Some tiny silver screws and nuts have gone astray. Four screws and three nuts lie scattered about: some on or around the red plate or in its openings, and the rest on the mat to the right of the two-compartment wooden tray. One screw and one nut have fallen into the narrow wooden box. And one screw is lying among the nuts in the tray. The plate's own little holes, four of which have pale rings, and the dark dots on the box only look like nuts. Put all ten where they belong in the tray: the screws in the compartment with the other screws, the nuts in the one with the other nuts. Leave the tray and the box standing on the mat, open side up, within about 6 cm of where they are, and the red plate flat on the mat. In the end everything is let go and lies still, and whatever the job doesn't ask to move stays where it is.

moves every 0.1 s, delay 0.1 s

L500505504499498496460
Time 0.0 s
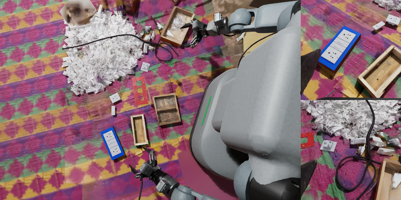C582 R540732366420560505505498600102e674639343 L482728213432556547556499583102e613649155

L500511508498495493460
L500519522497491487460
L501529530496487481460
L498535544496486479460
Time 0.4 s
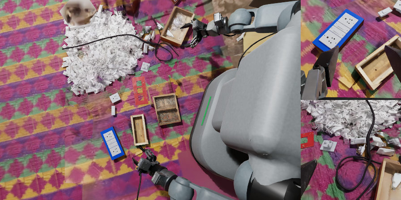C582 R540732366420560505505498600102e674639343 L483737215437570535545495589053e609655158

L497542551496486479467e437544508
L497546554497486479482e405531485
L504559547492486475493e390529494
L507562547491485472500e400537528
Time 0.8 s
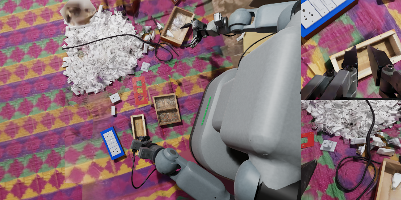C582 R540732366420560505505498600102e674639343 L481752233453586521522488597014e589672166

L504560543490485471500e416539555
L499546534491486474500e434532563
L497534523493486478500
L496523509495489485500
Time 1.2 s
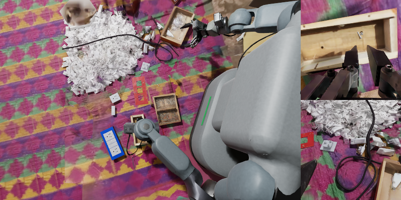C582 R540732366420560505505498600102e674639343 L484772248487599504497495600014e559684182

L498515505497493490500e470500516
L499508498498497495500e479496500
L498503497
L501502499
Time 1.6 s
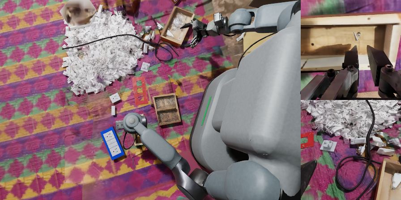C582 R540732366420560505505498600102e674639343 L483777250499600500488499599014e550686190

hold
hold
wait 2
L500503499
L500506499
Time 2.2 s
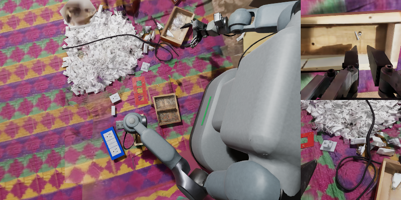C582 R540732366420560505505498600102e674639343 L483778250500600500488500599014e549686190

L501507499e486494489
L501507499e482491486
L499505498
L501506500
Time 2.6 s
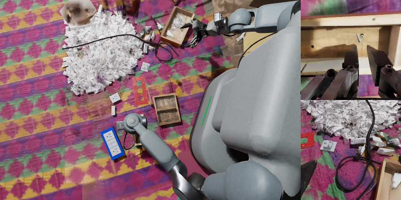C582 R540732366420560505505498600102e674639343 L483781249500600500488500599014e545683186

L501507500e485493492
L500507499e481491489
L499507497
L501505500
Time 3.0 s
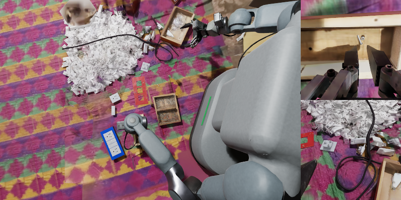C582 R540732366420560505505498600102e674639343 L483783249500600500488500599014e541681184

L501504500e487493495
L500504501e483491493
L498504498
L500504500
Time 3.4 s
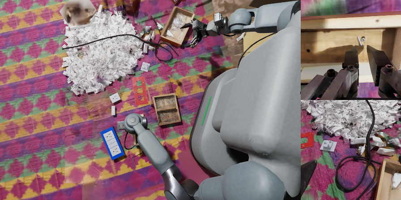C582 R540732366420560505505498600102e674639343 L484785249500600500488500599014e537679182

L500504500
L500503501e489494497
L501503501e487493497
L499503498
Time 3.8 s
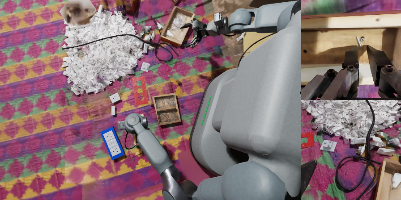C582 R540732366420560505505498600102e674639343 L484786250500600500488500599014e535678182

L500504500
L500504501
L500500500
hold
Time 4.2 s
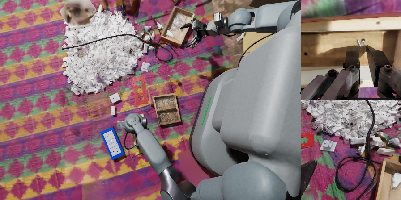C582 R540732366420560505505498600102e674639343 L483787250500600500489500599012e533678181

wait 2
L501499500
L502499500
L502501500
L501502500
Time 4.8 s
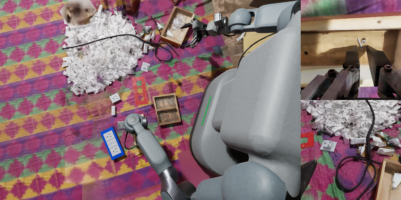C582 R540732366420560505505498600102e674639343 L484786249499600500488500599012e533677181

L501502500e493496499
Le493496499
hold
hold
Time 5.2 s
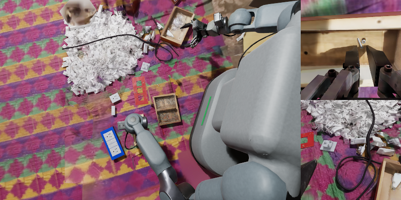C582 R540732366420560505505498600102e674639343 L484787249499600500488500599012e532677180

hold
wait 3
L501502500500500500493
L501502500500500500493
hold
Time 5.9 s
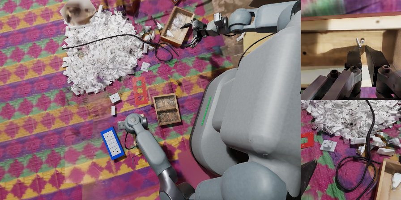C582 R540732366420560505505498600102e674639343 L484787250499600501488499599006e532676180

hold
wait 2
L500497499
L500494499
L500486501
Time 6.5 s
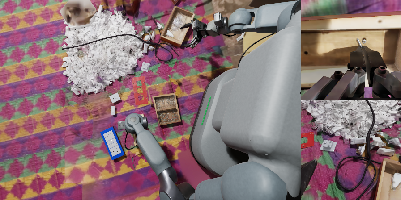C582 R540732366420560505505498600102e674639343 L484786249500600499488501599004e532676180

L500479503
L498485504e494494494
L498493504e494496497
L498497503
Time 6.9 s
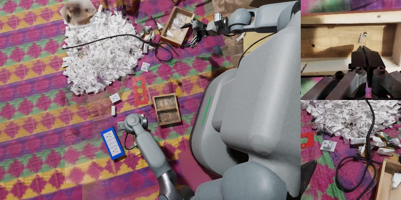C582 R540732366420560505505498600102e674639343 L484782249500600499488501599002e531675178

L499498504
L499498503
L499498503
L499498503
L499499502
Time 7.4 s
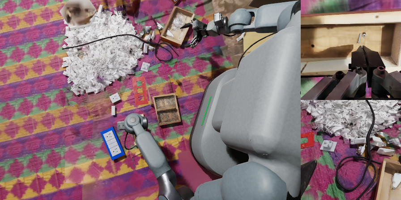C582 R540732366420560505505498600102e674639343 L484781249500600500488500599002e530675178

hold
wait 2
L500501498500504500512
L501503496500508499512
L501502495499505500508
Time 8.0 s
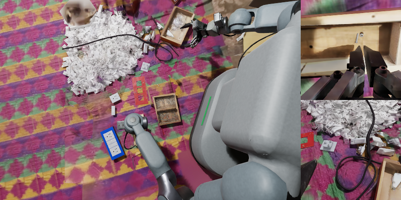C582 R540732366420560505505498600102e674639343 L484781249500600501494499600011e530674178

L500501496
L500501498
L500501498
L501501498
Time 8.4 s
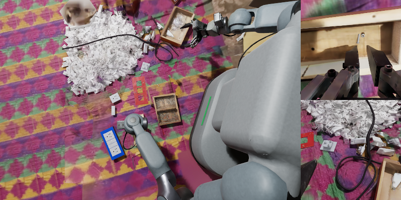C582 R540732366420560505505498600102e674639343 L484782249500600500495500600013e529674177

L501501498
Le496497499
Le496497499
hold
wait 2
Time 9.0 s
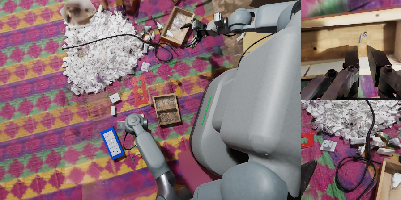C582 R540732366420560505505498600102e674639343 L484782248500600499495501600013e529673177

L500505500
L500510499
L501512499
L501510500
L501507500e492496501
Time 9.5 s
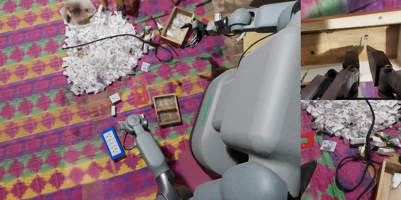C582 R540732366420560505505498600102e674639343 L484786248500600500495500600013e528674178

L500506500e491495500
L499503498500500500493
L500502498500500500493
L500501497
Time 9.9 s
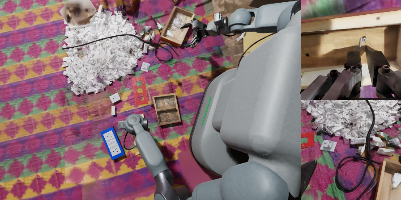C582 R540732366420560505505498600102e674639343 L484787249500600500495500600007e527673178

hold
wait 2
L501497499
L501494499
L500486500
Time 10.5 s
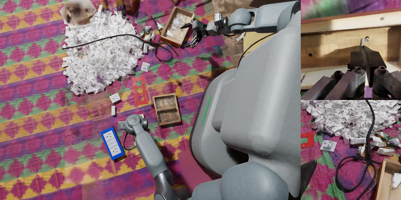C582 R540732366420560505505498600102e674639343 L484786248500600500495500600004e527672178

L500480502
L498486503
L499494504
L499498502
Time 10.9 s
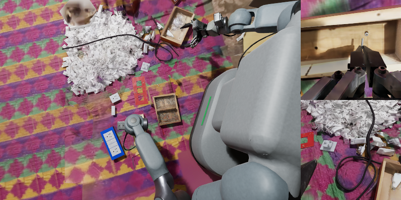C582 R540732366420560505505498600102e674639343 L485781248500600500495500600004e526671175

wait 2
L502493501500502500500
L504487502500505500500
L521483507501509500500
L537482511501512500500
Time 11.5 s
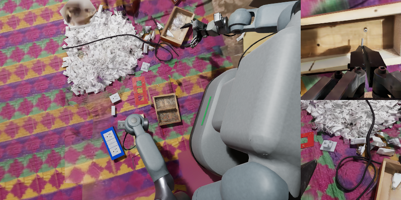C582 R540732366420560505505498600102e674639343 L486778248500600500499500600004e527670174

L558490516500514499500e506498491
L568496519500515499500e509502496
L568505518501515499500
L564511517501514499500
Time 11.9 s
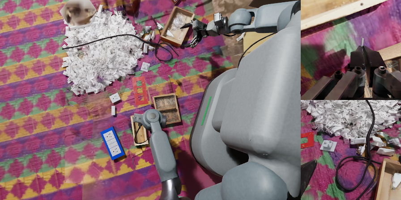C582 R540732366420560505505498600102e674639343 L507775254499600499518501598004e529670171

L550517513500514499500
L538520510500514499500
L520518504500510500500
L511515500500507500500
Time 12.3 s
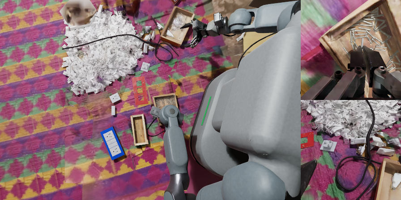C582 R540732366420560505505498600102e674639343 L526782259500600500538500592004e533674174

L503508499500503500510e491497503
L501504500500501499510e489496503
L498501500500501500507
L499501499
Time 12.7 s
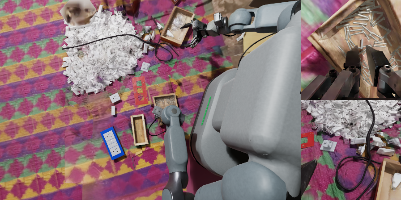C582 R540732366420560505505498600102e674639343 L527784259500600500541500591012e531673175

hold
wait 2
L498495499500498500500
L495488499500496500500
L478481497500492500500
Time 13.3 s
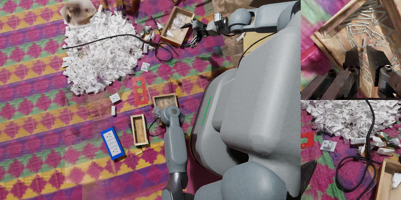C582 R540732366420560505505498600102e674639343 L527783258500600500539500592013e530673175

L463477496500489500500
L441479492500488502500
L432483491501489502500
L430491488500488501500
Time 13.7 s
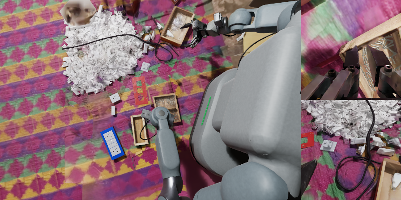C582 R540732366420560505505498600102e674639343 L511775255501600500526500597013e527669172

L433496488500487501500
L447502490500488501500
L457505492500488501500e486495508
L476508496500491500500e489496507
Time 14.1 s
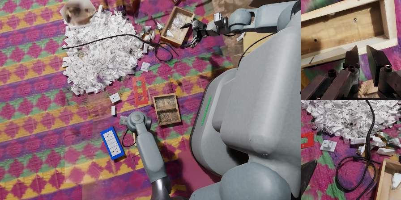C582 R540732366420560505505498600102e674639343 L487774251500600500509500600013e521666173

L485508497499494500500
L498506500
L499502501
hold
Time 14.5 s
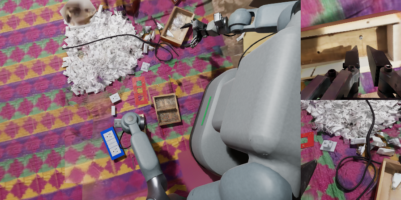C582 R540732366420560505505498600102e674639343 L482777249500600499502501600013e519666175

hold
L501500502
L501500502
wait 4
L501506501
L502511501
L502513498
L501513497
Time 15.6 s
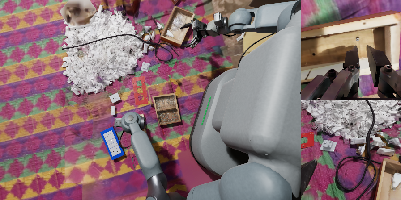C582 R540732366420560505505498600102e674639343 L482780250500600500501500600013e519667177

L500513497
L501513498
L501512497
L501510498e495498502
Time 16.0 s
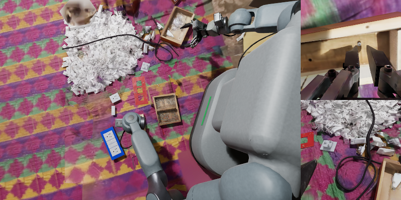C582 R540732366420560505505498600102e674639343 L482784251500600500501500600013e519668178

L501508497e494496501
L499506497
L499504498
L500502498
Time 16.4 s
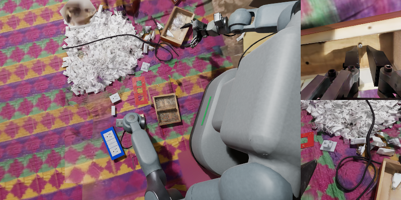C582 R540732366420560505505498600102e674639343 L482787250500600500502500600012e518667179

L500502498500500500493
L500502498500500500493
L499502497
L500501497
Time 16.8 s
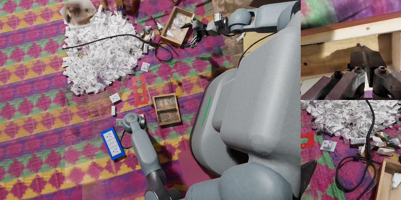C582 R540732366420560505505498600102e674639343 L482787251500600501501499600004e518667179

L500501497
L500501497
L500498497
L500494497
L500486499
L500480503
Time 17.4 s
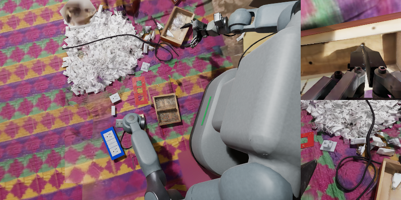C582 R540732366420560505505498600102e674639343 L482786249500600499501501600004e517667178

L498478505
L498478504
L498486504
L498494504
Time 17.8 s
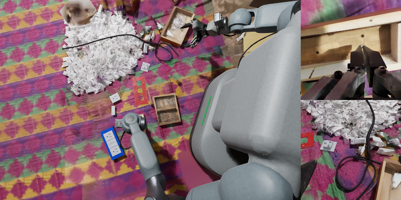C582 R540732366420560505505498600102e674639343 L482779249501600499502501600004e517665176

L499498503
L499498503
L499498502
L499498503
L499498502
L500498501
L500499501
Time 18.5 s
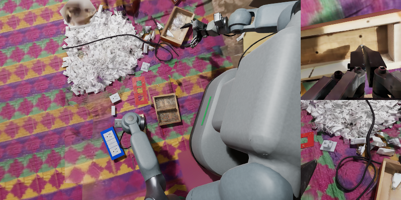C582 R540732366420560505505498600102e674639343 L482778250500600500501500600004e517665175

hold
hold
L502496502
L505492505
L515490516500499501500
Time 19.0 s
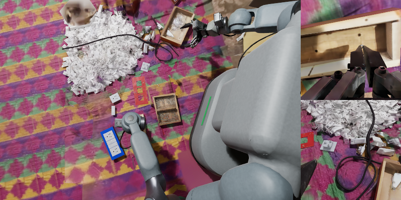C582 R540732366420560505505498600102e674639343 L483776251500600500501500600004e517665176

L524490524500498501500
L539494537501498499500
L545497542
L550502545501499499500
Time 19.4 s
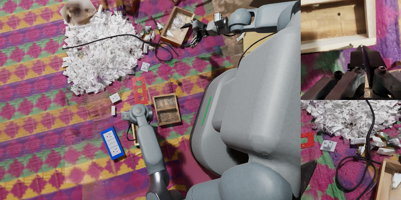C582 R540732366420560505505498600102e674639343 L495773263500600500497500600004e519669181

L550505545501498500500
L545511539
L541515534500499499500
L528520521499497499500
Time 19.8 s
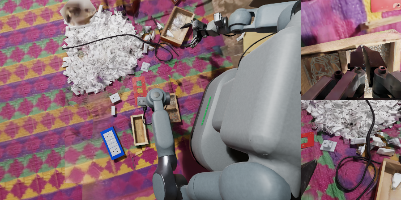C582 R540732366420560505505498600102e674639343 L510776279499600501495499600004e524676191

L520523514
L510519505499498500500
L506514500e497500507
L502508498499500500510e493497503
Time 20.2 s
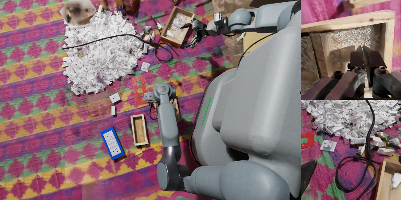C582 R540732366420560505505498600102e674639343 L517783285500600501491499600004e527680198

L499504499499501501510
L500502500500500500507
L502502500
hold
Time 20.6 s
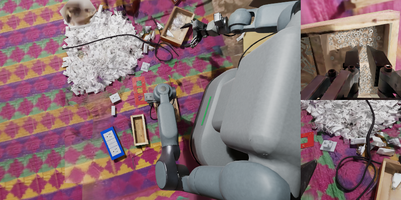C582 R540732366420560505505498600102e674639343 L517784285500600500491500600013e526679199

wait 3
L503497499500497500500
L505493498500494500500
L511490496500492500500
L516489495500491500500
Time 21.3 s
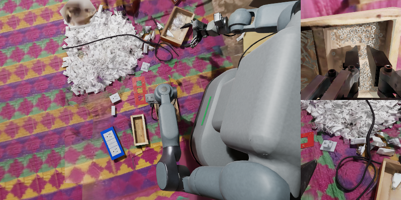C582 R540732366420560505505498600102e674639343 L519783284500600500485500599013e527680198

L514495496500492500500
L508500498500493500500e500499497
L502501499500496500500e496498499
hold
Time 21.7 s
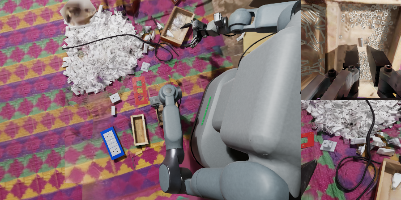C582 R540732366420560505505498600102e674639343 L523782282500600499474501597013e529680196

hold
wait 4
L499502500
L498504499
L497506498
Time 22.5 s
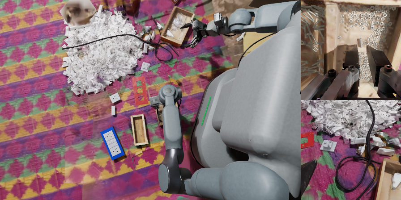C582 R540732366420560505505498600102e674639343 L523782282500600500474500597013e528680196

L497507498
L498508499
L499509500e495498503
L501508500e494498503
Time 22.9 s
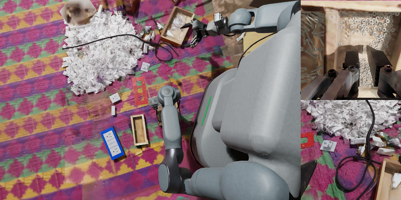C582 R540732366420560505505498600102e674639343 L522785282500600500474500597013e528680196

L499506499
L500503500500500500493
L500502500500500500493
hold
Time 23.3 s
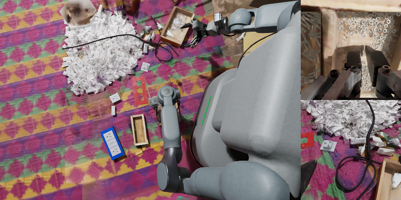C582 R540732366420560505505498600102e674639343 L522786282500600500474500597004e527679197

hold
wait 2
L501497500
L501494500
L500486500
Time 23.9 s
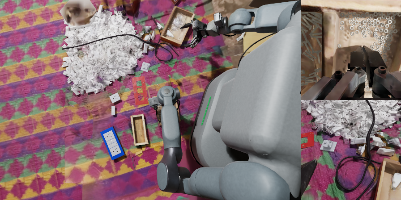C582 R540732366420560505505498600102e674639343 L522786282500600500474500597003e527679197

L499480500
L499485502
L499493504
L499498501
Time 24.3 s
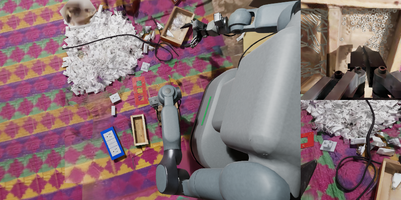C582 R540732366420560505505498600102e674639343 L523781281500600500475500597003e526678195

L498499501
L498499501e495497500
L498498501
L498499499
hold
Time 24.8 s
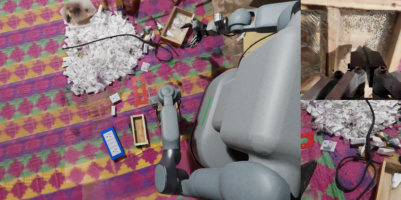C582 R540732366420560505505498600102e674639343 L522780282500600500474500597003e524678195

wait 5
L501496498
L503491496
L511489484
L517488474
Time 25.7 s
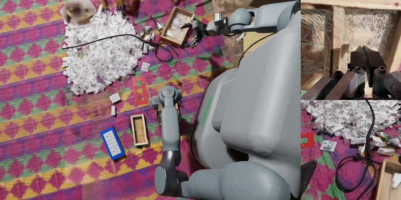C582 R540732366420560505505498600102e674639343 L523778279499600500474500597003e525677191

L524495464
L527501463
L522512473
L514521486
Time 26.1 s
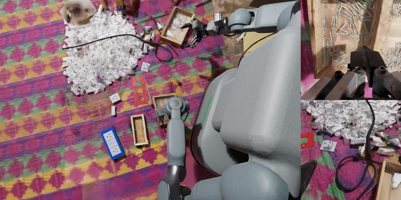C582 R540732366420560505505498600102e674639343 L531778266500600500474500597003e527674181

L504519494e501501501
L502514496
L499507500500500500510
L499504500500500500510
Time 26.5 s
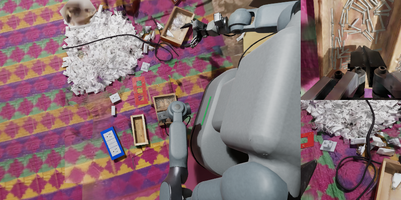C582 R540732366420560505505498600102e674639343 L533784264500600500474500597006e529674179

L500502499500500500507
hold
hold
hold
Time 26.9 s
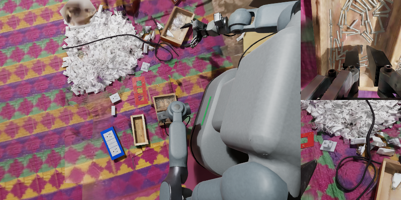C582 R540732366420560505505498600102e674639343 L533784264500600500474500597012e529674179

R496503496500500494460 L499496497
R493506492499500488460 L498491494499500501500
R479507480499499485460 L493482484499500503500
R471513472499499483460 L489476477500500504500
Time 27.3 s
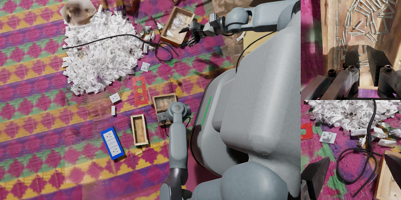C582 R538737363432573505506498600060e668643349 L532781260498600499474500597012e528671175

R459517460498499480460 L484470464499500504500
R454521456498499477468e402519593 L481465459499500504500
R449520452498498477483 L478463455500500505540
R459533458501498469494e332488596 L478463454500500505540
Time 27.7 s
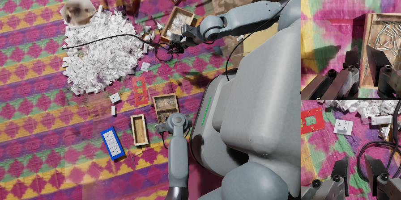C582 R521743345451587500506504600016e641655366 L524768242492600497474501596024e527659160

R461541459502501465500e318492560 L478464453500501504540
R458543465504504463500e318499524 L477464454500501504540
R451543468506507466500e333507491 L479468458500500505540e512455465
R443539468506509471500e353511464 L482471463500500505533e514459471
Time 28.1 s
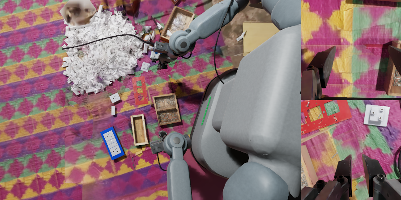C582 R509757325485599495513507599015e596659376 L515755221485599496474500597083e529641145

R439533468505512484500e393512450 L488478470499500504518
R447532471503514495500 L488481476499500504507
R465535474502514497500 L493487486
R467532471501514498500 L495492491500500502500
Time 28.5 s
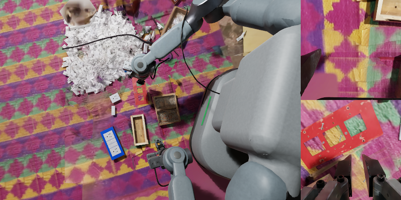C582 R489769311499600499528501596015e561664361 L511748211481598494474501597101e532629137

R472525477501513499500e468501463 L498496498
R478521485501512500500e473496471
R486516496502510500500
R495512498501508499500
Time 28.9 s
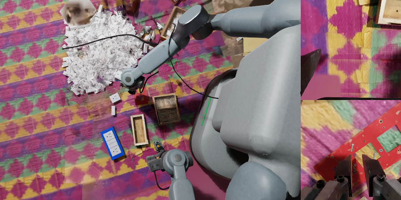C582 R479778300499600500545501589015e550666346 L511747210480598494474500597101e533626136

R498506501500505499500
R500502500
hold
hold
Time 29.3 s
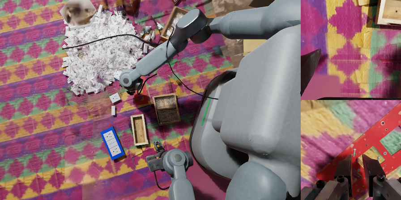C582 R478780300500600500550500587015e548667342 L510747210480598495474500597101e533626136

hold
R500504499
R500507499
R501508500
R502506501
R502506501e495495501
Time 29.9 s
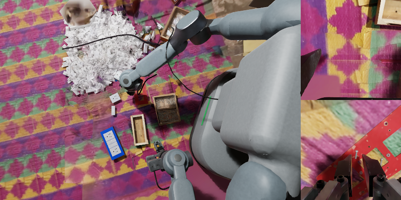C582 R477782300500600500550500586015e548667341 L510747210480598495474500597101e533626136

R501507500e493495500
R498507502
R498505501
R499504502
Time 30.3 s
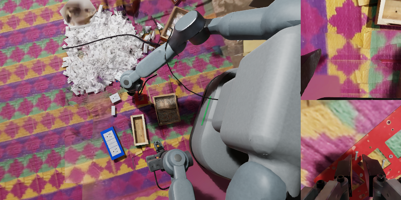C582 R478785299500600499550500586015e547666341 L510747210480598495474500597101e533626136

R500504502
R500504501
R501504500
R501504500e495495501
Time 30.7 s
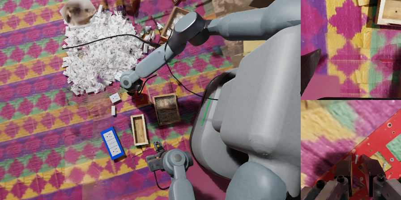C582 R477786300500600500551500586015e546666340 L510747210480598495474500597101e533626136

R501505500e495495501
R498503503
R499503502
R500500500
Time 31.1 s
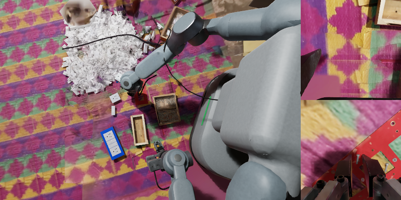C582 R478787299500600499550500586014e545665339 L510747210480598495474500597101e533626136

hold
hold
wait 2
R501500502
R501500503
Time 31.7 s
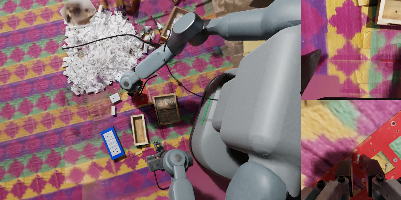C582 R478787299500600500550500587014e545665339 L510747210480598495474500597101e533626136

R500502503
R500503502
R500503502
R500502502
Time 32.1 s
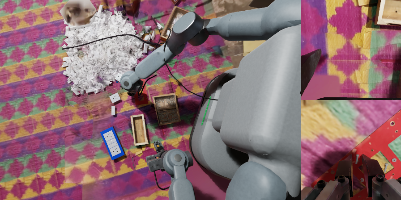C582 R478787299501600500550500587014e545665339 L510747210480598495474500597101e533626136

R500502502
R500502502
R500502502
R500502502
R500502502
R500502502
R500502502500500500493
R500502502500500500493
R501502503
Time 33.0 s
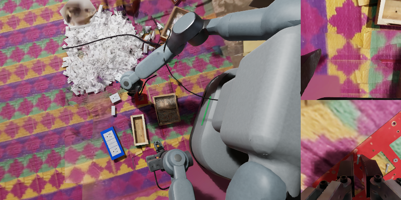C582 R478788299500600499550501587008e545665339 L510747210480598495474500597101e533626136

R501502503
R501501502
R501501502
R501501502
R501498502
R501494502
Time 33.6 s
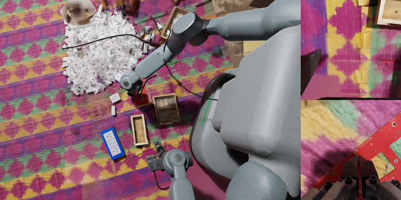C582 R478788299500600499550500587004e545665339 L510747210480598495474500597101e533626136

R500486501
R498479496
R495483494
R495492494
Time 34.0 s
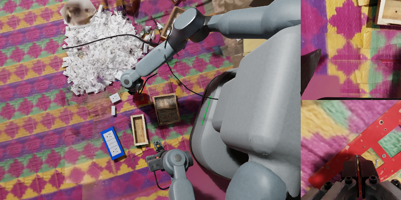C582 R479783301501600501550499587004e545664343 L510747210480598495474500597101e533626136

R497497495
R497497496
R497497496
R497497496
R497497497
R498498498
R499499498
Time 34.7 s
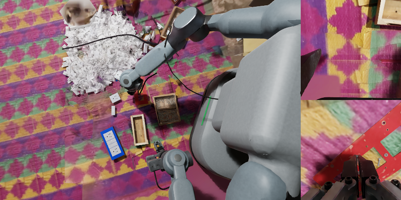C582 R478782300501600500550500587004e545664343 L510747210480598495474500597101e533626136

hold
hold
hold
hold
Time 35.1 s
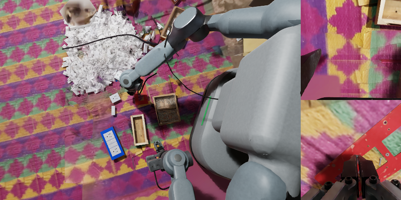C582 R478782300501600500550500587004e545664343 L510747210480598495474500597101e533626136

R503496498
R507492495
R519490487
R531490479500501500500
R545492466
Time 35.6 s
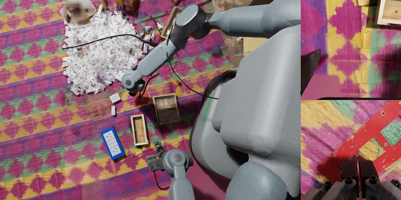C582 R484778296500600501551499586004e549665346 L510746210480598495474500597101e533626136

R553492460499500500500
R558495457
R559498457499500500500
R559501457
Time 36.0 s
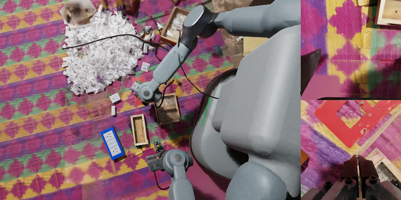C582 R505776280499600500553500585004e557670348 L510746210480598495474500597101e533626136

R559503459500500499500
R554507463
R549510464499500499500
R538515475
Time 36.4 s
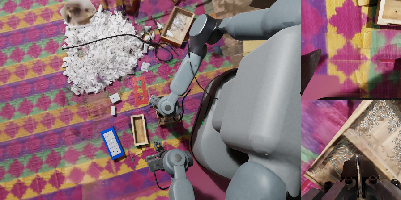C582 R523777267499600500554500584004e563675344 L510746210480598495474500597101e533626136

R529518482500501499500
R516516492
R509514498
R503509501501500500511
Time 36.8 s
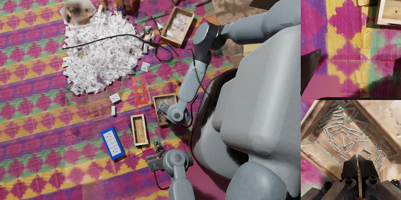C582 R532783260500600500556500583004e567679340 L510746210480598495474500597101e533626136

R503506501500500500511
R503503500500500500507
R502503502
R502502503
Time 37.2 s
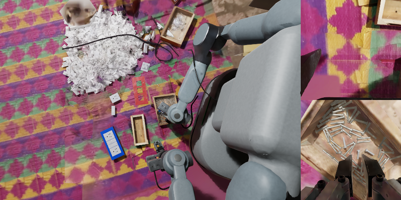C582 R532784260499600499556501583014e567679339 L510746210480598495474500597101e533626136

R502502502
R502502501
R503502502
R502502501
R502501501
hold
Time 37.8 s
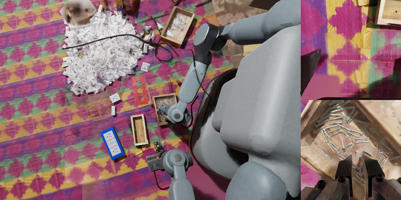C582 R533785261500600500556500583014e567679339 L510746210480598495474500597101e533626136

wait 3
R499494501
R498488502
R486481511
R475477520499502500500
R460480535
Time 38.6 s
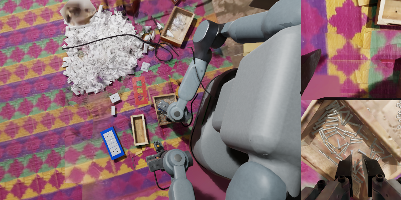C582 R530779266501600500556499583014e566677344 L510746210480598495474500597101e533626136

R453485542500502501500
R448492548500503502500
R448497549
R449503552501502500500
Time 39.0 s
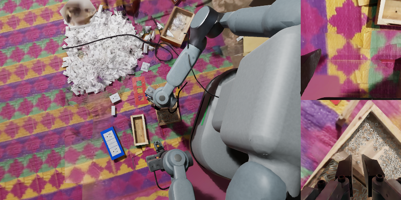C582 R514775280500600499557500582014e562671351 L510746210480598495474500597101e533626136

R449505551501503500500
R453508547501503501500
R458509544501503501500
R467510535
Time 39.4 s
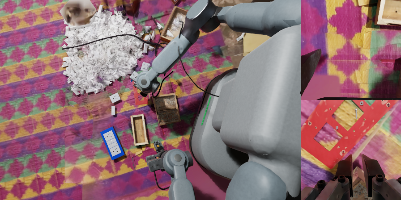C582 R494779301500600500559500581014e557666354 L510746210480598495474500597101e533626136

R472510526500503500500
R483509515
R490507509
R495503502
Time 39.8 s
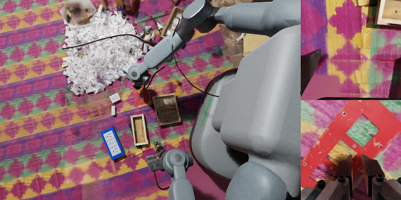C582 R487783309501600500561499579014e554665353 L510746210480598495474500597101e533626136

R496500500
R497499499
R497499499
R497499499
R497499499
R497499499
R498499499
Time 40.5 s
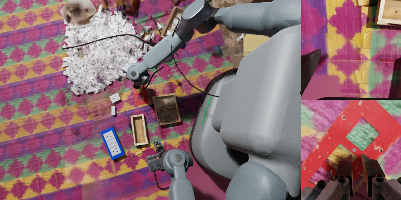C582 R486783309500600500561500579014e554665352 L510746210480598495474500597101e533626136

hold
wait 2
R499504500
R498509501
R500511501
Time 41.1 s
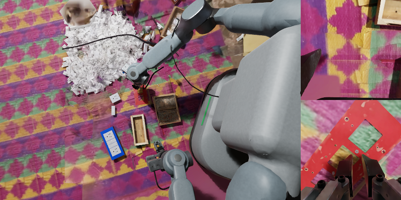C582 R485784309500600500561500579014e553665352 L510746210480598495474500597101e533626136

R503512502
R504510501
R504508501
R503505500
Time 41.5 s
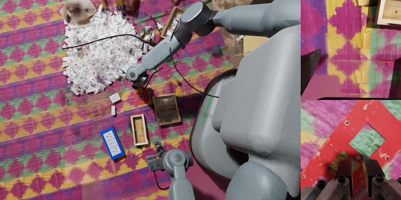C582 R485787309500600500561500579014e552666350 L510746210480598495474500597101e533626136

R504504500
R504503500500500500493
R504502500500500500493
R504502500
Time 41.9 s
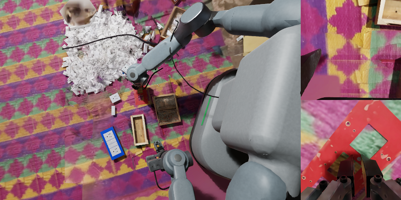C582 R485788309499600500561501579005e552666349 L510746210480598495474500597101e533626136

R503502501
R503502500
R503502500
R502501500
R502498500
R502494500
R500486500
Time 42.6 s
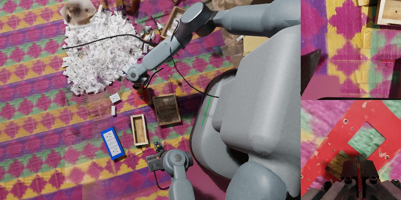C582 R486787309500600500561500579004e553666350 L510746210480598495474500597101e533626136

R497479499
R493484498
R493491498
R495496499
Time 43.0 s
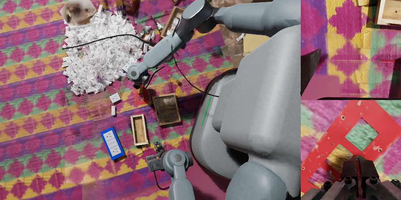C582 R487783309500600500561500579004e554665353 L510746210480598495474500597101e533626136

R496497500
R495497500
R495497500
R496497500
R498498500
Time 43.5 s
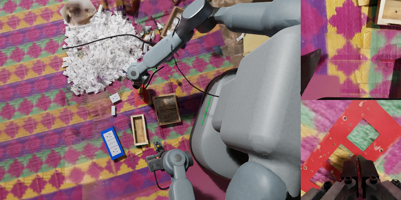C582 R486782309500600500561500579004e554665353 L510746210480598495474500597101e533626136

hold
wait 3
R503495498
R505489496
R517486484
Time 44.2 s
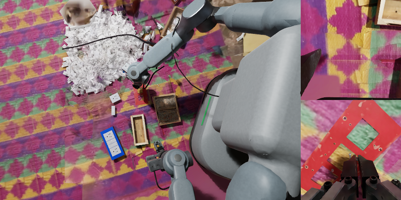C582 R487780309500600500562500579004e555665354 L510746210480598495474500597101e533626136

R529485473
R546491459
R555496453
R557504452
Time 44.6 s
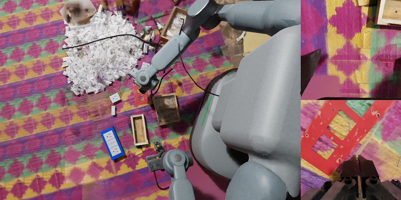C582 R502776297499600501563500578004e561667356 L510746210480598495474500597101e533626136

R552509456
R540515467e517517486
R531518473e513515485
R518517486
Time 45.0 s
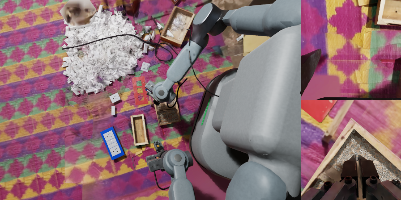C582 R516780284499600500561500579004e566672353 L510746210480598495474500597101e533626136

R509514494
R503509499501500500510
R503506499500499500510
R502503499500499499507
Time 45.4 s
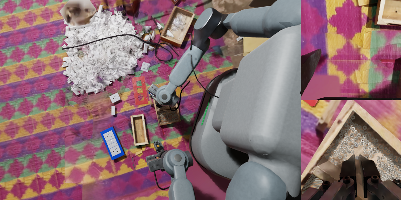C582 R519784282499600500562500579009e568674351 L510746210480598495474500597101e533626136

R503502500
R502502499
R501501499
hold
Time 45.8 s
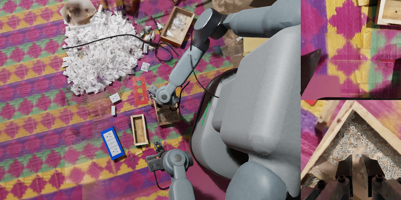C582 R520784282500600500561500579013e568674351 L510746210480598495474500597101e533626136

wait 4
R499494500
R498488501
R484481510
R471478520
R453484533
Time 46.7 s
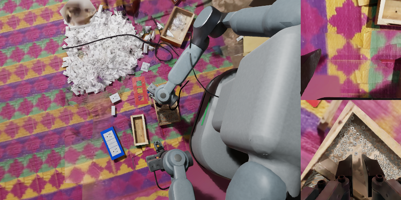C582 R517780284501600500560499580013e566673352 L510746210480598495474500597101e533626136

R445492538
R445502542
R449507538
R462511530
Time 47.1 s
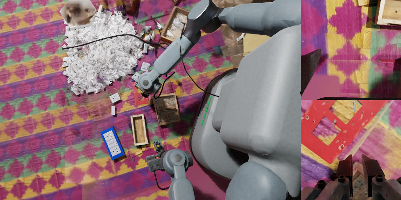C582 R497778297501600500560500580013e559668354 L510746210480598495474500597101e533626136

R469512526
R482512516
R490510510
R496505504
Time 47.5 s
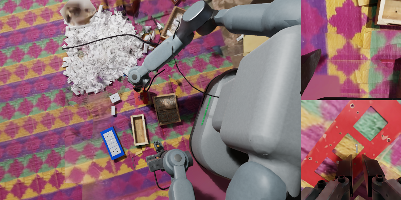C582 R487783305501600500561500579013e554666351 L510746210480598495474500597101e533626136

R498501502
hold
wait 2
R498504501
R497509502
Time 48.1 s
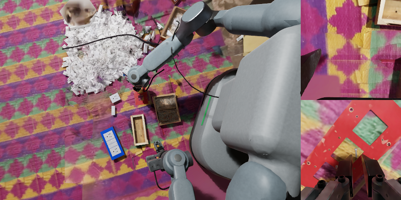C582 R487784306500600500561500579013e553666350 L510746210480598495474500597101e533626136

R499510502
R501508502
R503508501
R503508500
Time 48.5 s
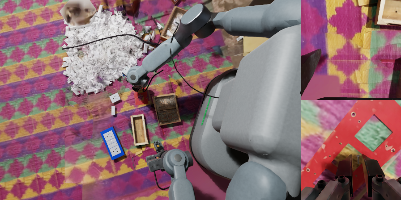C582 R485787306500600500561500579013e553667348 L510746210480598495474500597101e533626136

R503505500500500500493
R502502500500500500493
R502502499
R502502500
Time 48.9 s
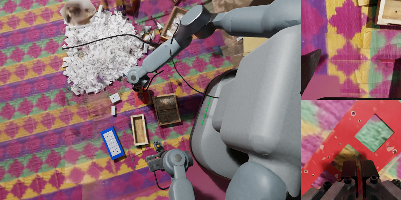C582 R486788306500600500561500579004e553667348 L510746210480598495474500597101e533626136

R502502501
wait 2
R501497500
R500493500
R500486500
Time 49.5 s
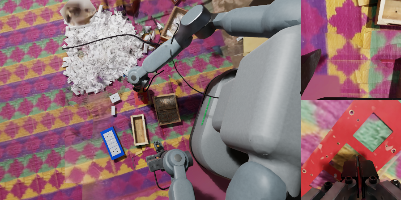C582 R487788306500600501561499579004e553667349 L510746210480598495474500597101e533626136

R498479499
R495484499
R495492498
R498497500
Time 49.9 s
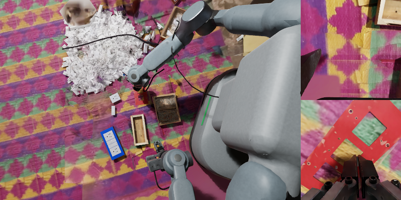C582 R487783306500600501561499579004e554666351 L510746210480598495474500597101e533626136

R498498500
R498498500
R498498500
R498498500
R498499500
hold
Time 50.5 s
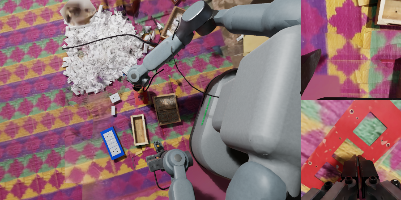C582 R486782306500600500561500579004e554666351 L510746210480598495474500597101e533626136

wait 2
R502495498
R505490496500501500500
R516487484499502501500
R526486474499503501500
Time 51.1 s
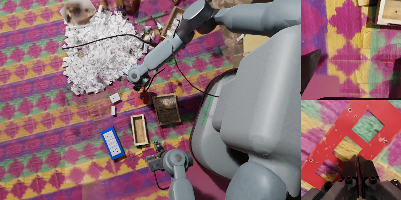C582 R488780305500600501562500578004e555666352 L510746210480598495474500597101e533626136

R541489461499502499500
R547490453499502500500
R553495450499502500500
R556498450499502499500
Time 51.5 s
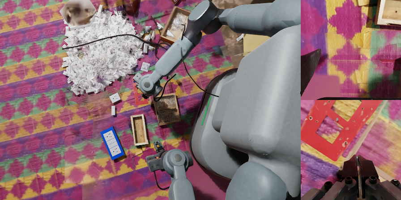C582 R505775289499600501567500574004e562670353 L510746210480598495474500597101e533626136

R555501450499502499500
R554503448498502500500
R550508454499502499500
R546512460499502499500
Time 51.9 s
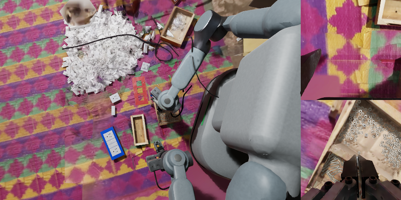C582 R523776273499600500571500571004e568676348 L510746210480598495474500597101e533626136

R534515470500503500500
R527518478500503499500
R515516488
R508514496
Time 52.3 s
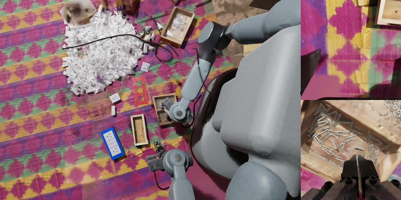C582 R536782262500600500574500568004e573681341 L510746210480598495474500597101e533626136

R503508499500500500511
R503504499500500500511e495498500
R502502499500500500507e494498501
hold
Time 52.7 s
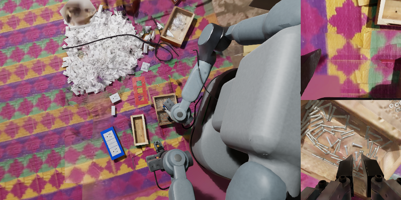C582 R536784262500600500574500567014e573681340 L510746210480598495474500597101e533626136

hold
R501501499
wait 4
R500494501
R499488502500501500500
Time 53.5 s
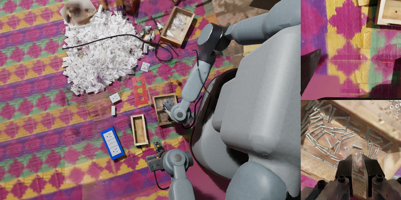C582 R537784261500600500574500567014e572681341 L510746210480598495474500597101e533626136

R492480516500503500500
R486475530500504500500
R475479548500505501500
R471484556499504501500
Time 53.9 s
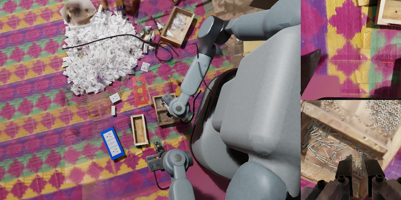C582 R534777270501600500577499564014e573678348 L510746210480598495474500597101e533626136

R469493564500505501500
R468498564500505501500
R471504560500505500500
R473507558501505501500
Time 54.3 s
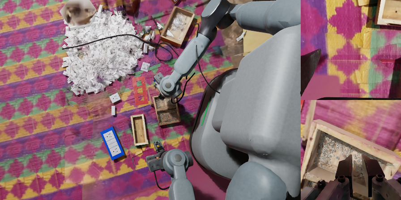C582 R521776297500600499581500559014e575670362 L510746210480598495474500597101e533626136

R479510546501505501500
R484511537501505500500
R490510523500504500500
R493508515
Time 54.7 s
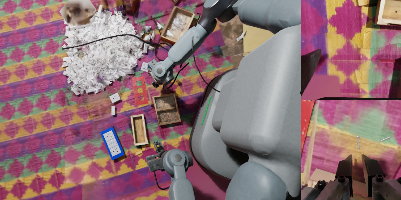C582 R514780311499600500584501554014e576667366 L510746210480598495474500597101e533626136

R497505506
R499502502
hold
hold
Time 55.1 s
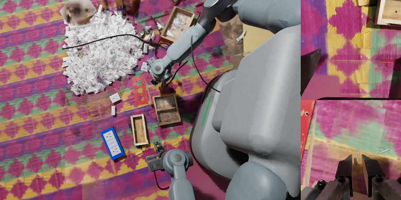C582 R513781313500600500584500554014e576667367 L510746210480598495474500597101e533626136

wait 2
R501504500500498500500
R502509501500496500500
R503512502501496499500
R503513502501496499500
R501511501500497500500
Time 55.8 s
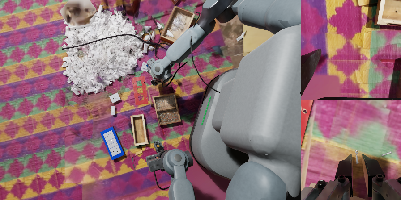C582 R514784313500600500582500557014e576668366 L510746210480598495474500597101e533626136

R502510502
R502508502
R502507500
R501504501
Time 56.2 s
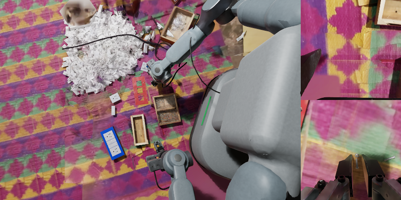C582 R514788313500600499581501559013e575669365 L510746210480598495474500597101e533626136

R501502501
R502502501501500500493
R502502501501500500493
R502502501
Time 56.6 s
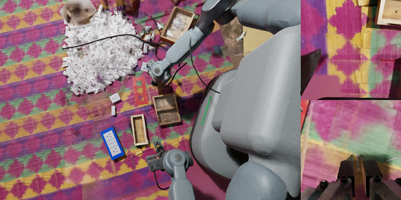C582 R513788313499600500581501559007e575669364 L510746210480598495474500597101e533626136

R502502501
R501501501
R501501501
R501498501
R501494501
R501486501
R499480501
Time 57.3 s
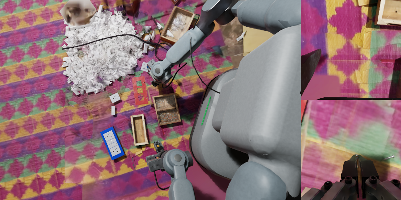C582 R515786313500600500581500559004e575668365 L510746210480598495474500597101e533626136

R497486500
R497494499
R499498501
R499498502
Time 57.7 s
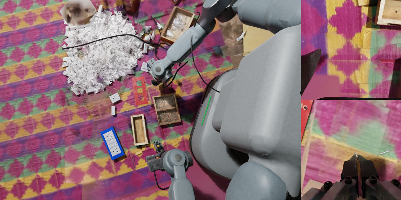C582 R514783313500600500581500559004e576667366 L510746210480598495474500597101e533626136

R499499502
R499499501e503502498
hold
hold
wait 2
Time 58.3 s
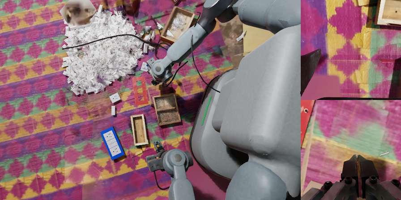C582 R514783313499600500581500559004e576668366 L510746210480598495474500597101e533626136

hold
hold
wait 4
R501495498
R501490497
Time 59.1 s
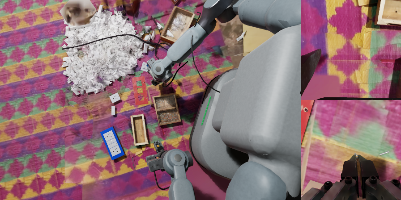C582 R514782313500600500581500559004e577668366 L510746210480598495474500597101e533626136

R506486485
R510484475
R518488456
R524494444
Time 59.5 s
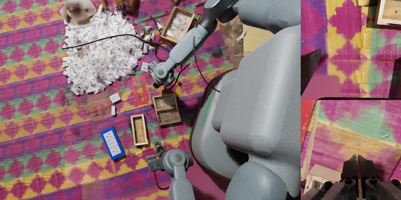C582 R517777306499600501581500558004e577669365 L510746210480598495474500597101e533626136

R525503445
R522509452
R517515468
R514520478
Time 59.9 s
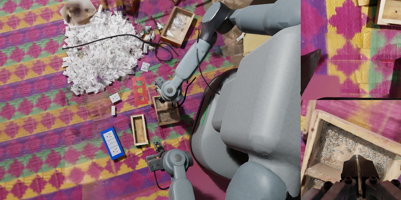C582 R526779283499600499581501559004e576675355 L510746210480598495474500597101e533626136

R507518493
R504514498
R501508502501500499510
R501505501500500499510
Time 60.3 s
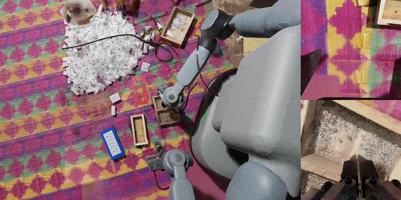C582 R528784281500600500581500559006e576677351 L510746210480598495474500597101e533626136

R501503502500500500507
R501502502
R501501502
R501501502
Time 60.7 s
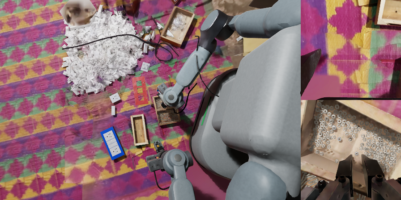C582 R528784281500600500581500559013e576678351 L510746210480598495474500597101e533626136

R501501502
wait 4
R499493502
R498487504
R490481519
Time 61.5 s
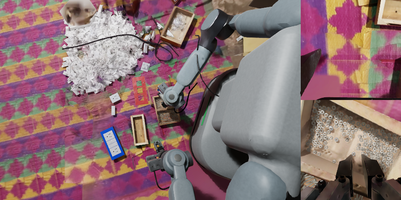C582 R529783282500600500581500559013e576676354 L510746210480598495474500597101e533626136

R483477534
R475486550
R473495553
R478507547
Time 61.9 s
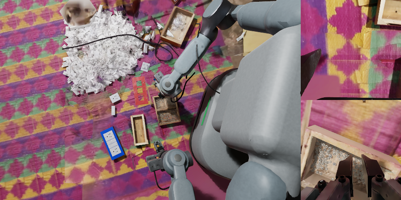C582 R523777296500600500580500560013e577672361 L510746210480598495474500597101e533626136

R482514538
R491515521
R495512512
R497506503
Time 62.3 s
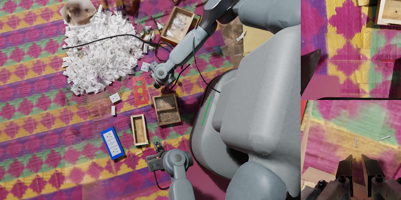C582 R517783309500600500581500559013e577669365 L510746210480598495474500597101e533626136

R499502499
R499500499
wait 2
R499505500
R499510500
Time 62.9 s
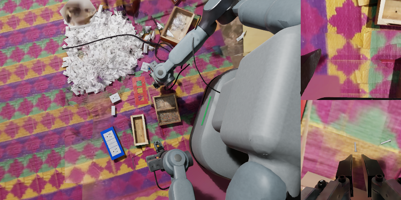C582 R516784309500600500581500559013e577669364 L510746210480598495474500597101e533626136

R500511501
R501510501
R501508501
R501506500
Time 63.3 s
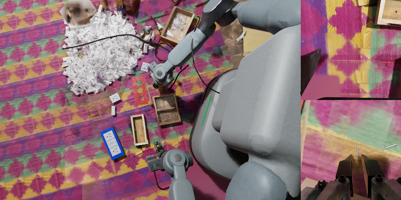C582 R516788310500600500581500559013e576670363 L510746210480598495474500597101e533626136

R501503500500500499493
R501502500500500499493
R502502501
R501501501
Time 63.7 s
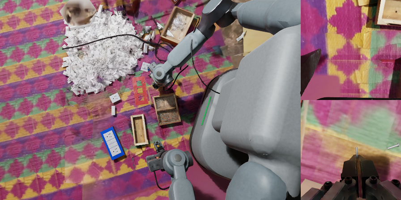C582 R516788309500600500581500559004e576670363 L510746210480598495474500597101e533626136

R501501501
R501501501
R501498501
R501494501
R501486501
R499480501
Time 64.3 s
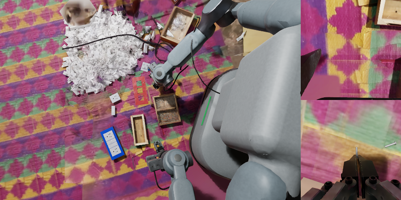C582 R517787309501600500581499559004e576670363 L510746210480598495474500597101e533626136

R497486500
R497494499
R499498501
R499498501
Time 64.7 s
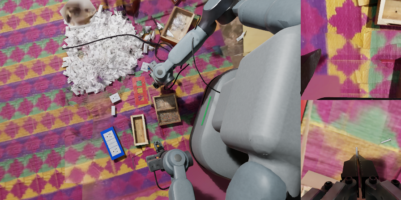C582 R517783309501600500581500559004e577669365 L510746210480598495474500597101e533626136

R498499501
hold
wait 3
R501496497
R502492494500501500500
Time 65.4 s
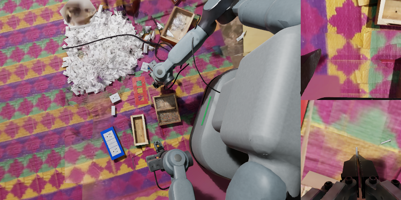C582 R516782309501600500581499559004e577669365 L510746210480598495474500597101e533626136

R505487479500503501500
R509485467500505501500
R515486448499504500500
R519488439499504500500
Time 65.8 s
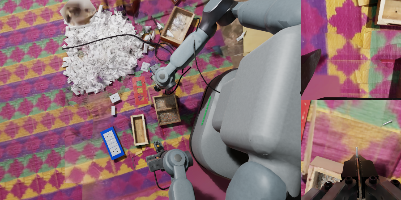C582 R519777299500600502585499553004e576672360 L510746210480598495474500597101e533626136

R522493433498504500500
R523498434499504499500
R521506442499504499500
R518513449499505500500
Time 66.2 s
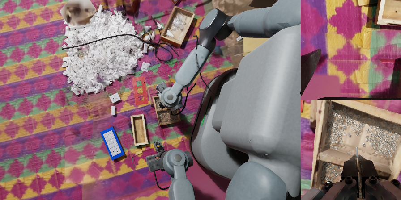C582 R525775275500600500588500547004e574678349 L510746210480598495474500597101e533626136

R514521467501505499500
R511523476500504499500e512514470
R506520492501504500500e514510481
R507515497500503499500
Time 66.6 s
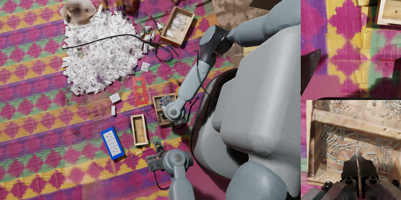C582 R530783262500600500591500541004e576683337 L510746210480598495474500597101e533626136

R501508499500501500511
R501504499500500500511
R501502498500500499508
R502501498
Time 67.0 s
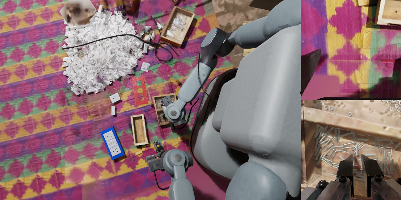C582 R530785262500600500592500539013e578684335 L510746210480598495474500597101e533626136

hold
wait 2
R500493501500503500500
R500487502500506500500
R497478516499511501500
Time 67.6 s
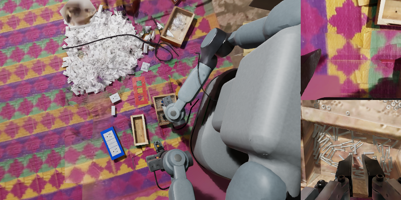C582 R531783262501600500593499537014e578684336 L510746210480598495474500597101e533626136

R496473530500515501500
R494479551500517500500e531497528
R492486561499517501500e540497527
R494498570499519500500
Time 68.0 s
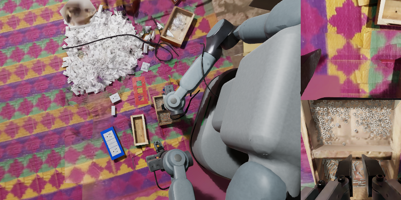C582 R528774282500600501599500513014e587682346 L510746210480598495474500597101e533626136

R494504568499519500500
R492509565501519501500e532497510
R494513561501519500500e531501500
R499516547500518499500
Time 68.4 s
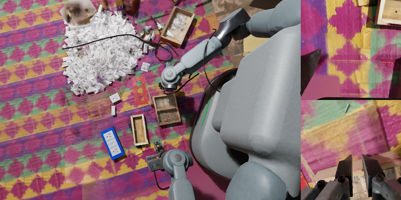C582 R525777305499600500599500489014e599681353 L510746210480598495474500597101e533626136

R498516541500518500500
R500514524500513500500
R502512515501508499500e510508483
R502507504500504499500e507507484
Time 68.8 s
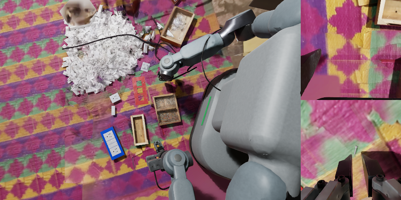C582 R523783320499600501595501468014e605681351 L510746210480598495474500597101e533626136

R502503499
hold
hold
hold
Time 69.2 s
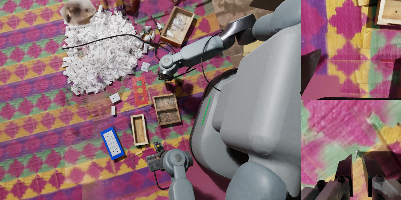C582 R524783319500600500594500466014e606683348 L510746210480598495474500597101e533626136

hold
R501505500
R502510500
R502511500
R502510500e505506484
R501508500e506507482
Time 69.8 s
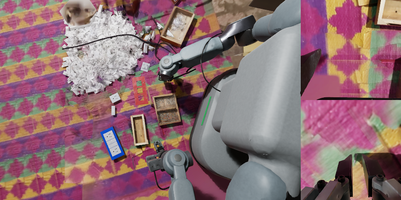C582 R524787320500600501594501467014e606684346 L510746210480598495474500597101e533626136

R503506498
R502503500500500500492
R501502500500500500492
R502502500
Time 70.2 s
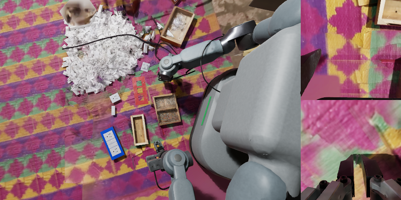C582 R524788319500600500594500466004e607685342 L510746210480598495474500597101e533626136

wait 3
R501498500
R501494500
R501486500
R499480501e506500497
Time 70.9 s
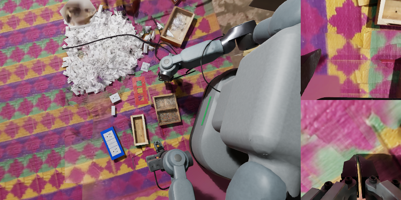C582 R525786319501600499594499466004e608685342 L510746210480598495474500597101e533626136

R498486500e505501495
R497494497
R498498499
R498499499
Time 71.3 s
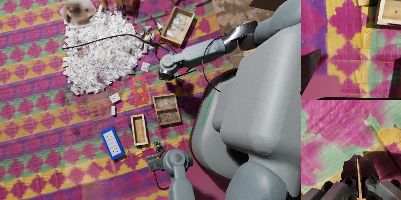C582 R525783319500600500594500466004e609685342 L510746210480598495474500597101e533626136

R498499499
R498498500
R499499500
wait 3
R501495496500496500500
R502491491500492500500
R505488475501485500500
R507486462501479500500
R511485444499475500500
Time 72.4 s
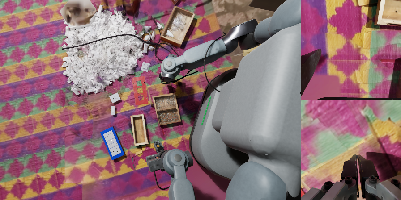C582 R526779313501600501598500481004e609685343 L510746210480598495474500597101e533626136

R513486436499475501500e495505487
R515489428499475501500e491507481
R517492427499475500500
R516500434500474500500
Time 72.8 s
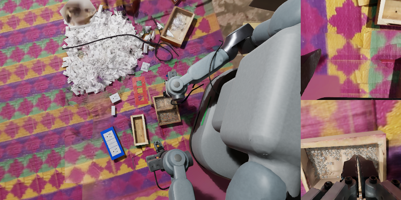C582 R532774287500600500599500516004e606686338 L510746210480598495474500597101e533626136

R513506441500475500500
R511520464500476499500
R505529483501476499500e477499502
R502526499502483499500e478497508
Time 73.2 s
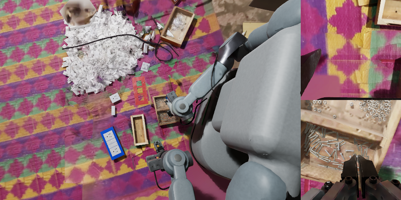C582 R537780266500600499584500554004e598688332 L510746210480598495474500597101e533626136

R500517501501489500500
R500509502501495500511
R502506502501498500511
R500502501500500500508e493498506
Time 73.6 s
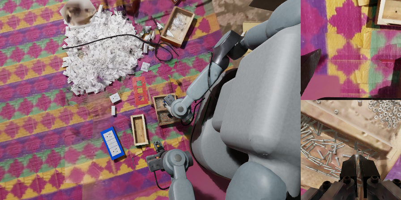C582 R537784266500600500579500562009e594688334 L510746210480598495474500597101e533626136

Re493498506
R499501503
hold
hold
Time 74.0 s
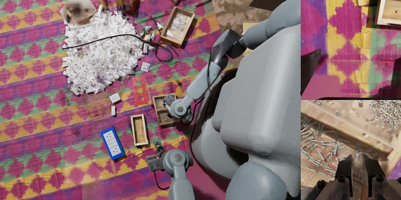C582 R537784266500600500579500562014e592687335 L510746210480598495474500597101e533626136

hold
hold
hold
hold
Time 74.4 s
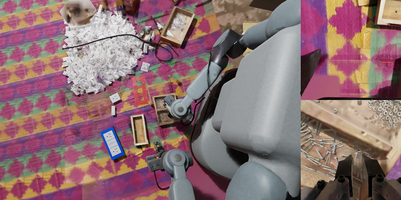C582 R537785266500600500579500562014e592687335 L510746210480598495474500597101e533626136

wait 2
R500495500500497500500
R500489500500494500500
R491480503500487501500
R484474507500482501500e474490521
R465480518500480501500e463485523
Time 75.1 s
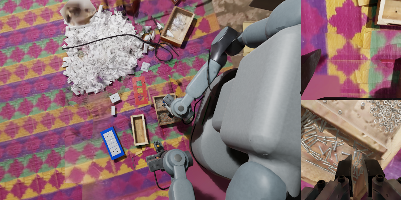C582 R535778268501600500567499574014e586685339 L510746210480598495474500597101e533626136

R449489527500479501500
R442496534501480501500
R442499536501480501500
R442501537501480501500
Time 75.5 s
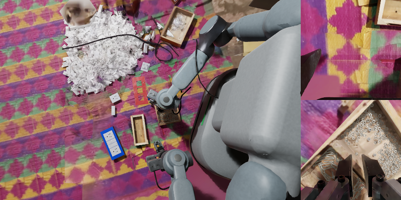C582 R517775277500600499544501590014e573679346 L510746210480598495474500597101e533626136

R444504537501479500500
R451507532501479500500e457472507
R456508528501480500500e457471504
R466511524502480500500
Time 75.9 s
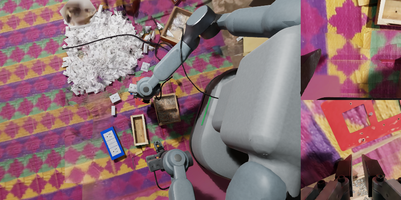C582 R496777289500600498514502599014e557669349 L510746210480598495474500597101e533626136

R474513520502482501500
R487513512501487500500
R493510511502491500500e474478495
R498505504502495500500
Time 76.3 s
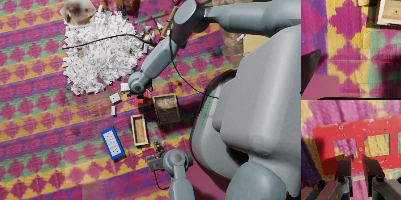C582 R487782295500600499492501600014e544659349 L510746210480598495474500597101e533626136

R499501501
hold
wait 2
R501505499
R501510500
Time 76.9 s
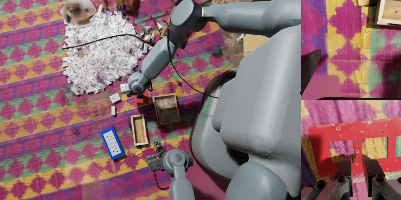C582 R486783296500600500489500599014e541656348 L510746210480598495474500597101e533626136

R502512500
R503511500e490493493
R502508499e488490494
R498505504
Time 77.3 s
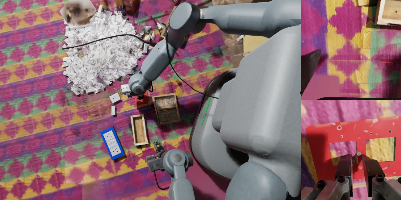C582 R487787295500600499489501599014e540656346 L510746210480598495474500597101e533626136

R499503502
R500502501
R500502501500501500492
R501502501500501500492
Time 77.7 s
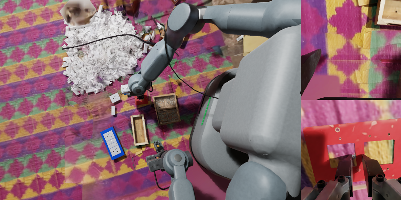C582 R487788296500600500489500599013e538655345 L510746210480598495474500597101e533626136

R501502501
R502502501
R502501501
R502501501
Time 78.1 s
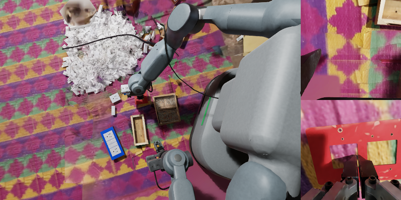C582 R486788296500600500489500599003e538655345 L510746210480598495474500597101e533626136

hold
R501498500
R501494500
R501486500e492485507
R498479498e490480510
R494484500
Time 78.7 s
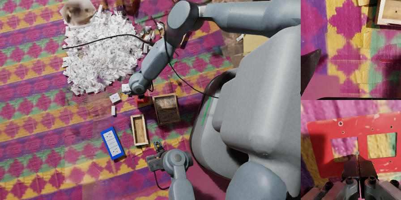C582 R488785296501600500490500600002e537653346 L510746210480598495474500597101e533626136

R498493498
R500498498
R498498498
R498498499
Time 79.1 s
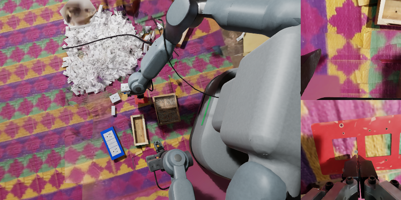C582 R487783296500600500490500599002e536650348 L510746210480598495474500597101e533626136

R498498499
R498498499
R499499499
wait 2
R500499499500504500512
R500499499500508500512
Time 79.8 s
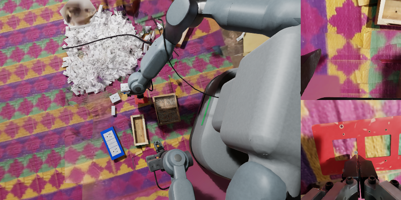C582 R487782296500600500491500600004e536650348 L510746210480598495474500597101e533626136

R500500499500518500508
R502502500500526500500
R502502499499529500500
R502502498499531500500
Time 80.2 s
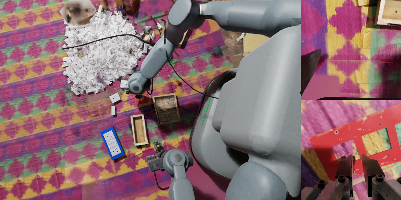C582 R487782296499600500525500597013e539654348 L510746210480598495474500597101e533626136

R502502498499532500500
R503502497499532499500
R503502499500532499500
R501503499500531500500e519522494
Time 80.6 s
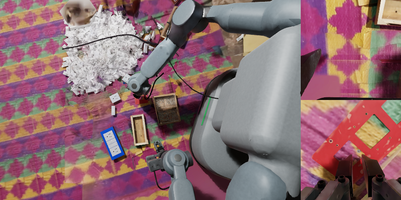C582 R487782295500600500567500574013e545660348 L510746210480598495474500597101e533626136

R502503499500531500500e521523493
R504503498499533499500
R502502499499531499500
R501502499499529500500
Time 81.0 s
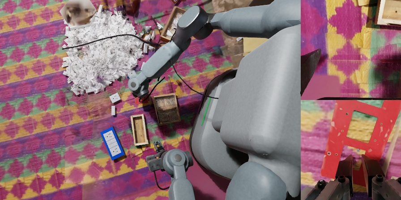C582 R487783296500600501591500542013e550666346 L510746210480598495474500597101e533626136

R502502498499520500500
R502501498499512500500e511511493
R501500499500506500500e508508495
R502501497
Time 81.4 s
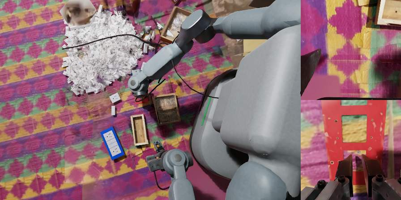C582 R487783296499600501599500516013e554670344 L510746210480598495474500597101e533626136

R501501497
hold
hold
hold
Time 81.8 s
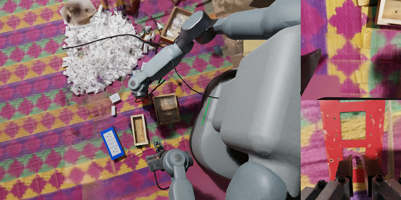C582 R487783295500600500599500516013e554670343 L510746210480598495474500597101e533626136

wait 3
R501505501
R501510501
R501511501
R501510501
R500507501
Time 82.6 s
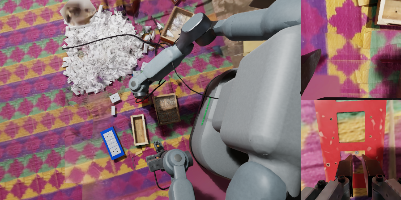C582 R488787295500600500599500516013e554671342 L510746210480598495474500597101e533626136

R500504502
R499502501
R500503502
R500503502
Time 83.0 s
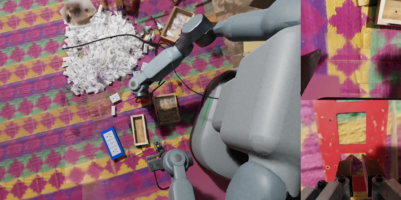C582 R487788295500600500599500516013e554672341 L510746210480598495474500597101e533626136

R501502502
R501502502500500500494
R501502502500500500494
R502502502
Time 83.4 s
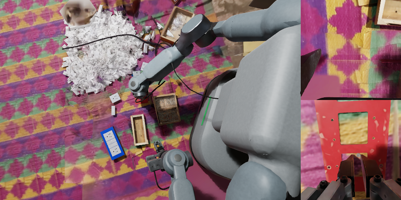C582 R487788295499600500599501516008e554672341 L510746210480598495474500597101e533626136

R502502501
R502501501
R502501501
R502498501
R502494501
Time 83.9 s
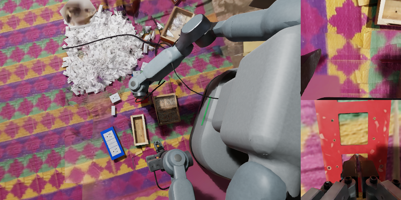C582 R487788296499600500599501516004e554672341 L510746210480598495474500597101e533626136

R501486500
R498479498
R495484498
R495493498
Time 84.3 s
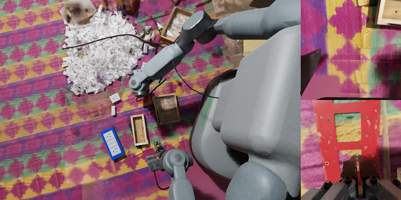C582 R488783296500600500599500516004e555671344 L510746210480598495474500597101e533626136

R498497498
R498498499
R498498499
R498498499
R498498499
R498498500
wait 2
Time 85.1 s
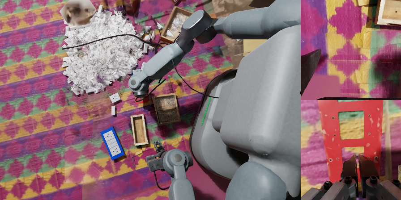C582 R488783296500600500599500516004e555670345 L510746210480598495474500597101e533626136

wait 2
R502495499
R504490499
R515486494
R527484490
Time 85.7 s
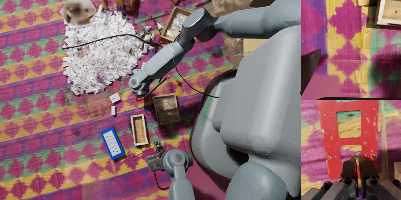C582 R490779296499600501599500515004e557670347 L510746210480598495474500597101e533626136

R545490481
R556495476e535514509
R557503476e538518502
R551508477
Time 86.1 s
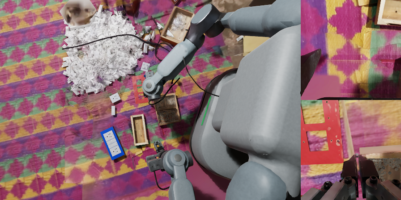C582 R509777290499600501599500516004e567673352 L510746210480598495474500597101e533626136

R536513484
R526518489
R514516495e519512489
R508513498e517512487
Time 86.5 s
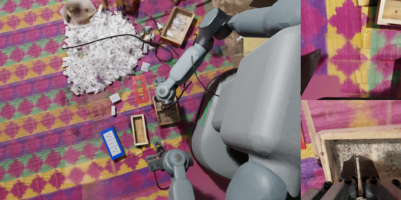C582 R519782286499600501599501516004e575677351 L510746210480598495474500597101e533626136

R504508497499501499510
R502504498499500499510
R500502499500500499507
R500501498
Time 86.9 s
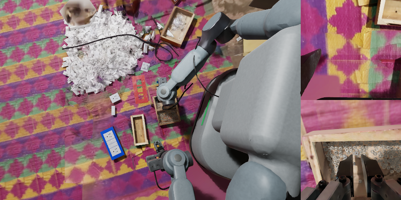C582 R521784286500600500599500516013e579680348 L510746210480598495474500597101e533626136

Re504503497
Re505502498
R502501498
hold
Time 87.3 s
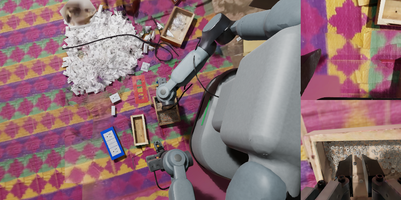C582 R521784285500600500599499516013e579680348 L510746210480598495474500597101e533626136

hold
hold
hold
hold
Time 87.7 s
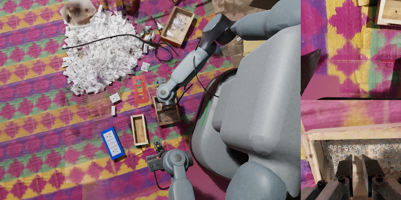C582 R521785285500600500599500516013e579680348 L510746210480598495474500597101e533626136

hold
R500495501501499501500
R500489503
R500478511503497501500
R498469520506496502500e501493515
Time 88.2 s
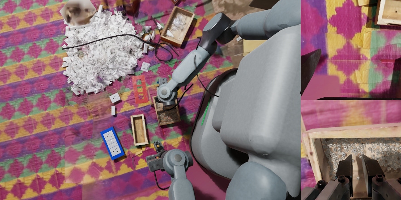C582 R522781287500600503598499518013e580679351 L510746210480598495474500597101e533626136

R498461531506496502500e506489523
R501458538504497502500
R498462545505497503540
R497466541505496502540
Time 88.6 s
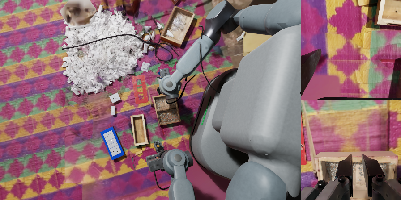C582 R522766303498599512597500522025e581673360 L510746210480598495474500597101e533626136

R499473531505496502540
R499477525506496502540e504489515
R501485514504497501540e502494508
R499490508502498501533
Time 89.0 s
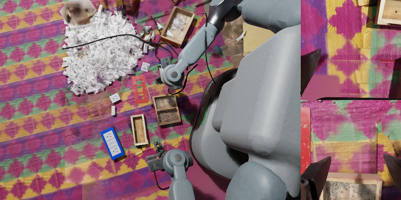C582 R522758313496598518596499527077e582668368 L510746210480598495474500597101e533626136

R499494505501499501517
R500497501501499501507
hold
hold
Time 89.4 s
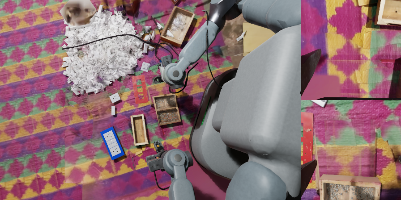C582 R522756315494598520596500528101e582667369 L510746210480598495474500597101e533626136

hold
hold
hold
hold
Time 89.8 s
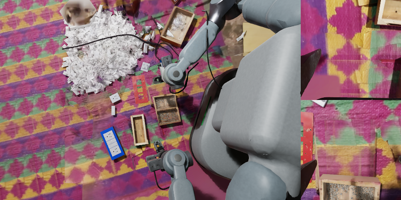C582 R522756315494598520596500528101e582667369 L510746210480598495474500597101e533626136

hold
hold
hold
hold
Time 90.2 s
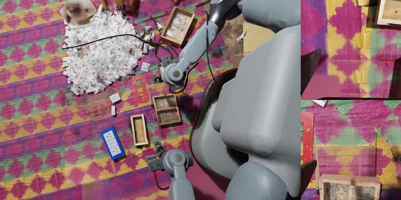C582 R522755315494598520596500528101e582667369 L510746210480598495474500597101e533626136

hold
hold
hold
hold
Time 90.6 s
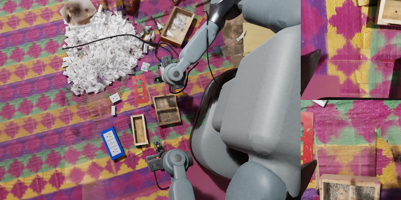C582 R522755315494598520596500528101e582667369 L510746210480598495474500597101e533626136

done
